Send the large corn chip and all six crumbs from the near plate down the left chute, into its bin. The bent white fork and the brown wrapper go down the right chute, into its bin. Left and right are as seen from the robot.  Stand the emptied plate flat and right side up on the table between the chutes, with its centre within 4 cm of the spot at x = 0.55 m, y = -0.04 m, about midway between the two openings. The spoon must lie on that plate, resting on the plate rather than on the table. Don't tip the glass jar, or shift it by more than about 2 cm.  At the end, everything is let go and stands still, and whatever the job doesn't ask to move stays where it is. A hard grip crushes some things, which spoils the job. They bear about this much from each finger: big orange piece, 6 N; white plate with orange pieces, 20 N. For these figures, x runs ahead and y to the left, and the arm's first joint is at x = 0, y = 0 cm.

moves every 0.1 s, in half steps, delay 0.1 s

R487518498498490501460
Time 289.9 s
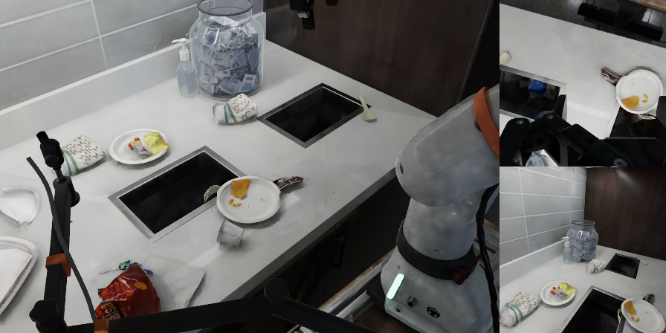C540 R533584451520598503446514417088e598525359

R475538496498478501460
R447576492495456504460
R427608489493438504460
R410636484491424505460
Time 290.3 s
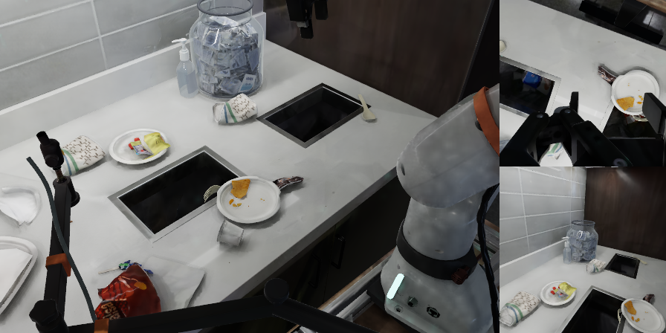C540 R529589451519598504456513411061e598524361

R403650482489416506462
R401656480488412508472
R401656482486410509482
R401654482486410509492
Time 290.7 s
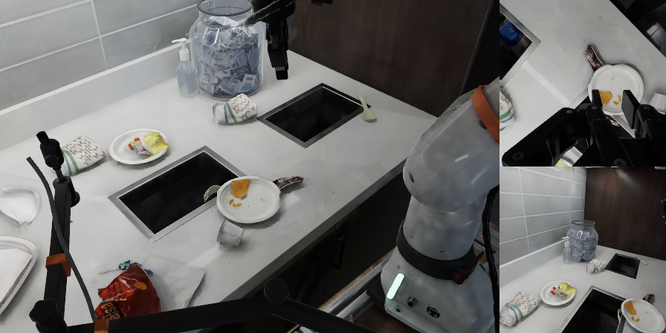C540 R515611449515599508496508400023e595522368

R399652483485410507500
R398652484485410507500
R396652484485410507500
R394654487485410507500
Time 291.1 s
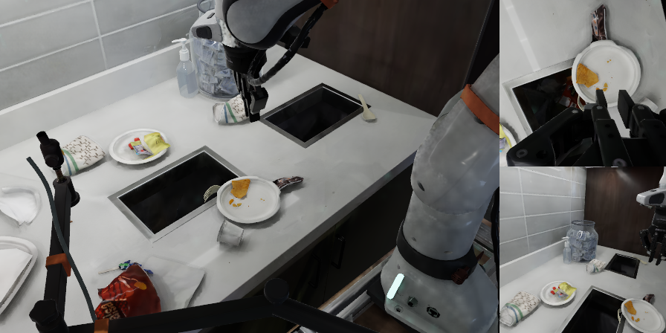C540 R500634446508599507541503409019e585520380

R394656487487410506500
R398650490489414506500
R399642494489418504500
R413612499491434503500
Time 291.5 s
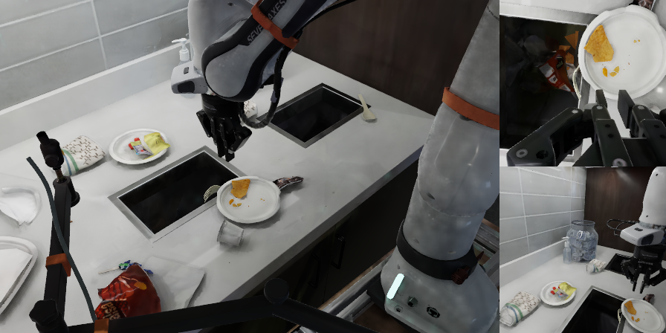C540 R486656442502600503577500436019e567520391

R428588505492448503500
R450550508497468503500
R466522507499482503500
R478502505499492503500
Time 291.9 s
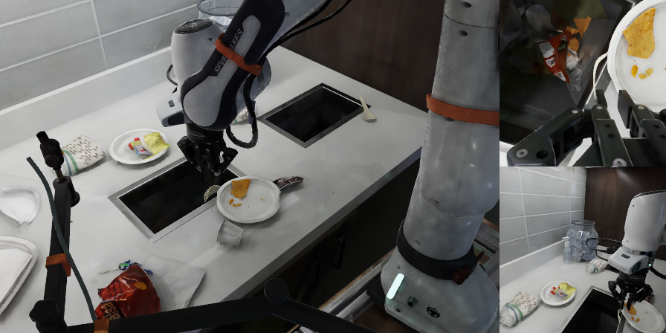C540 R478670442502600500590499457019e552525398

R485494501
R489492499
R491494499
R493496498
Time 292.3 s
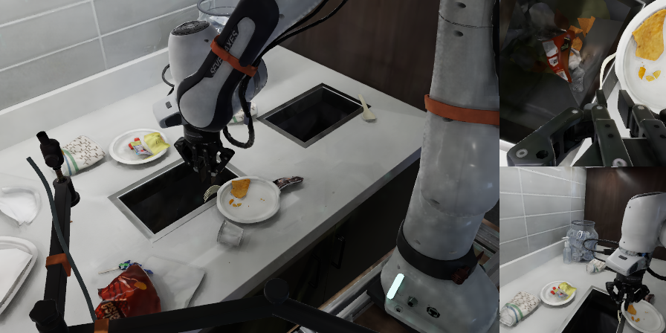C540 R476670442501600500591499459019e550526399

R495496497
R499498498
hold
hold
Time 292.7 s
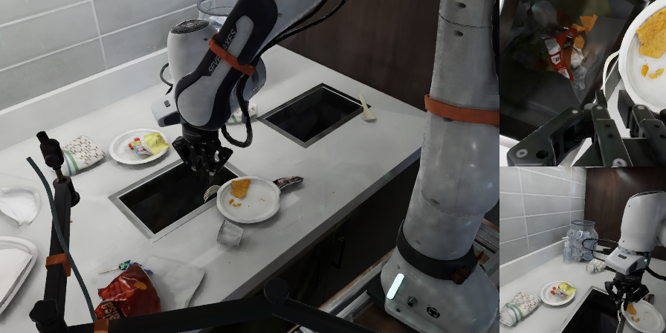C540 R475670442500600500592500460019e550526399

hold
R501518502
R499536504500496500500
R499554504
R497568505
R496566506
R496558506
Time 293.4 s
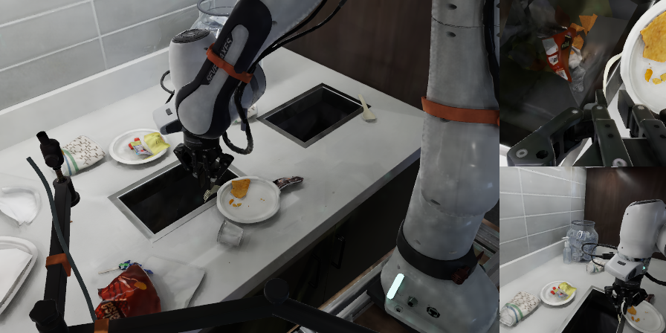C540 R476675442501600499592499461019e546528400

R494542506
R492528509
R492516509
R494508508
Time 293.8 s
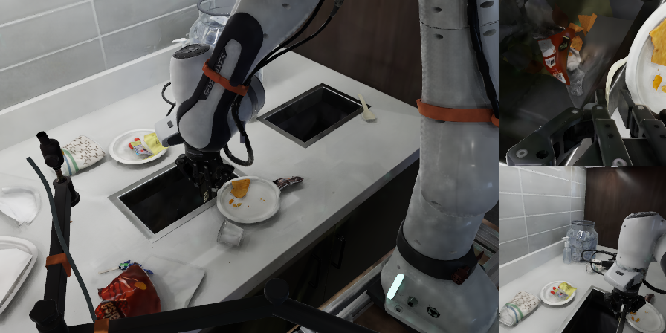C540 R476681442501600499592499462019e542530402

R494506508501500502481
R496506508501500502481
R498506507501500502483
R499506504501500502493
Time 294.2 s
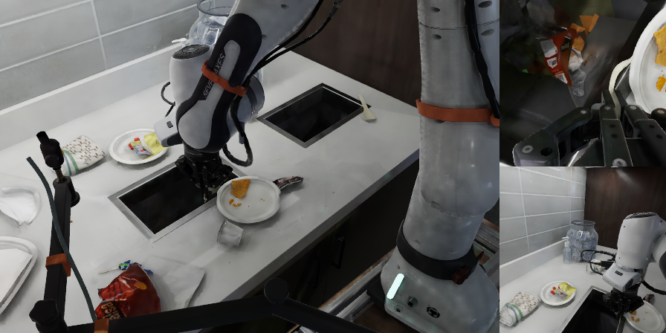C540 R475681442501600500592499462004e542530403

R501506502
R500506500
R502506499
R502504499
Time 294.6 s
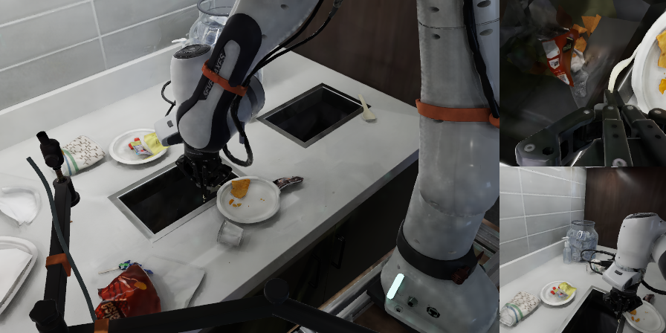C540 R475682443500600500592500462002e542531403

R502504499
R502504499
R502504499
R502504499
R502504499
R504502499
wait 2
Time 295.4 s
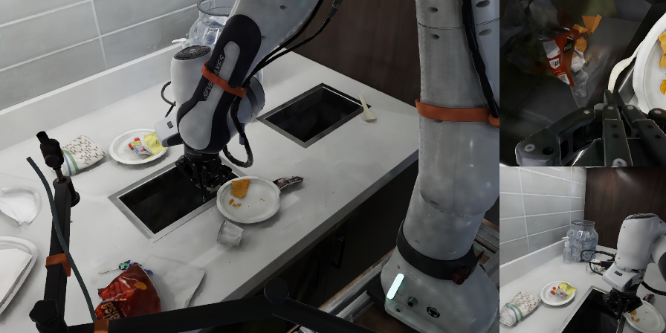C540 R475682443500600500592500462002e541531404

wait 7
R496498512
R489498525
R484488533
R475478540
R481450551
R488422559
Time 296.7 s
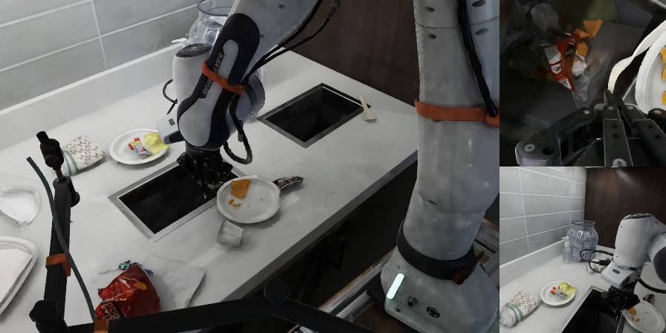C540 R475682447500600500592500461002e541531405

R527424586
R563432608
R596446624
R613458629
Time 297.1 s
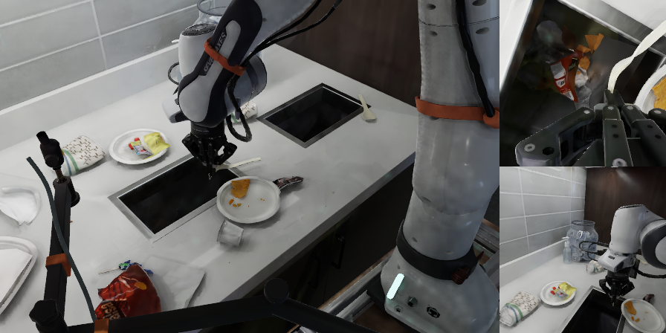C540 R479677459500600500592500462002e544531407

R616464626
R614466620
R609466618
R606468621
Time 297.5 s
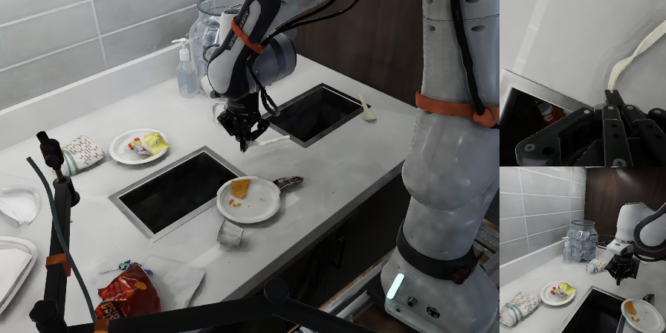C540 R499676480500600500592500461002e550530413

R601468625
R601474631
R599478633
R598484636
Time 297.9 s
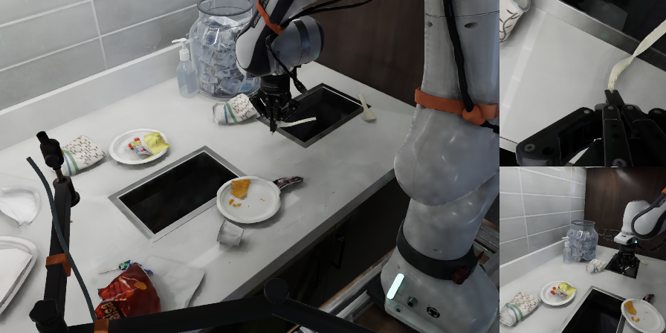C540 R518674497500600501592500461002e555531419

R582502620
R564520605
R533538573
R509550547
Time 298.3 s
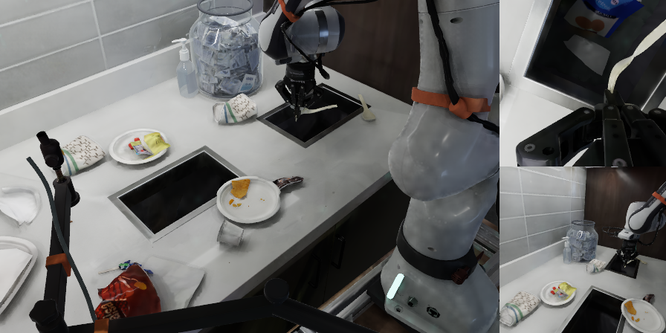C540 R533676513500600500592500461002e557535427

R489534531
R478514524
R478494522
R480480522
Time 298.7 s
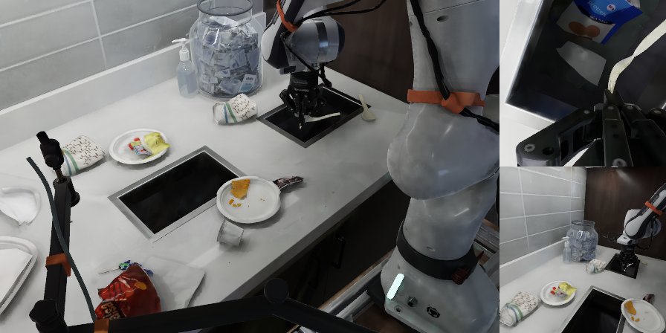C540 R536685515501600498592498461002e555540433

R482476521
R486478515
R492484507
R497490497
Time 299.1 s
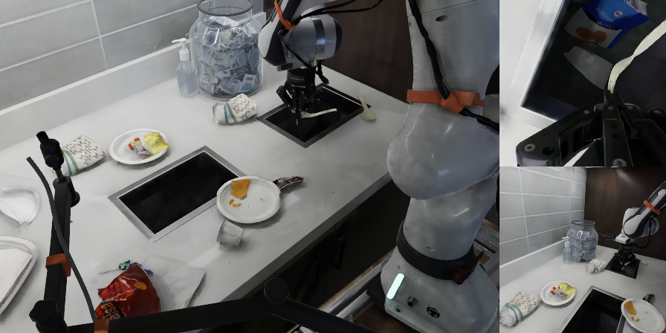C540 R533683519500600500592500462002e555540433

R499494492
R501496489
R501496491
R502496493
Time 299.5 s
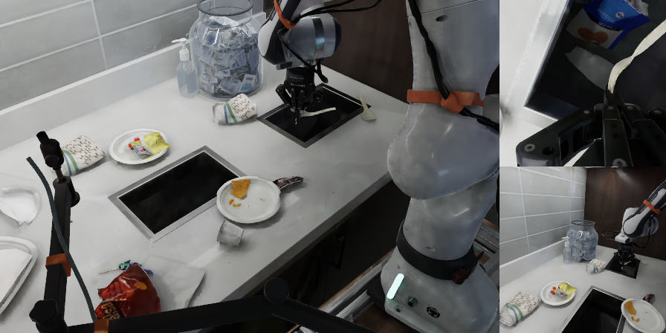C540 R533682519500600500592500462002e555540433

R500496494
R501496496
R501498496
hold
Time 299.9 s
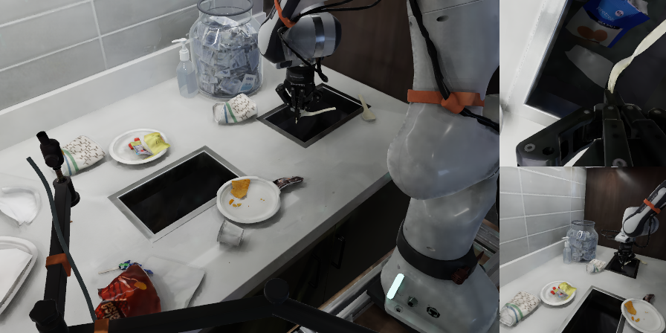C540 R533682519500600500592500462002e555540433

R501502497
hold
hold
hold
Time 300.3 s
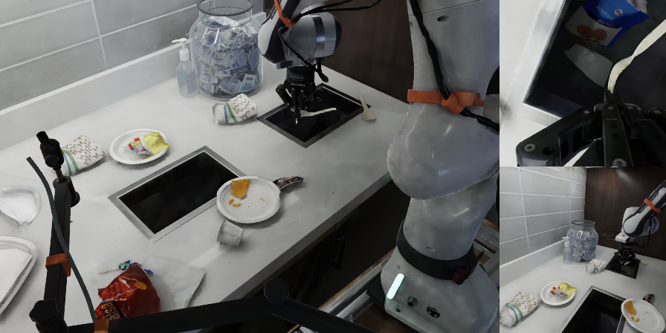C540 R533682518500600499592500462002e555540432

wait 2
R500500500502502499532
R500500500502502499532
R501500502502502499530
R501500502502500499521
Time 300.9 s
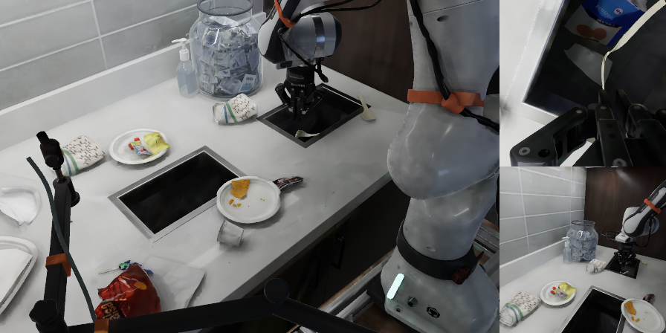C540 R533682518500600499592500461018e555540432

R501500504502500499511
R503500503
hold
hold
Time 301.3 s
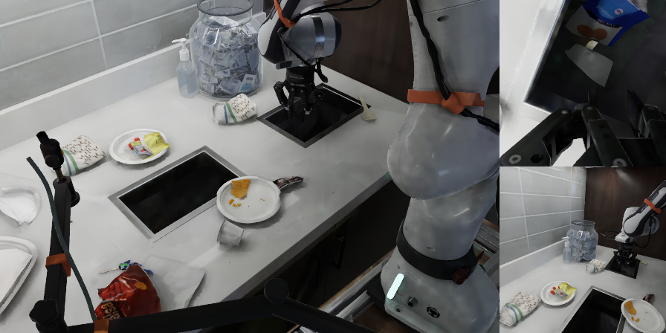C540 R533682518500600500592500461034e555540432

hold
hold
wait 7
R499474498
R499448498
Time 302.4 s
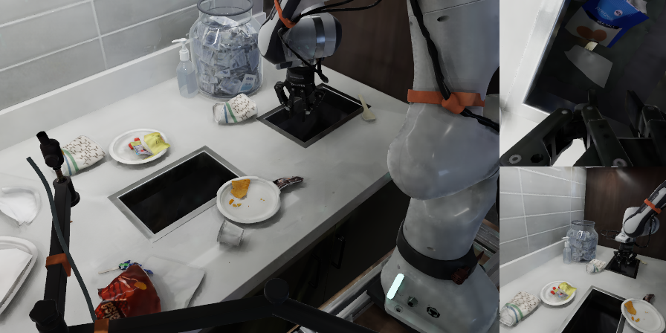C540 R533682518500600500592500461034e555539432

R494426462498512501528
R491412423496526499528
R487432372496540499526
R483456335496550499517
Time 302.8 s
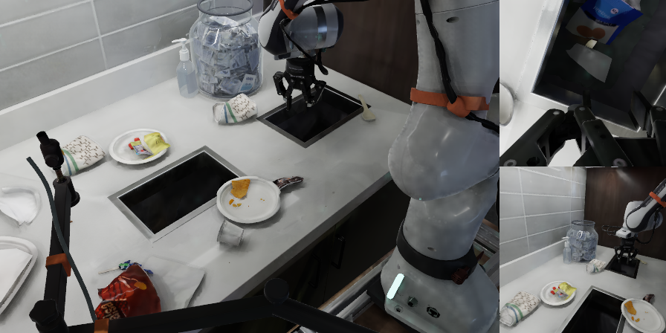C540 R532673515500600501589500454050e557535426

R482478312496556501507
R483490310498560501500
R486492313501562502500
R486490319503562501500
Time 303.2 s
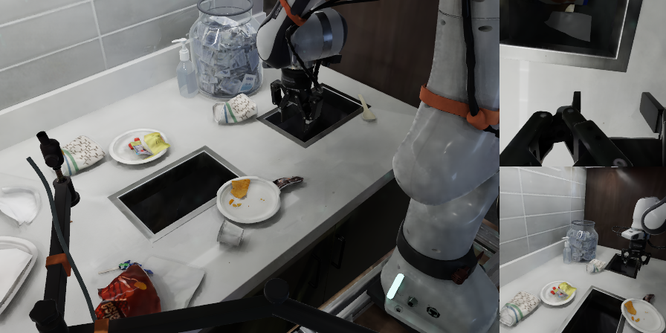C540 R528671489501600499573498431062e562526411

R485486330503560503500
R484484339503558503500
R487482374503546503500
R490482406505536503500
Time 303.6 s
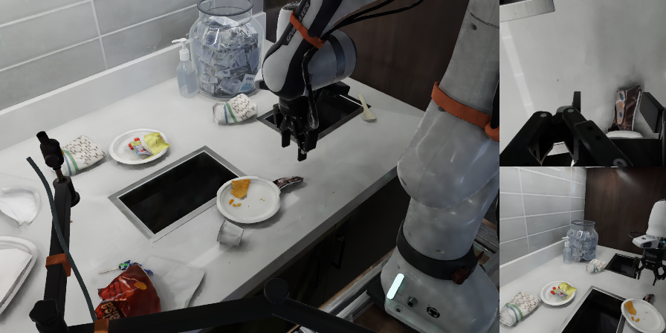C540 R526671463502600498549497413062e568521399

R494482451505522503500
R494484483505514503500
R494486502503506503500
R495490510
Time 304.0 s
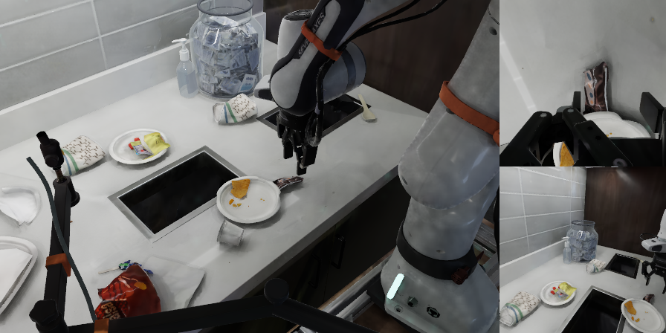C540 R526670453501600499539498408062e573520392

R494492513
R494492513
R495492510
R497494509
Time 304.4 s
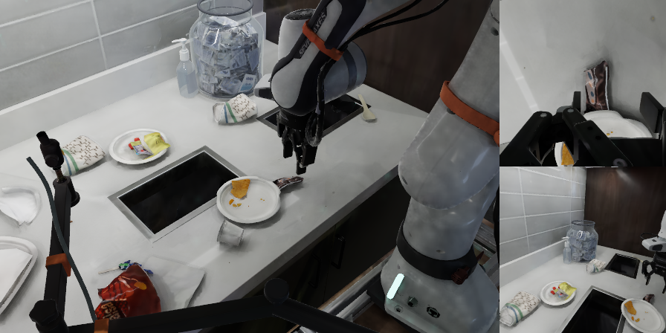C540 R525670454501600499539499408062e574519392

R497496509
R498498507
hold
hold
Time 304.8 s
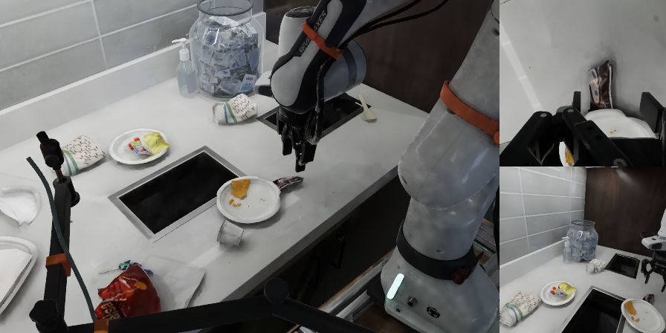C540 R525669455500600500538500408062e574519391

hold
hold
hold
R495526497
R490548495497496499500
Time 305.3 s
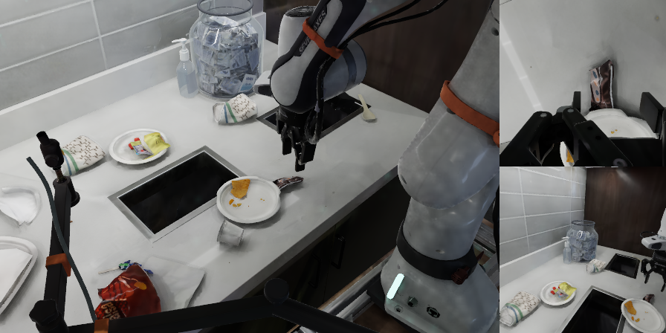C540 R525669455500600500538500407062e573520392

R491570497
R491584499
R494580500
R494568502
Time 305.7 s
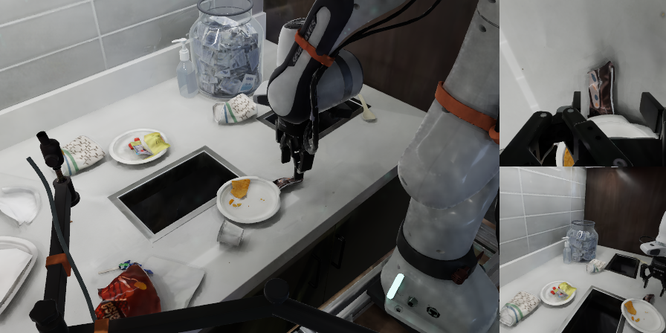C540 R524676454500600499538499408062e568521397

R493550504
R492534507
R492520507
R493512504
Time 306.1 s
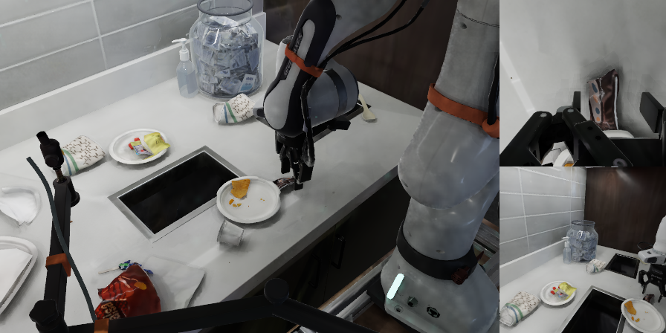C540 R524682454501600499538498408062e562523403

R493508504503498501460
R494508502503498501460
R494508502503498501460
R496508499502498499460
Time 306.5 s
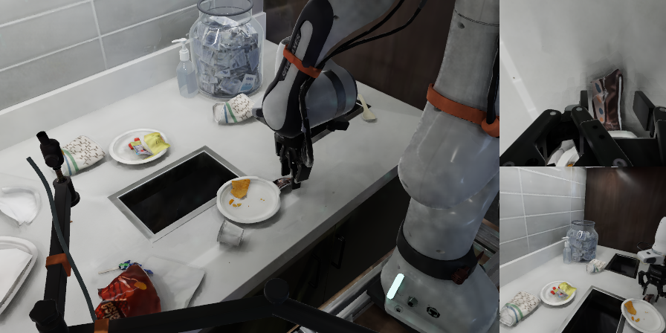C540 R524683454500600499538499408044e561523403

R500506500500498500460
R503504501500498500468
R504504501500500500470
R504504501500500500471
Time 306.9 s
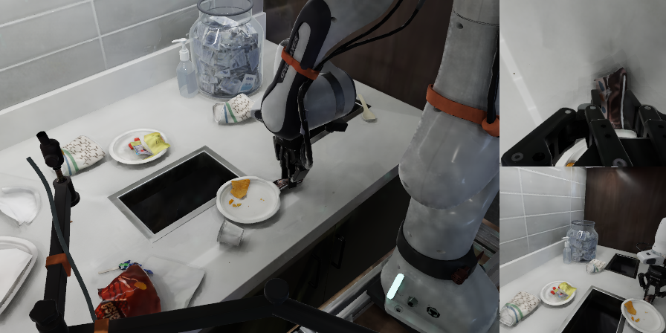C540 R523683454500600500539500408029e561524404

R504504501500500500471
R504504499
R504504499
R504502499
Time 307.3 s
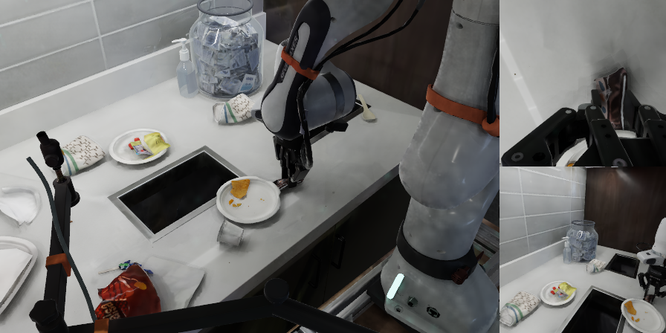C540 R523683454500600500539500408028e561524404

R504502499
R504502499
R503502497
R503502497
R503502497
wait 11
R515496508
R530492515
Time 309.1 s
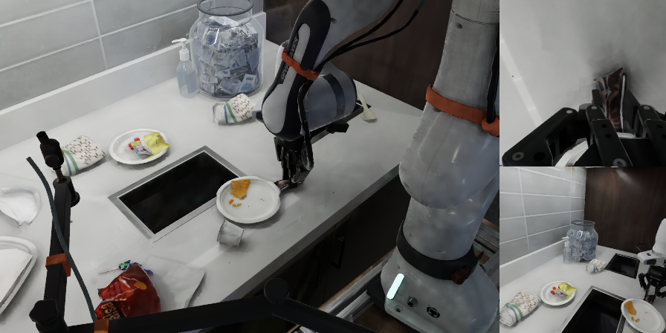C540 R524683454500600500539500408024e561524404

R541472528499500498479
R549452539499500498487
R544444576497520499500
R500500500500500500500
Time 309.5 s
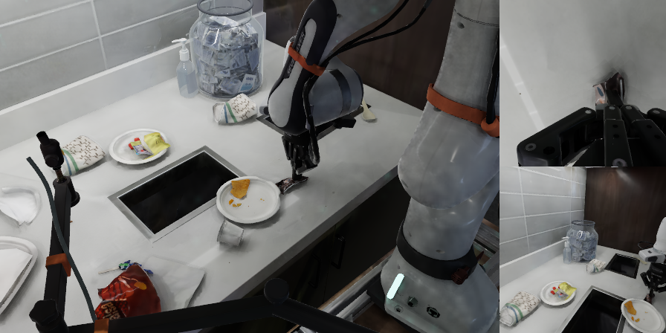C540 R529682458501600500538499408000e562523404

R500500500500500500500
R490506482
R491498497
R489492504
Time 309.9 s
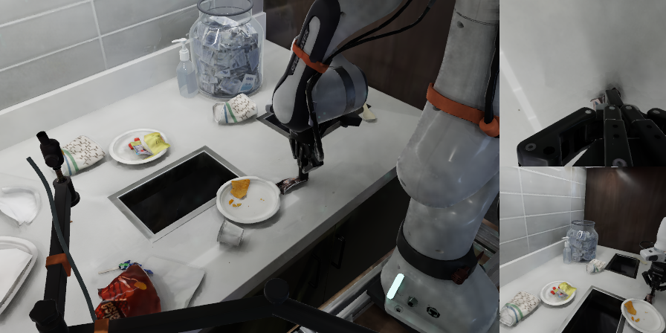C540 R532683458502600498537498407000e563523405

R489492504
R484472503503500501540
R481450500503498501540
R468436494503488503540
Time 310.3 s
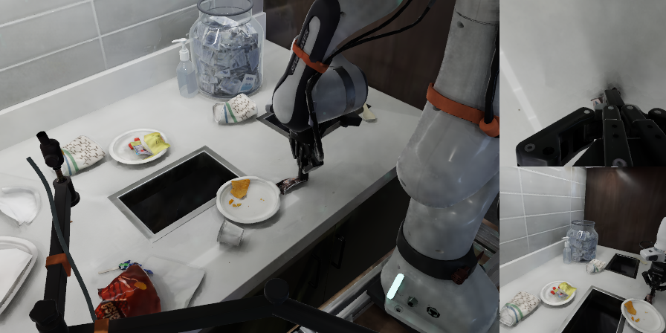C540 R532683458501600498537498407007e564523404

R455426485503480503540
R447422480504476505540
R446424476504472505532
R463440483503480503523
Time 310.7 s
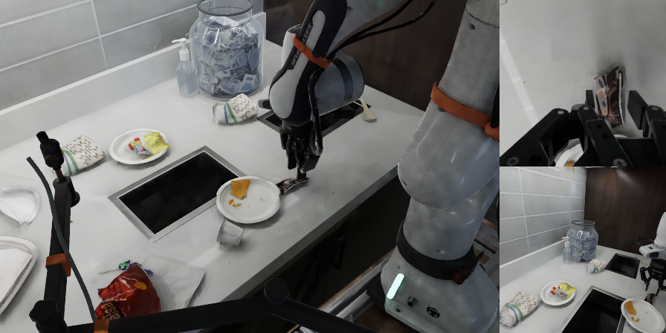C540 R526677456500600499545499411044e567521400

R480454490503486501513
R492466496503492501500
R497472499
R497474499
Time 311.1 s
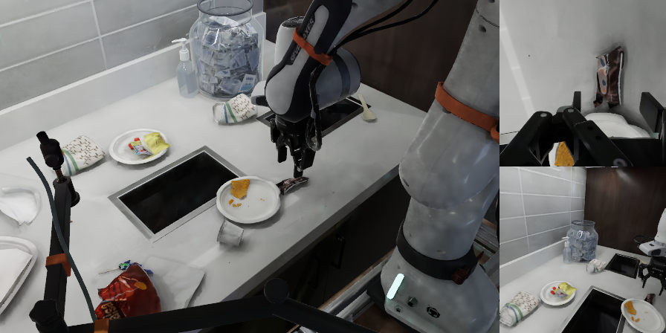C540 R523674455499600500551500414061e569520396

R496474501
R496474501
R498480501
R500488500
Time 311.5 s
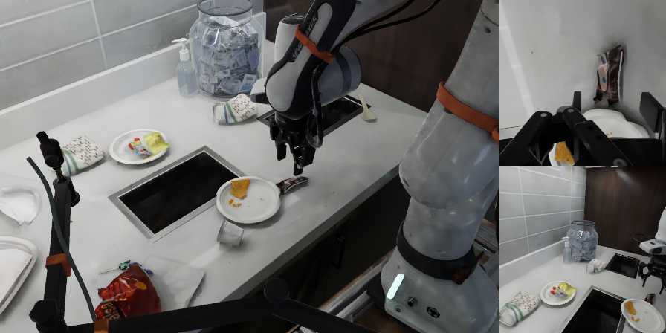C540 R523671455499600500552501415061e571520394

hold
hold
R503506501
R501506502
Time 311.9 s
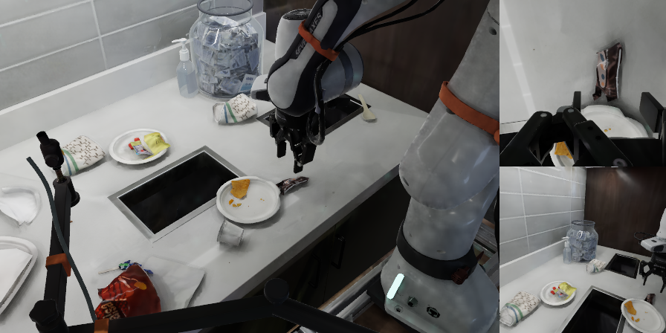C540 R523670454499600501553501415061e573520393

R499504504
R499504504
R499504504
R499504504
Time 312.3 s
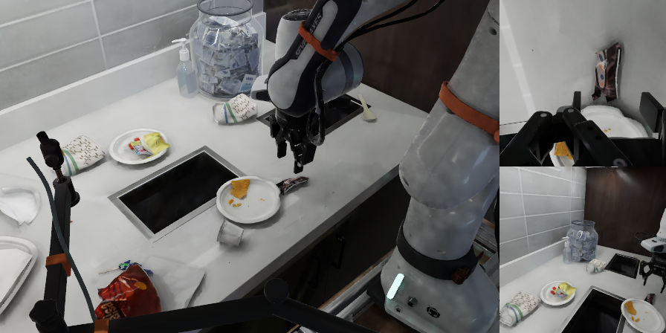C540 R523670454499600501552501415061e572520393

R499504504
R499504504
R508526506499500498500
R520546508499502496500
R516562509
R511574509
R504568507
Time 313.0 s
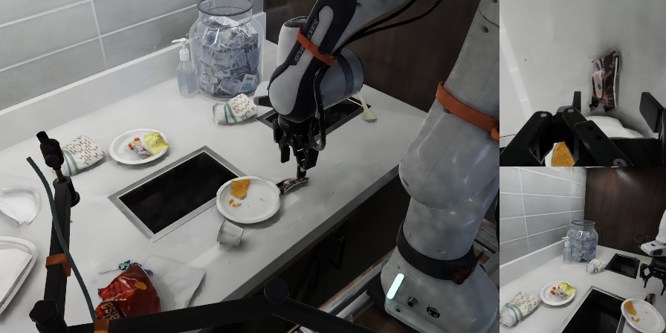C540 R525675454501600500551499414061e569521397

R498558507
R494540506
R490526508
R487514506
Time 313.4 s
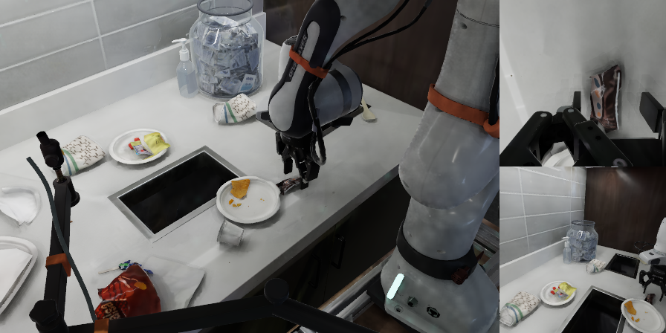C540 R527683454502600499550498414061e562523403

R487506504
R487502504501496504460
R489500504501496504460
R491500503501498502460
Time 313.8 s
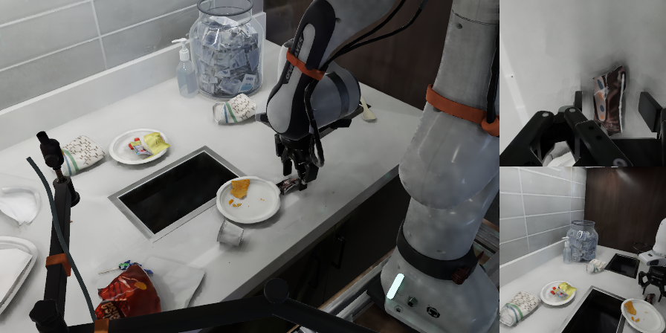C540 R526684455502600500551499414054e561524405

R494502502501498502460
R498502501500500500460
R499502498500500500469
R506508494499500498480
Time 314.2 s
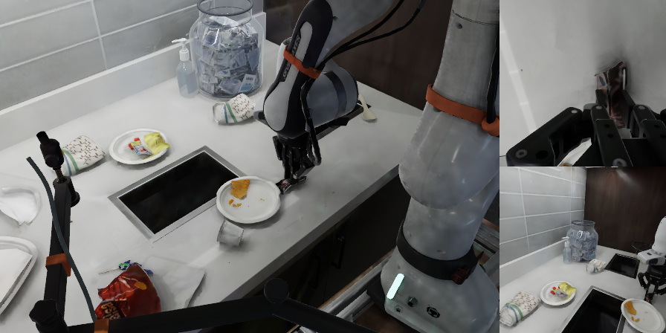C540 R524683456500600501551501414015e561524404

R509510489497500499489
R509508491
R509508491
R509508491
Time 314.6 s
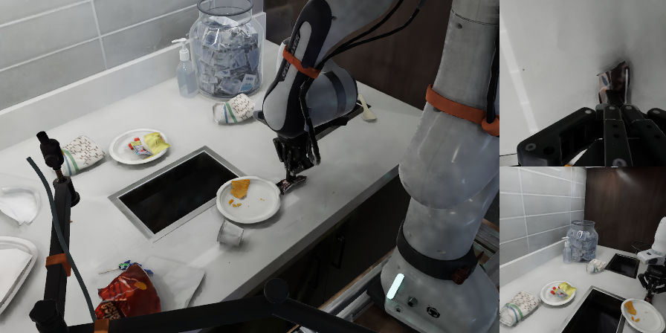C540 R524683456500600501552501414000e561524404

R509508491
R508508491
R508508491
R508508491
R508506491
R508506491
R508506491
R508506491
R508506491
R508506491
R508506491
R508506491
R508506491
R508506491
R508506491
R508506491
R508506491
R508496491
R508486491
R508476491499500498540
R508466491499500498540
R508466491499500498540
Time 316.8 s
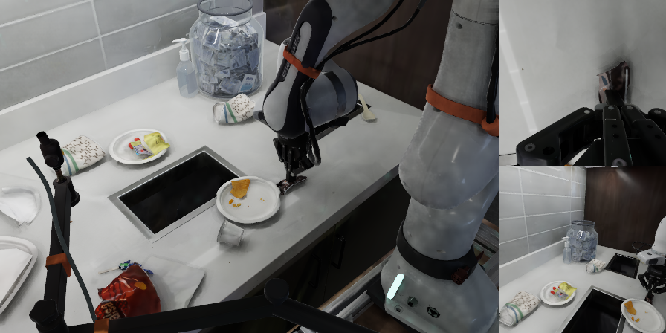C540 R524683456500600501552501415006e561524404

R507466496499502498540
R504466501500502500535
R503466503500504500526
R503468503500504500517
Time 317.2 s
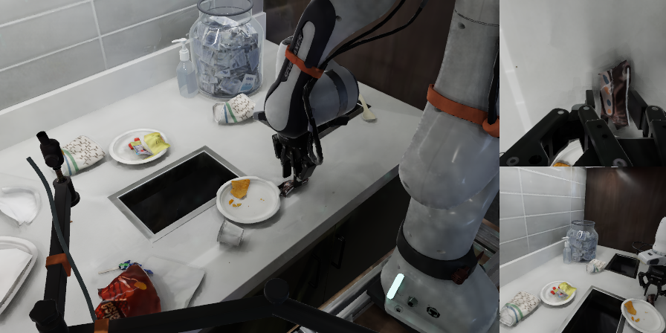C540 R525682455501600500553499415043e562523403

R503468503501504502508
R502470506
R502470506
R502472506
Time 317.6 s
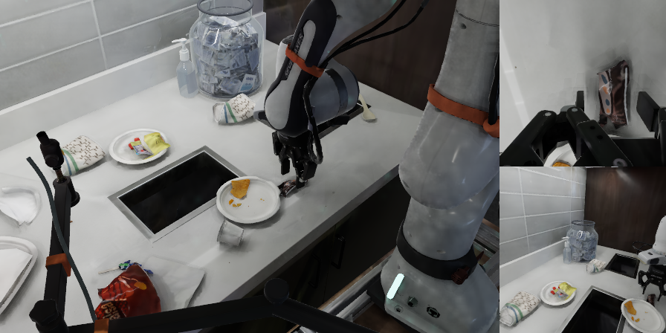C540 R525682455501600499552499415056e563523403

R501476504
R501484502
R500494500
hold
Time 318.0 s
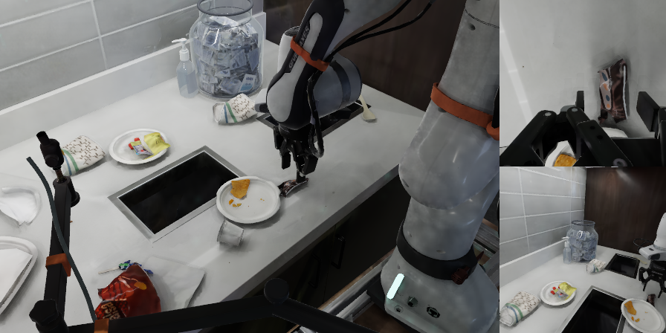C540 R525678455500600500551500414056e566522400

R500506500
R500506500
R499506503
R499506503
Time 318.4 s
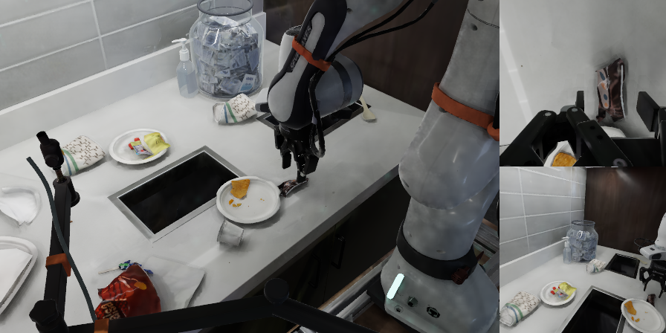C540 R526678455500600500551500414056e566522400

R499504503
R499504503
R499504503
R499504503
R497518499501488497500
R496530493501478497500
R496538495502480499500
R495540497501486502500
R494534500501490502500
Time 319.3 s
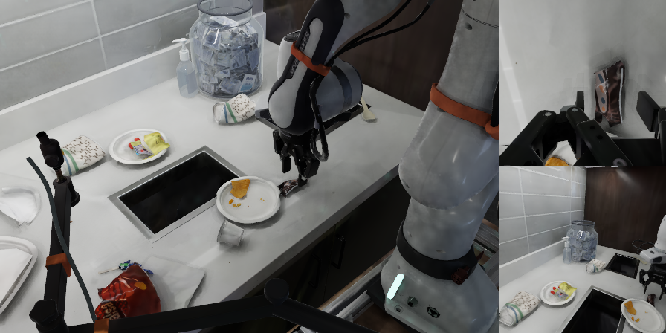C540 R526681454501600500557499418056e564522402

R494528500501494502500
R491516503
R489508506
R489504506501498504460
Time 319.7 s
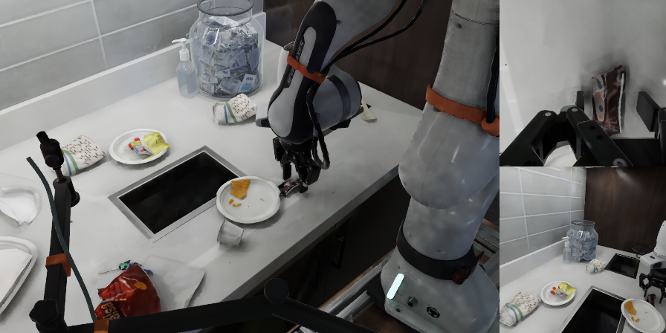C540 R527685453502600500558498419056e561524405

R489502506501498504460
R489502506501498504460
R493502504501498502460
R495502504500498500466
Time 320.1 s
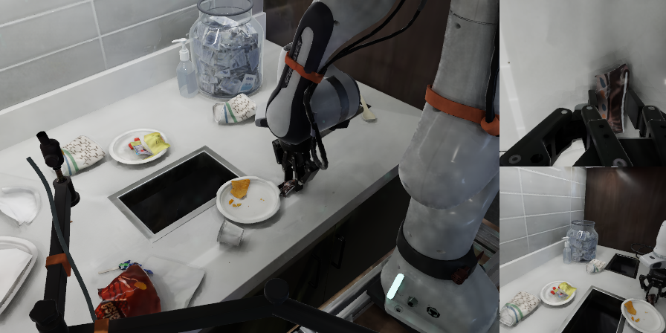C540 R526685454501600500559500419033e560524405

R498502501500500500468
R500502500500500500468
R499502498500500500468
hold
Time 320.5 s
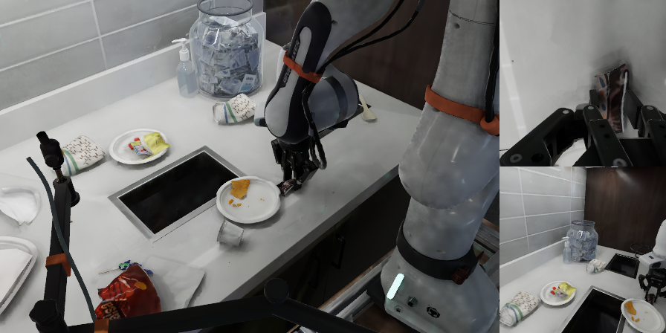C540 R525685454501600500559500419032e560524405

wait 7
R508478506
R513454515
R522438541500510500490
R528422565500518500490
R534430607500540500490
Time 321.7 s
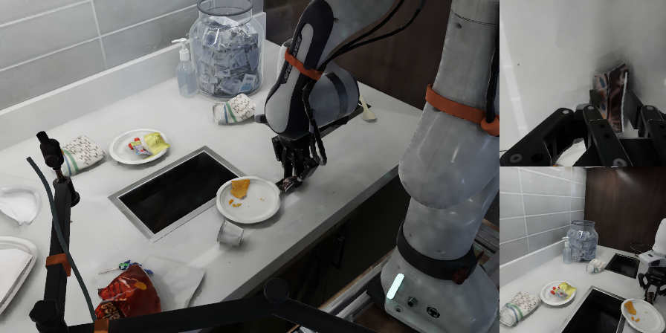C540 R526683457501600500558500419032e561524405

R536444640500558500490
R537464663499570498490
R535480674497574499490
R532494677495576497490
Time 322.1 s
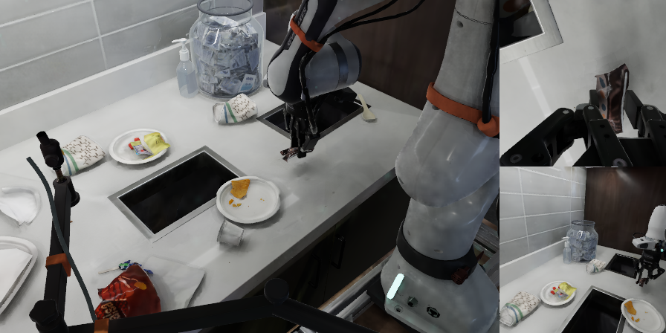C540 R530675476499600502535502406032e564524407

R528502680495578497490
R527506683495578497490
R525506683495578497490
R523514665495572497490
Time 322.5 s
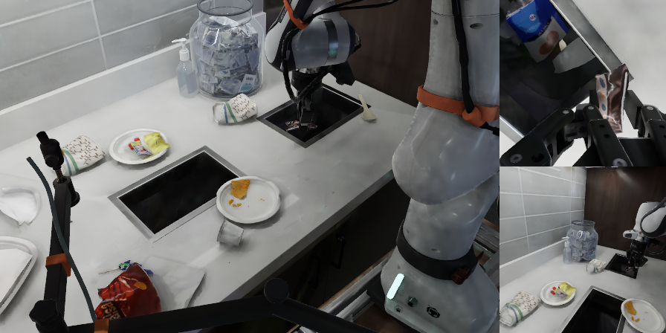C540 R535675501499600502497502400032e559530418

R520522647495566497490
R513538603495546497490
R510550568497528497490
R506538538497514497490
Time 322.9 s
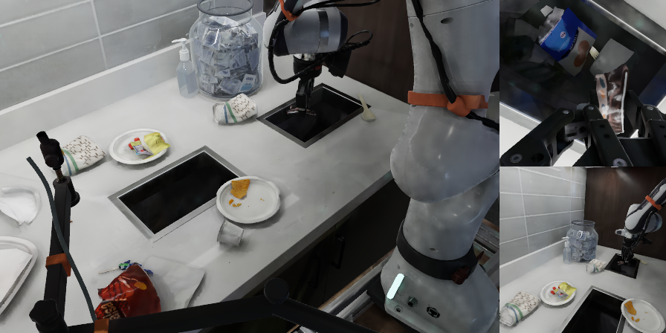C540 R537679521500600501469501405032e554539430

R503518520497508499490
R501498515498506501534
R500484513501506502534
R501480510501506502534
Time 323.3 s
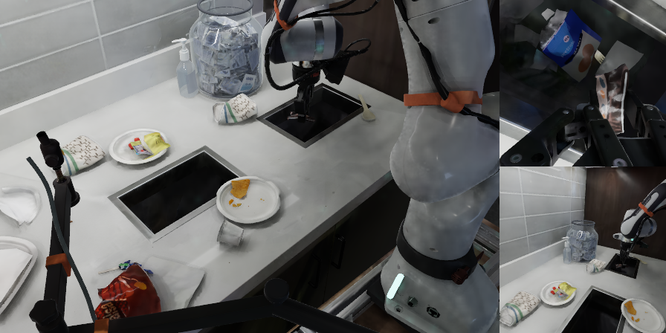C540 R538685523501600500466501406035e551544435

R503480508501504502527
R503484503498504501517
R502486499498502501508
R500488494
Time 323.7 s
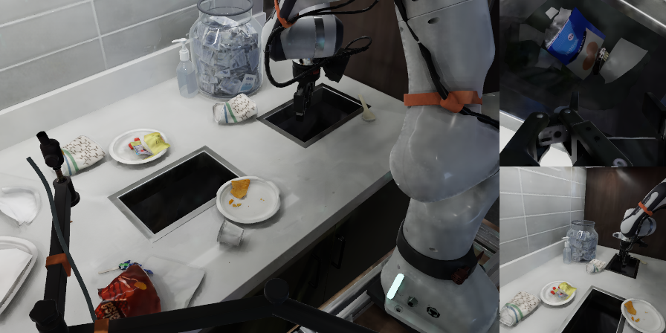C540 R538684525501600501464501407066e552544435

R500490494
R499494492
R500496494
R503498495
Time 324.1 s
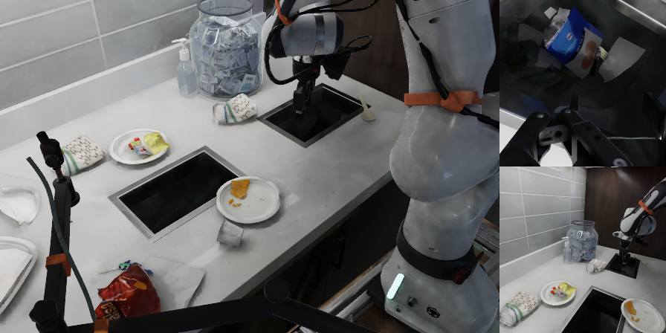C540 R538683525500600500464500407065e552543435

R503500495
R505502496
R505502496
R503500497
hold
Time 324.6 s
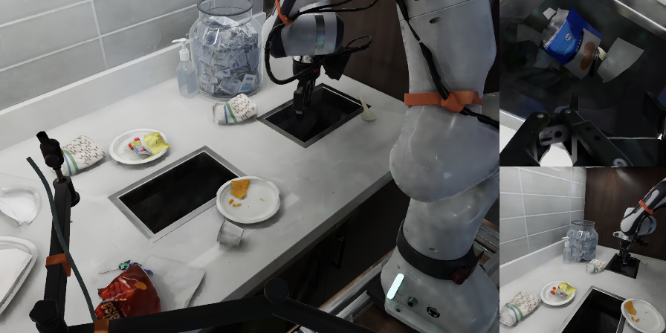C540 R538683524501600500464500407065e552543435

hold
hold
hold
hold
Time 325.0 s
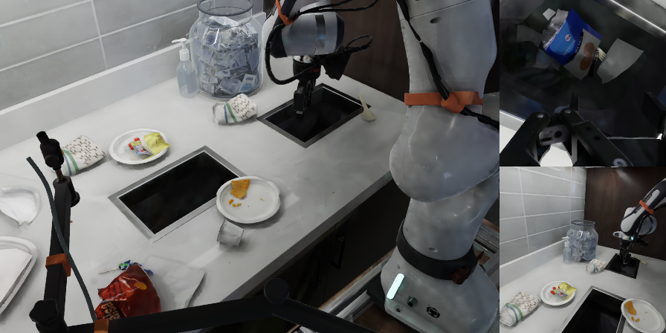C540 R538682524501600500464500407065e552542434

hold
R500474500
R498446501
R480422471505506496460
R463408439506512494460
R436430391511520490461
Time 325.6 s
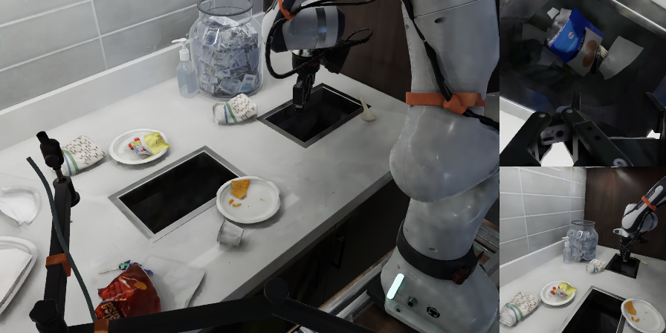C540 R537676524502600502463502407058e553539431

R416456355515524487471
R406480337518528485481
R407494335522530484491
R411498340523530486500
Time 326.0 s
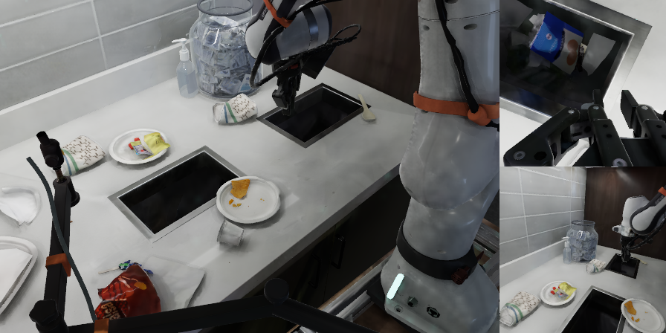C540 R524669506511599508453512413024e553531417

R413496348523530486500
R414492356523532488500
R413490360523532486500
R416488361522532484500
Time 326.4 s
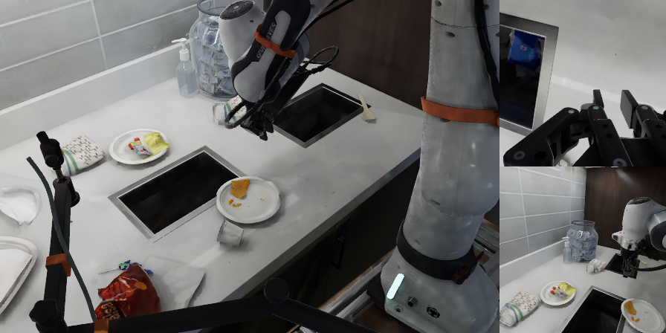C540 R509670481521596517443526422024e551527405

R415486364522534482500
R412488363523534482500
R409488366523532482500
R404490370525532479500
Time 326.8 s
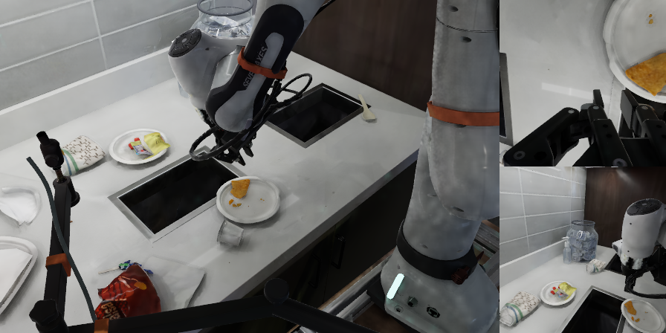C540 R496669457531592523434538436024e548526397

R399494373525532479500
R408512387522532478500
R415528398520532478500
R446550434513524483500
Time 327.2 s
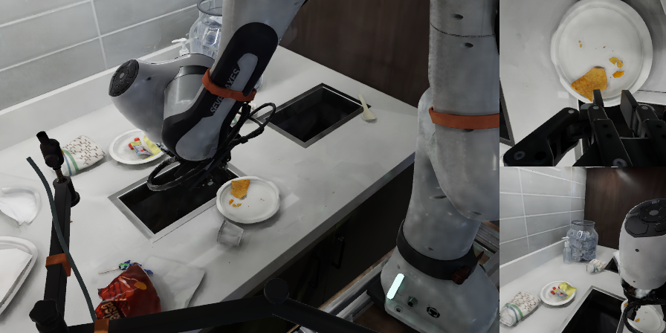C540 R484667436542586528429550451024e542528391

R472566465508516487500
R487556492503510491500
R492538503500508494500
R488520502499506496500
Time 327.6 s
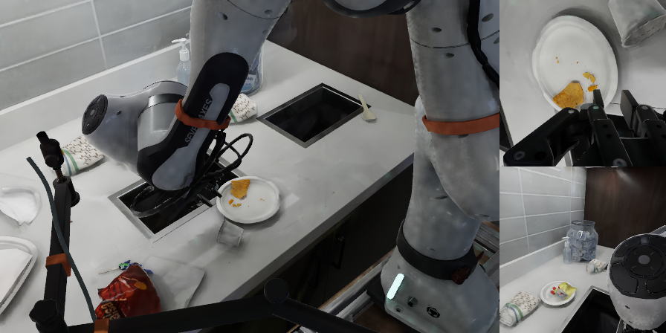C540 R481673430548582530429557459024e533533388

R484512501497506499500
R485510501497506499500
R487510500497504499500
R489510499
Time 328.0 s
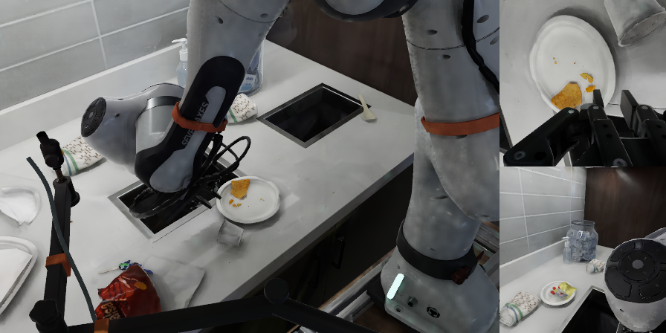C540 R481674430548582529428557460024e531534388

R494510500
R497506499
hold
hold
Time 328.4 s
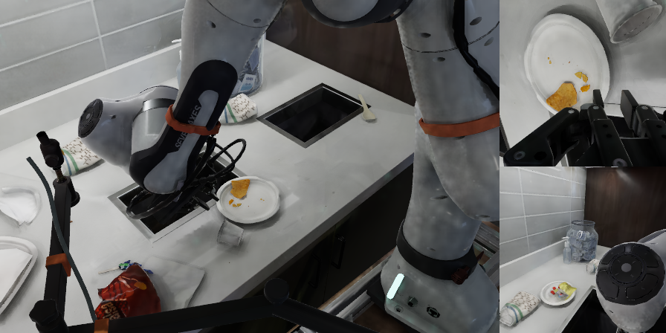C540 R479675430549582528428557461024e529536388

R501494497
R501494497
R502496499
R502496499
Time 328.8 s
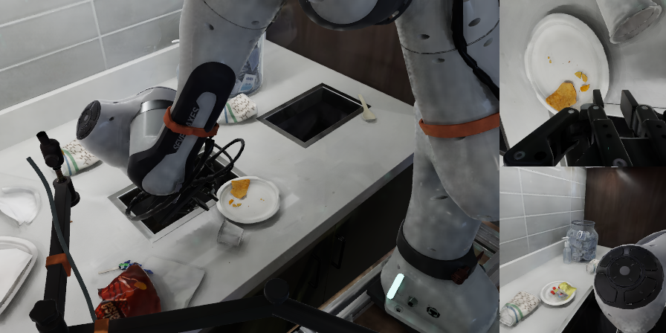C540 R479675430550582529429557460024e529536388

R502498499
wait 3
R510506499500502500500
R518516496500504500500
R523524501
R527532504
R522536508
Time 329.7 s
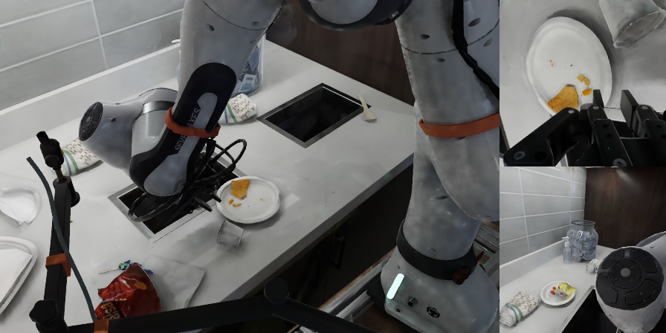C540 R481676430551581528429558460024e529536388

R516538509
R511536509501502504492
R508534510501502504492
R505530509501502504494
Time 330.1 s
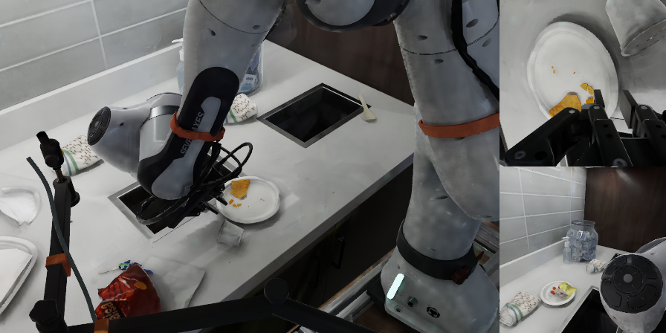C540 R484679430552581527429559460020e528536388

R503528509
R503526508
R503526508
R501524508
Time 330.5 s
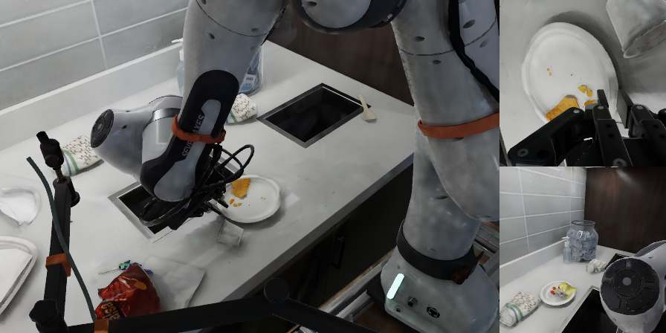C540 R485680431552581527429559460017e528537389

R500522506
R500520506
R498518507
R498518507
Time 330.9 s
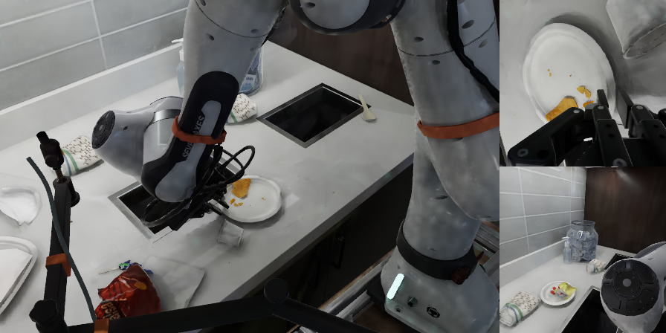C540 R485681431552581527429559460017e527537389

R500516506
R499510504
R499504503
hold
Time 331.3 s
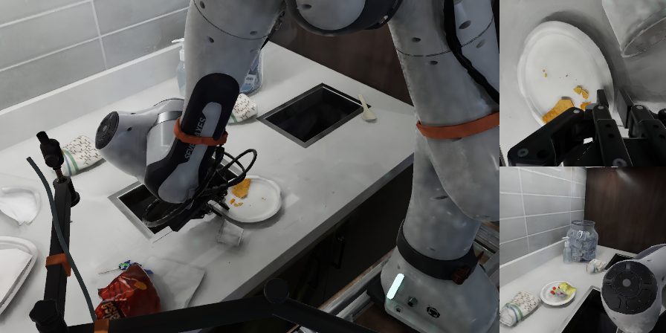C540 R485683432551582527428558461017e527538389

hold
hold
hold
hold
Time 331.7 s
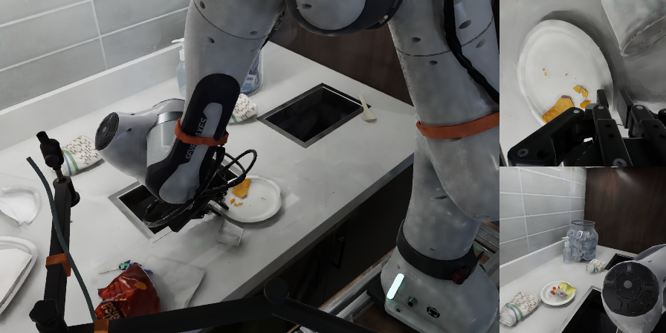C540 R485683432551582528428558461017e527538389

R503500501
R505500503
R505500503
R505500503
R505500503
R507500502
R507500502500500500493
R507500502500500500493
R506500500500500500495
hold
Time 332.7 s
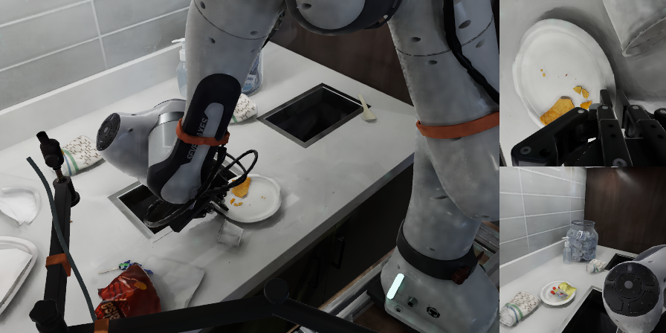C540 R486683432551582528428558461010e527538389

hold
hold
R501496497
R501496497
hold
R501496497
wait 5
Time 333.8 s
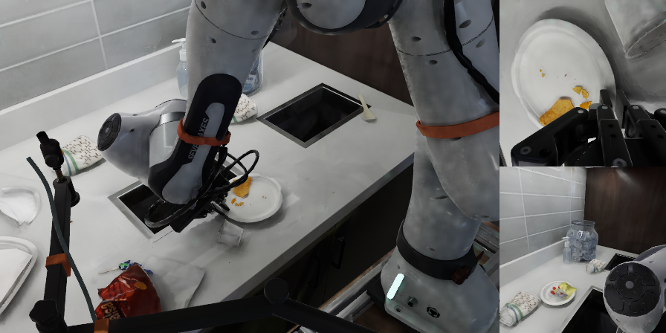C540 R486683432551582528428558461011e527538390

R498496501
R496496501
R496496501
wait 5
R500480500
R500460500
R500462500
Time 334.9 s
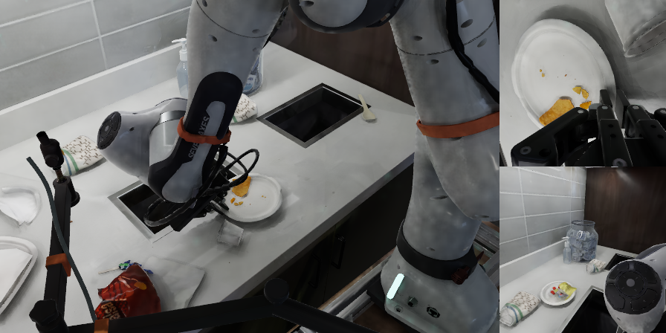C540 R486682432550582528428557461011e528537389

R503468501
R506482500
R509492501
R511496501
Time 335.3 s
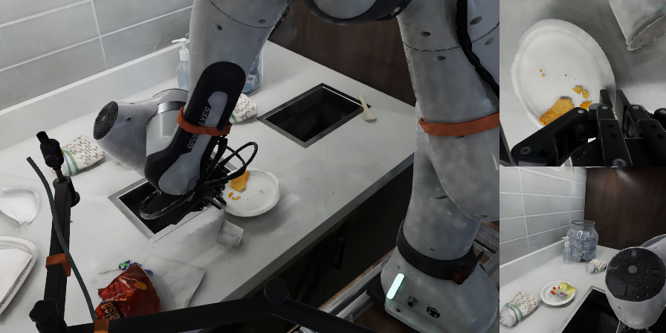C540 R485678432549582528427557462011e530535389

R509498501
R504498501
hold
hold
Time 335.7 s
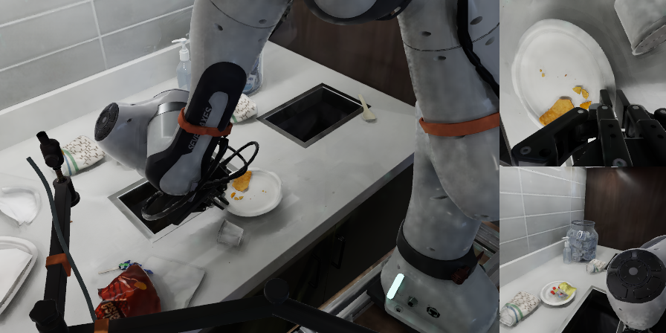C540 R486678432551582527428558462011e530535389

hold
hold
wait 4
R491478503
R484456508
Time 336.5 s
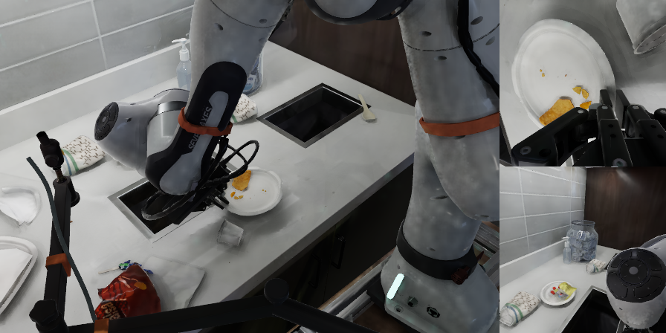C540 R486678432551582528428558461011e530535389

R446454520497498503500
R410460534496496506500
R382476544496496508500
R369494550494498506500
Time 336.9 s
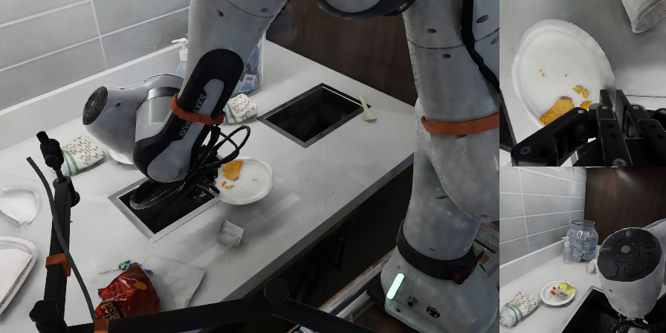C540 R479670435548583529428556459011e531534390

R361512551493498504500
R357526552492498503500
R355526544490498508500
R353522534485498513500
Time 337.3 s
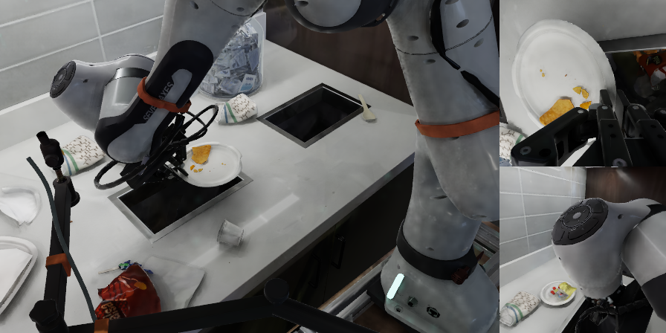C540 R461666443543585529427552456011e526538391

R377504509475500527500
R399486487467502540500
R429472477460502551500
R454460475458502558500
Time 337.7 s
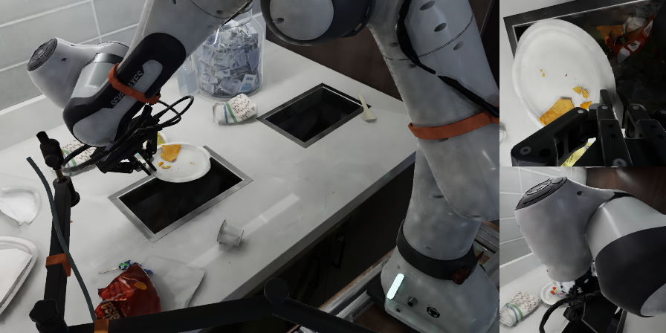C540 R444664445531593521422538451011e523542395

R485452480459502560500
R507448483460502562500
R524450490460502562500
R537452496460502564500
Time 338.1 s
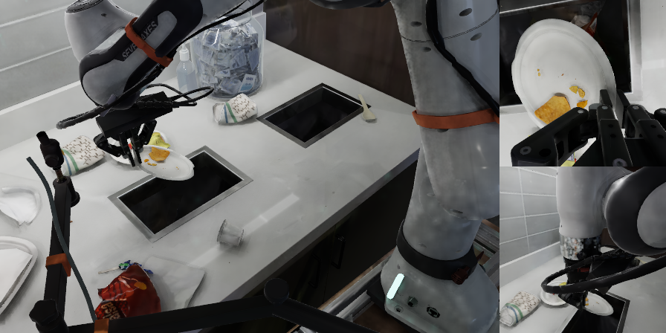C540 R439657443503600501416503446011e533535399

R547456509462504563500
R555460520464504563500
R562464528468504561500
R565466535468506561500
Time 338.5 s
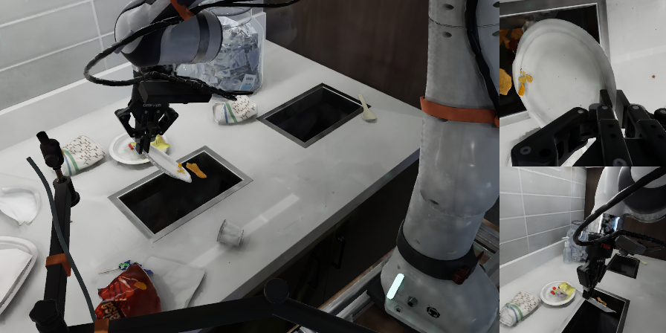C540 R444649444472594479421465449011e547527401

R566472541469506559500
R568474540466506558500
R570478544465506558500
R569482549465506558500
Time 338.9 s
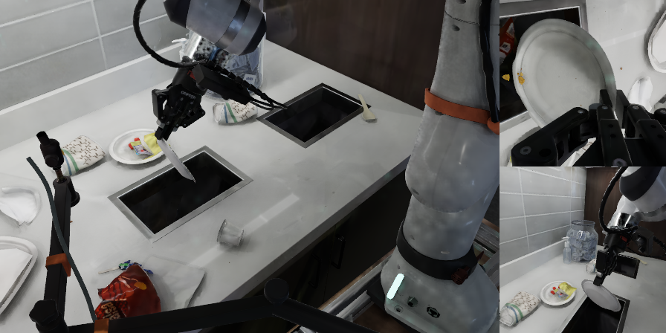C540 R454645448446576463436435459011e555525403

R558488546470506550500
R544496544475506540500
R520508534485506524500
R502516525491506511500
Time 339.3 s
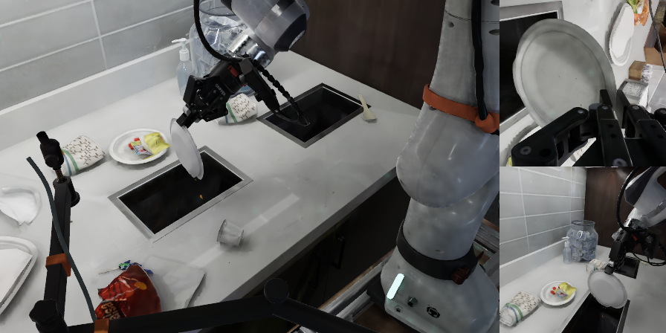C540 R464640453429554454455416470011e559525408

R491518518495506504500
R489514516496506501500
R489514518496506501500
R490514520498506501500
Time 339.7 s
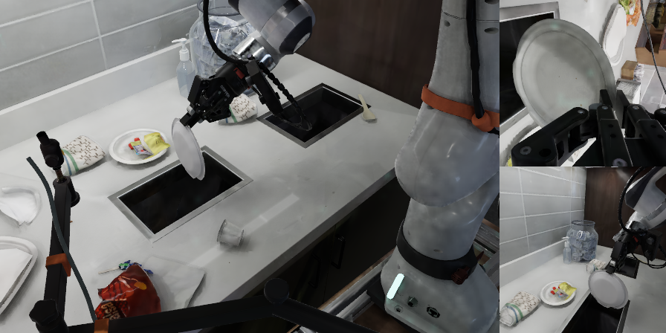C540 R465641453428550452458414472011e558526409

R491514518
R493514517
R496510514
R499506509
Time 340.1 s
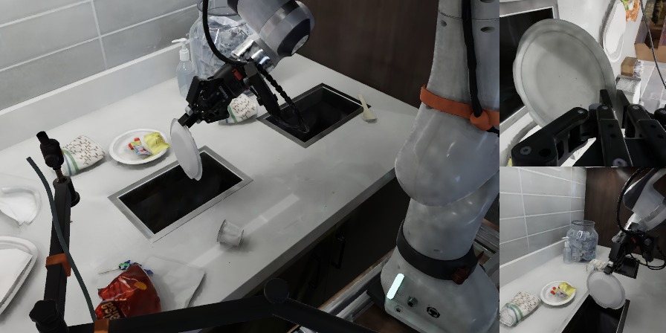C540 R464642455427549453458413474011e557527411

R502502506
hold
hold
hold
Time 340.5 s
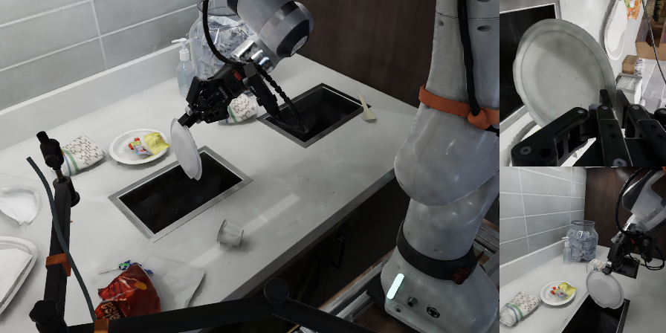C540 R464643456427549453458413474011e557527412

hold
R501498497
R501498497
R501496497
R501496497
R503496497
R499496498507500489500
R497496499512500479500
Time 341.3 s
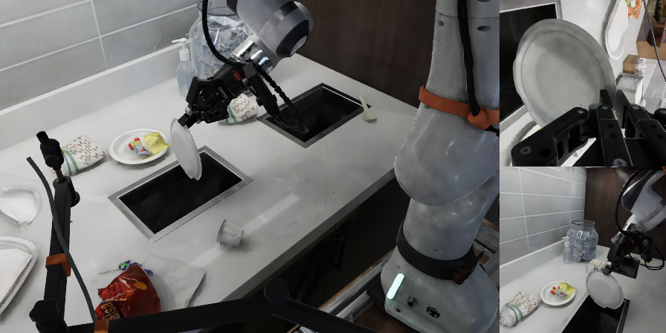C540 R464643456427550454458413473011e557527411

R496494499524500458500
R493492498534500442500
R491492505542500429500
R491492511545500426500
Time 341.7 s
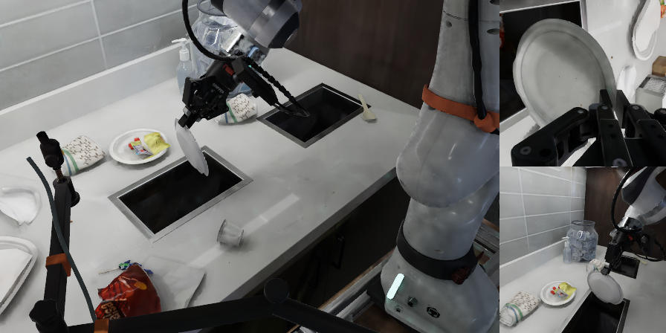C540 R464644458439569462442428463011e558525407

R503508527546502423500
R516528541548504423500
R534558558548504423500
R545578571548506423500
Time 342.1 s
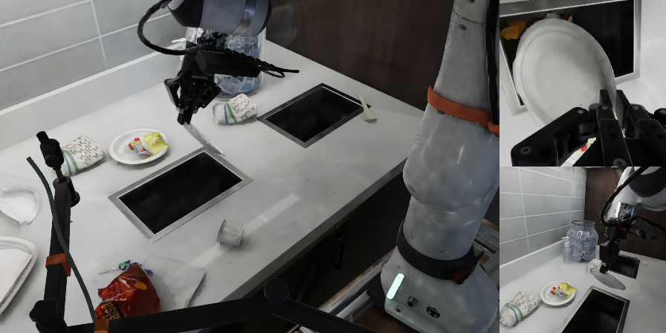C540 R465644461473595483421468448011e557524401

R553600583548506423500
R558614592547506421500
R568626597546506422500
R577632603544506422500
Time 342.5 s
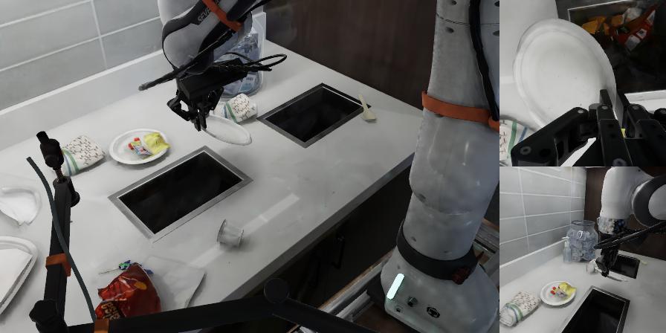C540 R473655470509599508417512446011e549528404

R570622597540504430500
R564612590537504435500
R544590570528504453500
R525572551519504468500
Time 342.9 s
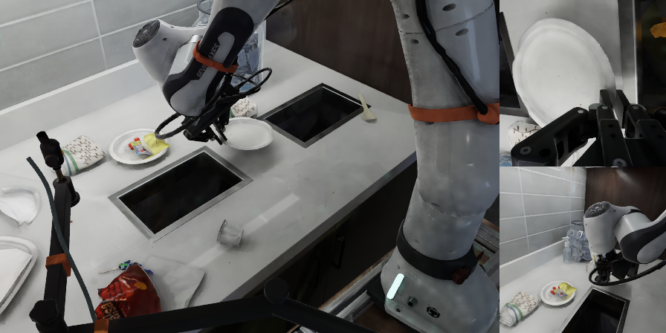C540 R484673481539589525425546452011e534538410

R514550535513502481500
R511530528510502486500
R509514522509502489500
R508504518507500489500
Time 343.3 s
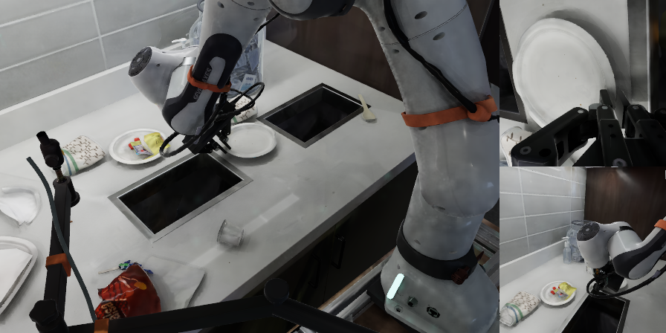C540 R485681484545585528428553455011e527545413

R509502516507500489506
R511502515507500489506
R513502515507500489505
R513502513505502490500
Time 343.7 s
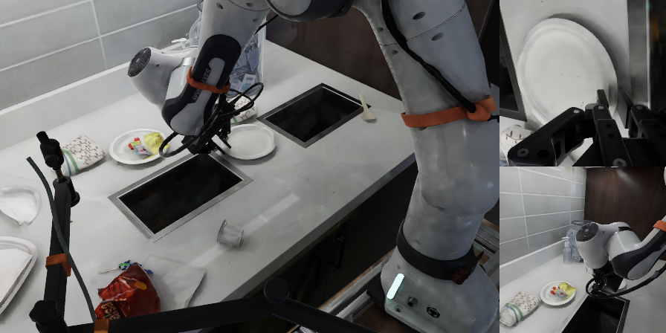C540 R485681485545584529429554455017e526545413

R510504511506502492500
R504504507504502494500
R501502504
R501500502
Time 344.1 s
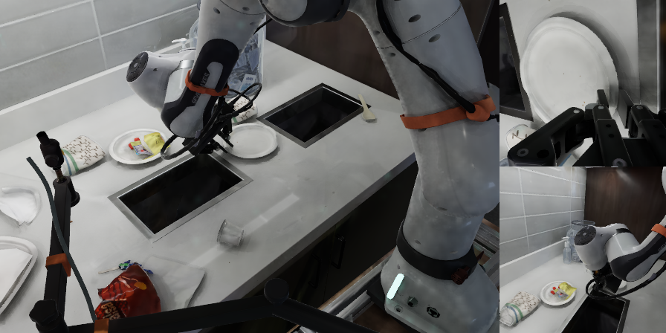C540 R486682486548582531430557457017e525546413

hold
hold
hold
hold
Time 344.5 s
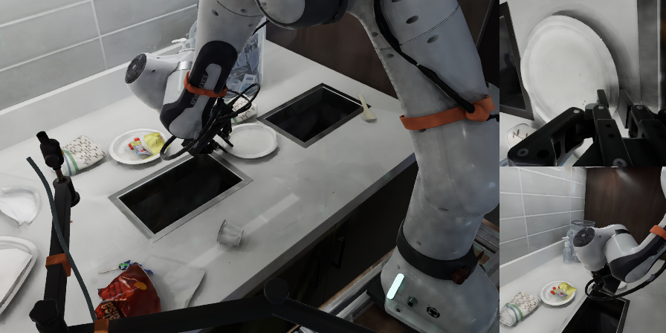C540 R486682487549581531431558457017e525547412

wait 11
R496470493
R490442489
R525424504496504508513
R561418520494510513513
R613440542492516520511
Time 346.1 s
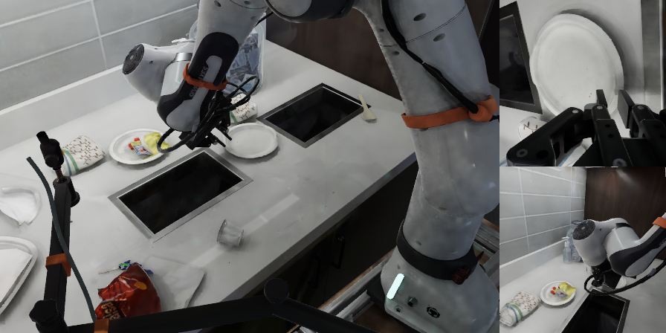C540 R486675488548582531429557459023e528544412

R652466559489520525500
R667490565489520529500
R669502564489520531500
R662504562491520530500
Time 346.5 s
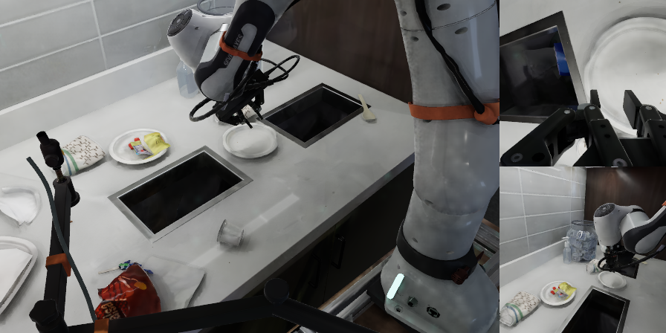C540 R508669499543587524420549465030e540536414

R653502561492520532500
R648500565492520532500
R647498569494520532500
R649496573496520531500
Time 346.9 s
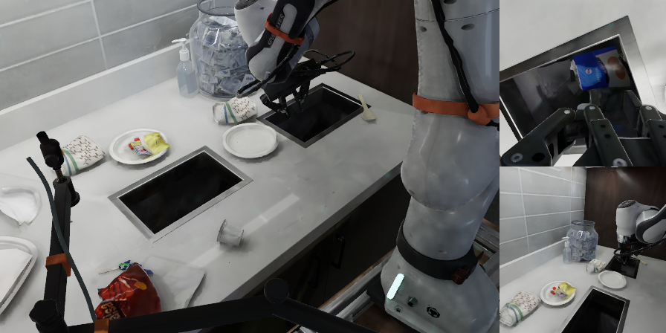C540 R533670509533593515411536473030e552532419

R650496577495520529500
R649496579497520528500
R648498584497520528500
R640498590499518528500
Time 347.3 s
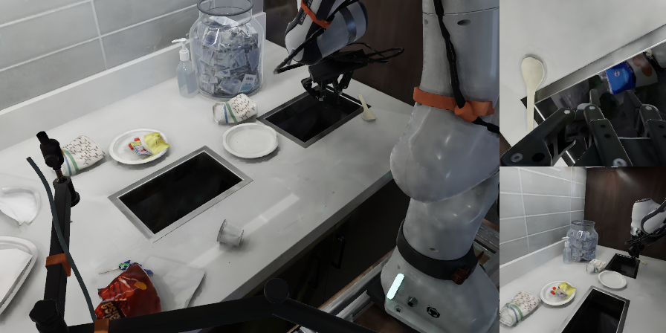C540 R558669519521597508404523484030e561532424

R635504594498518526500
R608510584499514522500
R581516572497510516500
R538518551497504509500
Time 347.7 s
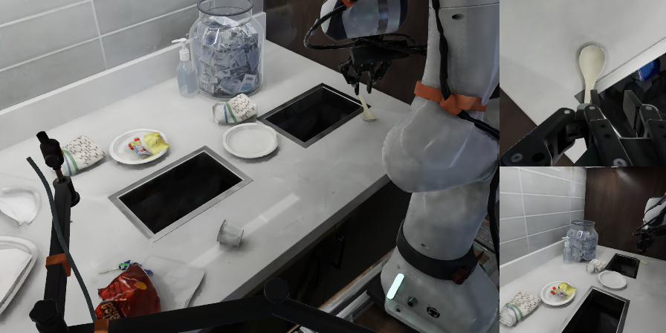C540 R580667529510599507401510494030e569533428

R508518537497502505500
R492516526
R490514520
R496512518
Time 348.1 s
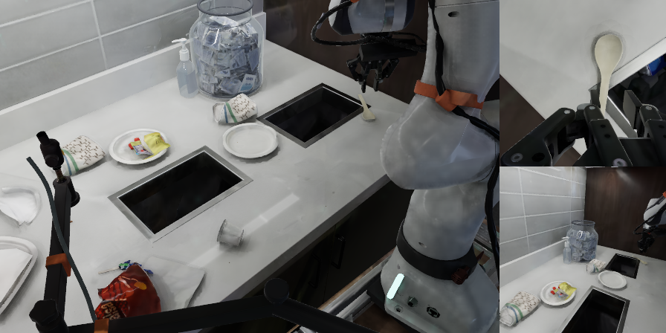C540 R583668532508600506400508495030e571535432

R499512517
R501510516
R502510512
R503506508
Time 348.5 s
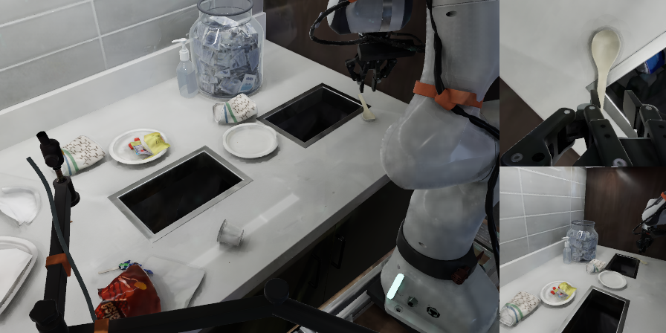C540 R583669533507600505400507495030e571536433

R503502503
hold
R503496497
R501496496
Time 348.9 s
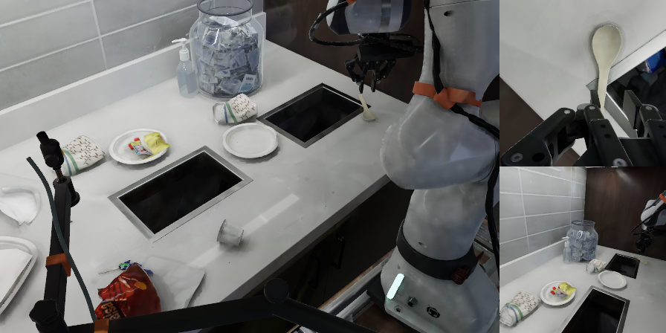C540 R583670535507600505400507495030e571538435

R501496496
R499496496
R499496496
R499496496
R499496496
R499496496
R502518499500502500500
R506540504500506500500
R506560504
R509580508
R507578515
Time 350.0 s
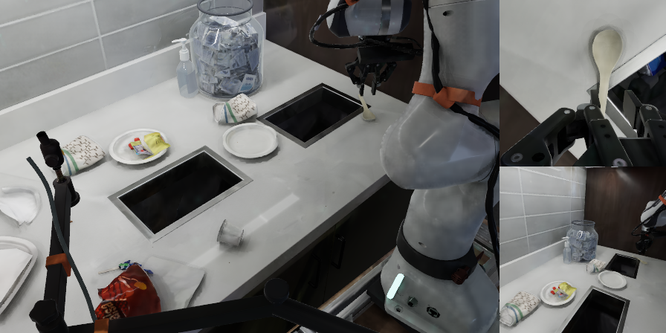C540 R583673533506600504400507497030e570539436

R506570519
R503550520
R501534523
R499522522
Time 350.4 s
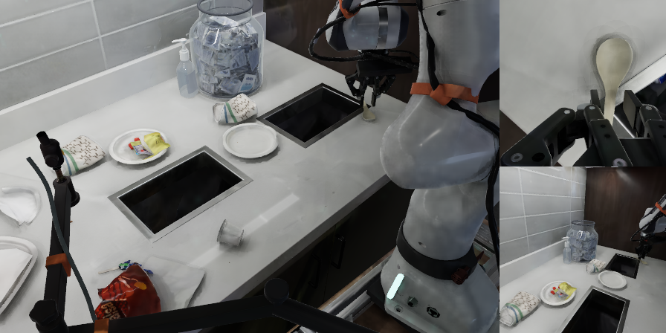C540 R584681533507600503400507498030e570542440

R499516522507498502500
R498514520506498500500
R499514517
R499514515
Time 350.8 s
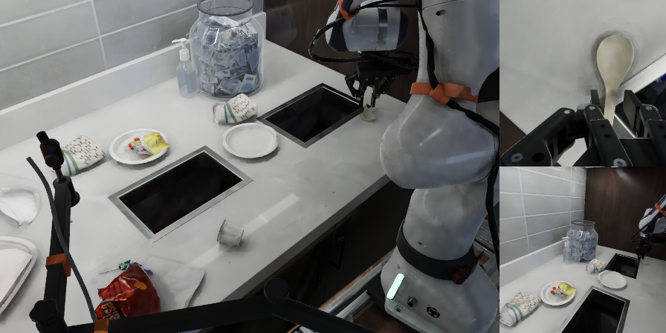C540 R584682534507600503400507497030e570543440

R499514515
R500514513
R501512510
R503506508
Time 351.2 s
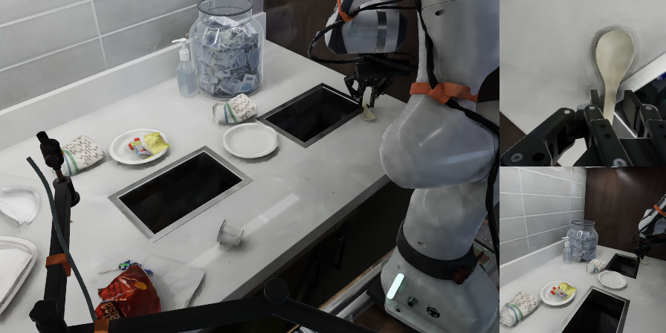C540 R584683535507600505400507497030e570544441

R501502504
hold
hold
hold
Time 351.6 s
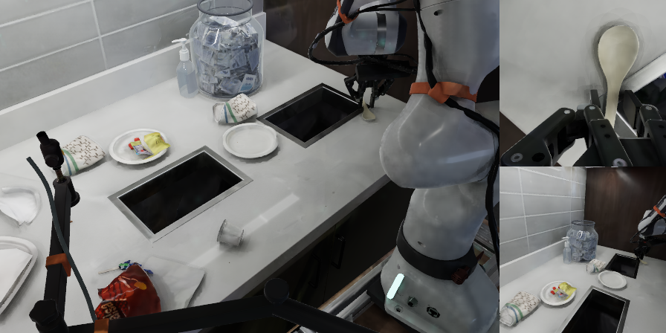C540 R584684536507600506400507497030e570545442

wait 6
R499498498498500501470
R499498498498500501470
R499498498498500501472
R499498498498500501482
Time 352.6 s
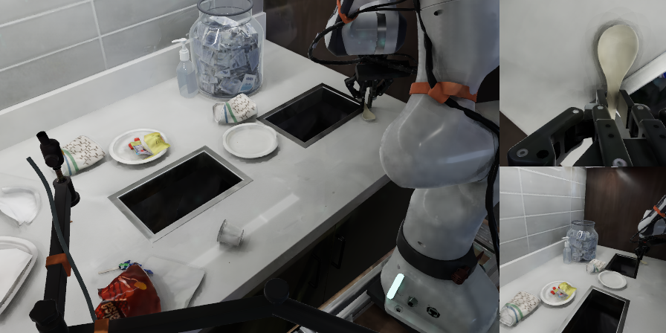C540 R584684536507600506400507497014e570545442

R499498498498500501489
R499498498498500501489
R499498498498500501489
hold
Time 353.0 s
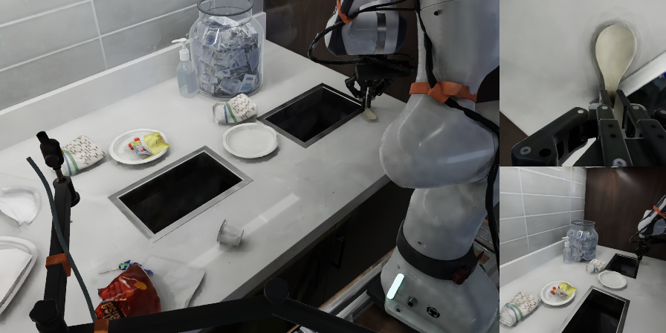C540 R584684536507600506400507497011e570545442

hold
hold
hold
hold
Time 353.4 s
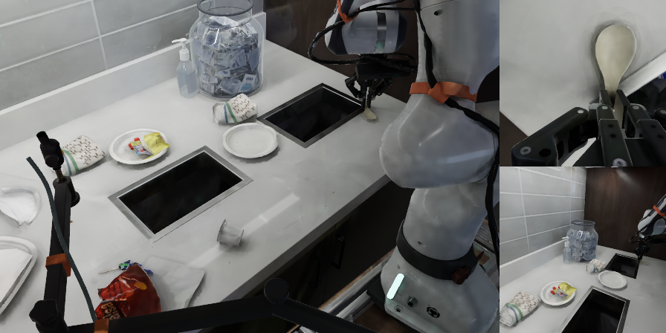C540 R584684536507600505400507497011e570544442

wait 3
R502482493
R503466489
R503456470
R507450451
R508454436
R510460429
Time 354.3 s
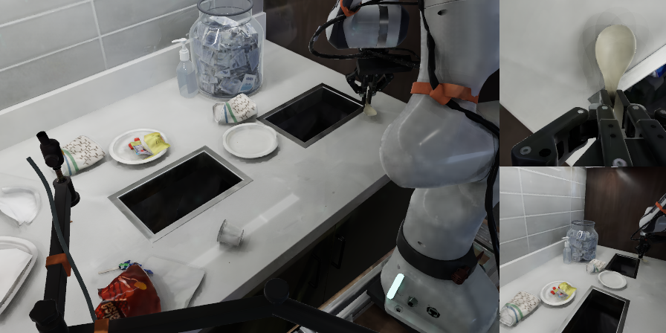C540 R584679534506600505400506497011e571541439

R508470442
R506482460
R504490475
R506496485
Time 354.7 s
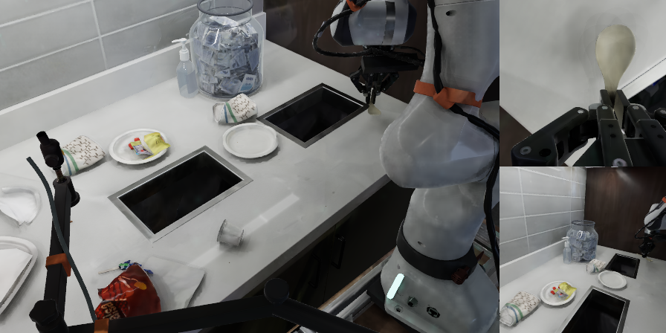C540 R584675527505600504400505497011e572537434

R505498490
R506498492
R504496494
R502496499
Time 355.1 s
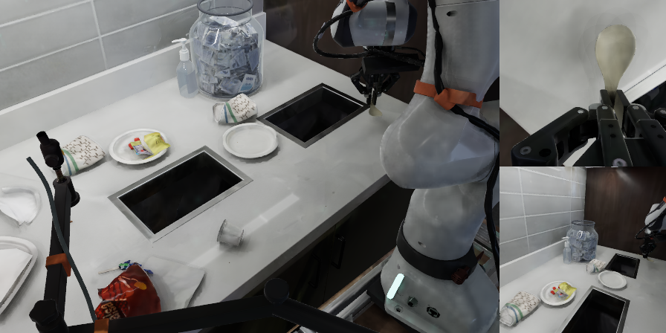C540 R585675526506600504400506496011e572536433

hold
hold
hold
hold
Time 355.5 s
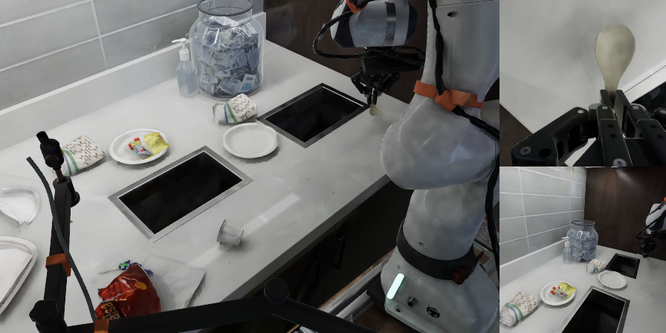C540 R585675526507600505400507496011e571535432

hold
R478500484502504499490
R456500468502506499490
R416498437503512501490
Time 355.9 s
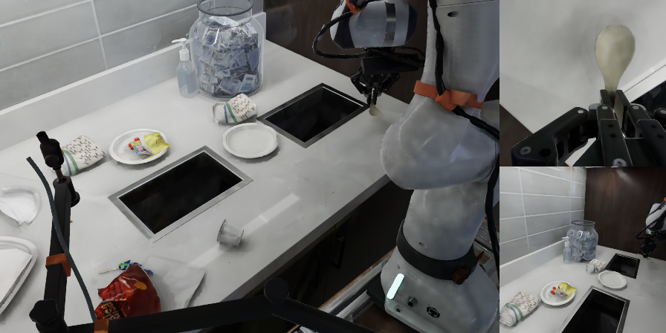C540 R584675525507600505400507498011e571535431

R385494414504514501490
R367488397504516501490
R360484389504518501490
R360482391504520501490
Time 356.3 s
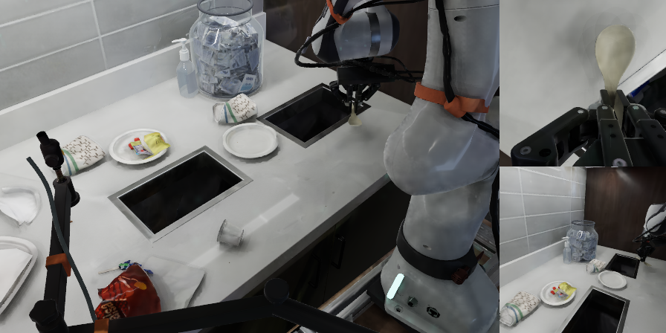C540 R567675515508599507400508505011e566532425

R362482396504520501490
R358484416506522500490
R354486435507524502490
R351488465507526502490
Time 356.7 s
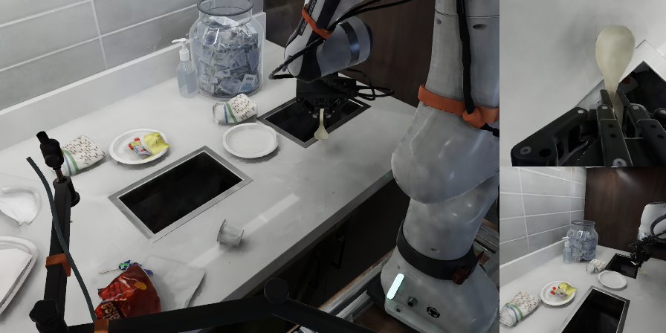C540 R544674499509599508401508515011e562528416

R353492488506528500490
R353494515506528498490
R351498535505530496490
R368516546503526495490
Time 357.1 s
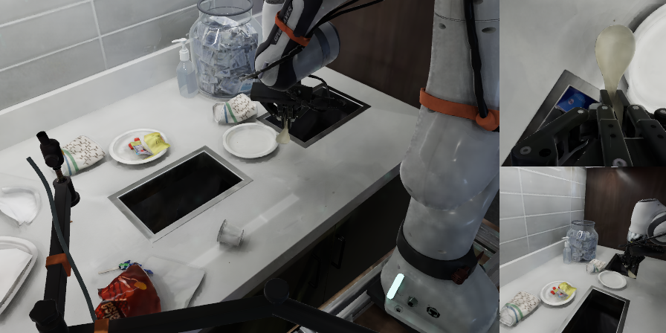C540 R521671495508599512404504528011e556528412

R386532549502524493490
R425554540499516492490
R456566532497510492490
R480564523496506493490
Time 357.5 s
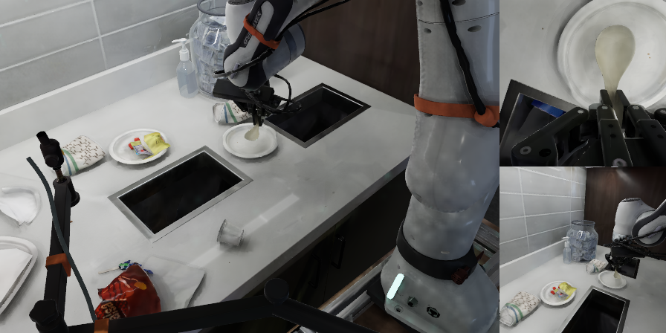C540 R505672498510599514408504538011e548532415

R489556518494504496490
R489538516
R488526515
R485518513496502501514
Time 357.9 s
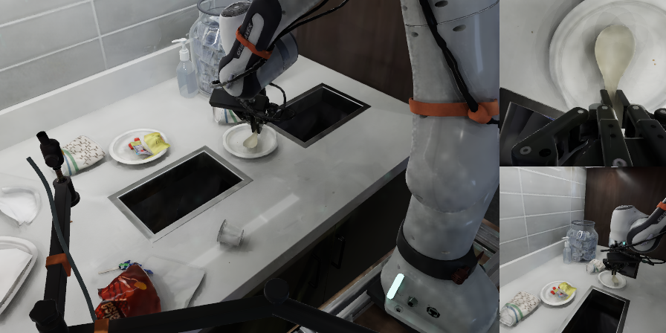C540 R505678499513598513408507539011e543536418

R487514513496502501513
R487514511496502501513
R489516510496502501505
R492516509
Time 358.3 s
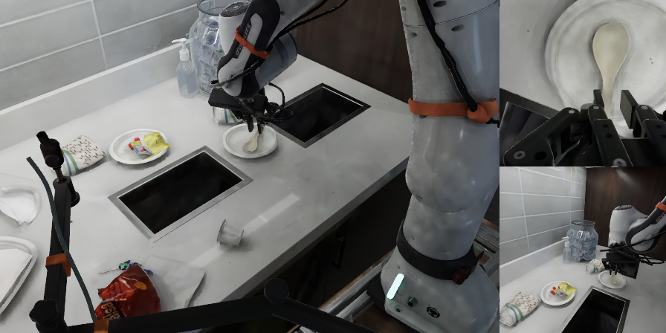C540 R504679500512598513408506540024e543536419

R496514506
R499508504
hold
R501496497
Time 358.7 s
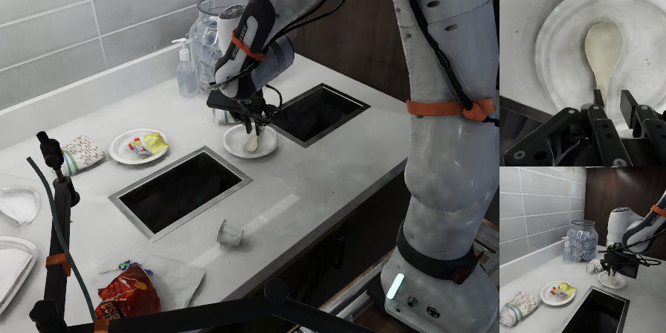C540 R503681501512599512409506540024e542538420

R503494495
R503494495
R503494495
R503494495
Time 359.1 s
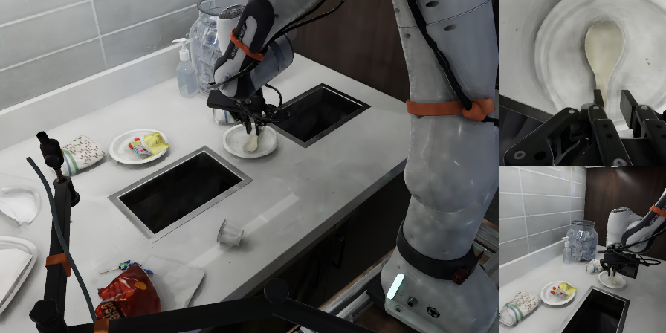C540 R503681502513599511408507540024e541538421

R501494496
R501494496
R501494496
R501494496
R501496496
R501498496
R503500495
R503500497
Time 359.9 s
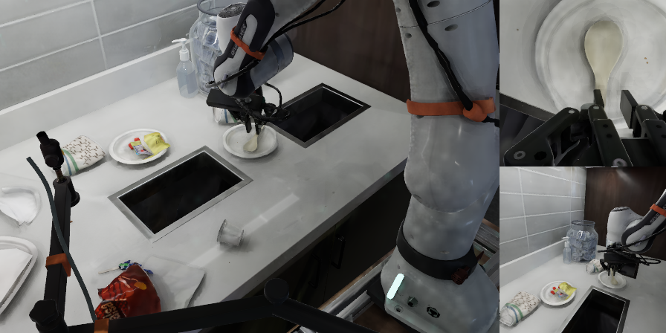C540 R503680501512599511408507540024e542538420

R503500497
hold
hold
hold
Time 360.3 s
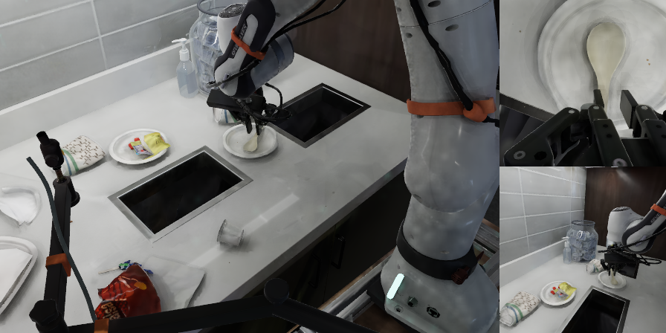C540 R503680501513599511408507540024e542538420

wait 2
R500474500
R500448500
R511408488502500499540
R523376475502500499540
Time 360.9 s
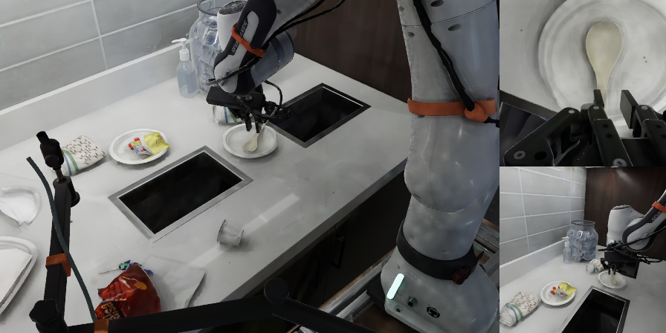C540 R503677501512599511409507540025e544536418

R537356460502498499540
R547348446502500499540
R546372449501500497540
R542398454502502499534
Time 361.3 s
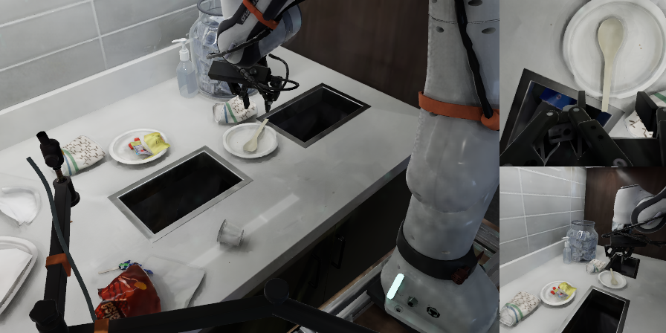C540 R506658497512599511408507539058e554527409

R528440470502502499525
R518474485501502497516
R511494496503502497507
R506504504
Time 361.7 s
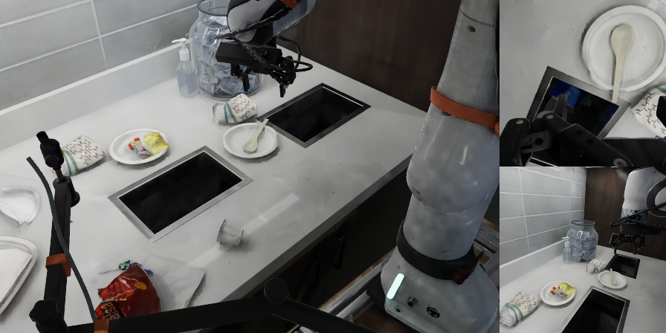C540 R510647492510599511408506538088e564522402

R504504507
R501502510
R501500510
R499500509
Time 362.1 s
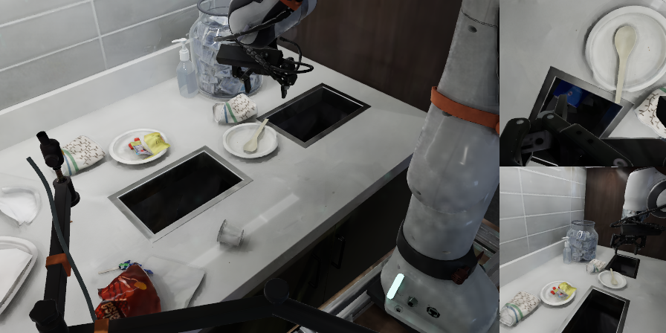C540 R511648491512599511408507539088e564522402

R499502509
R496502508
R496502508
R496502506
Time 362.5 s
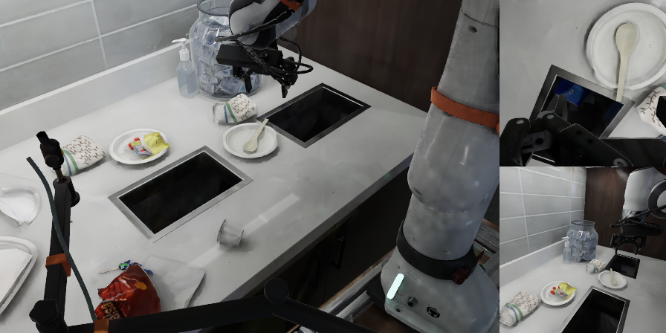C540 R511648492512599512408507539088e564522402

R496502506
R496502506
R497502505
R497502505
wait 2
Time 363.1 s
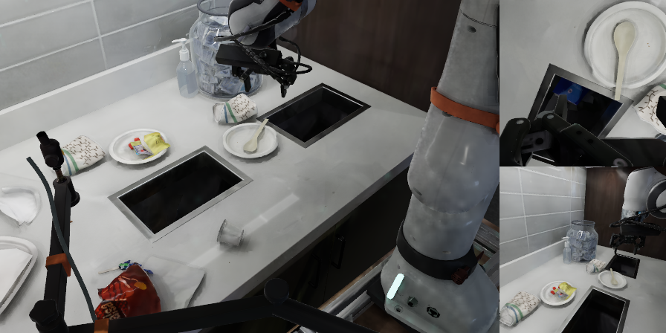C540 R511648492512598512408507539088e564522402

hold
hold
hold
hold
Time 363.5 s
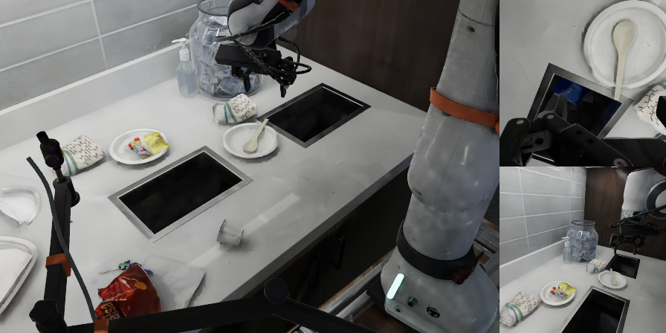C540 R510648493512598512408507539088e564523402

hold
hold
hold
hold
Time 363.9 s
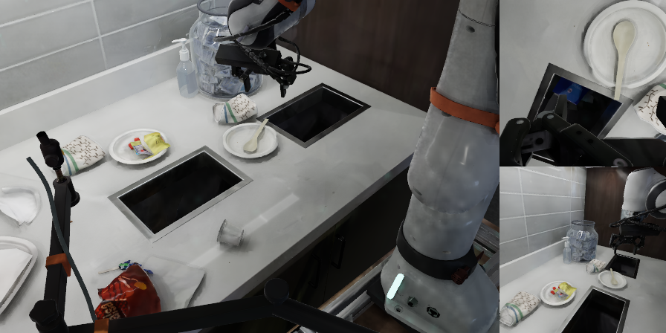C540 R510648493512598512408507539088e564523402

hold
hold
hold
hold
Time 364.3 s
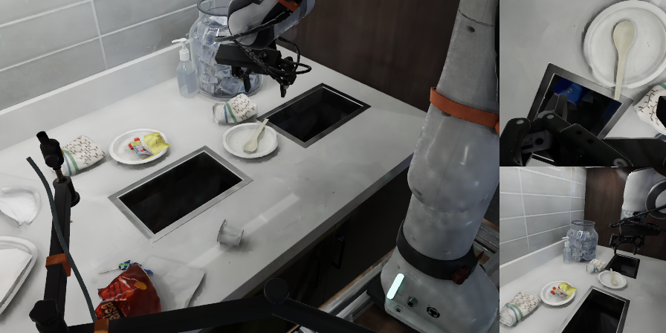C540 R510648493512598512408507539088e564523402

hold
hold
hold
hold
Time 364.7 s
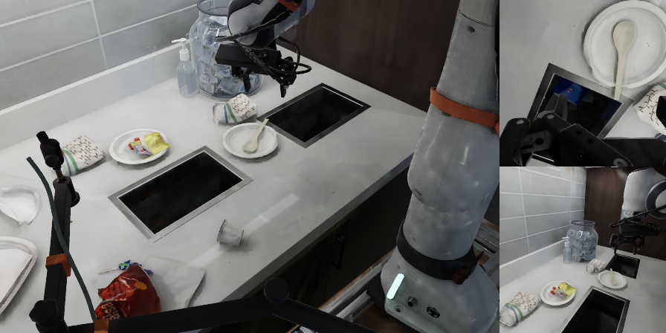C540 R510648493512598512408507539088e564523402

done
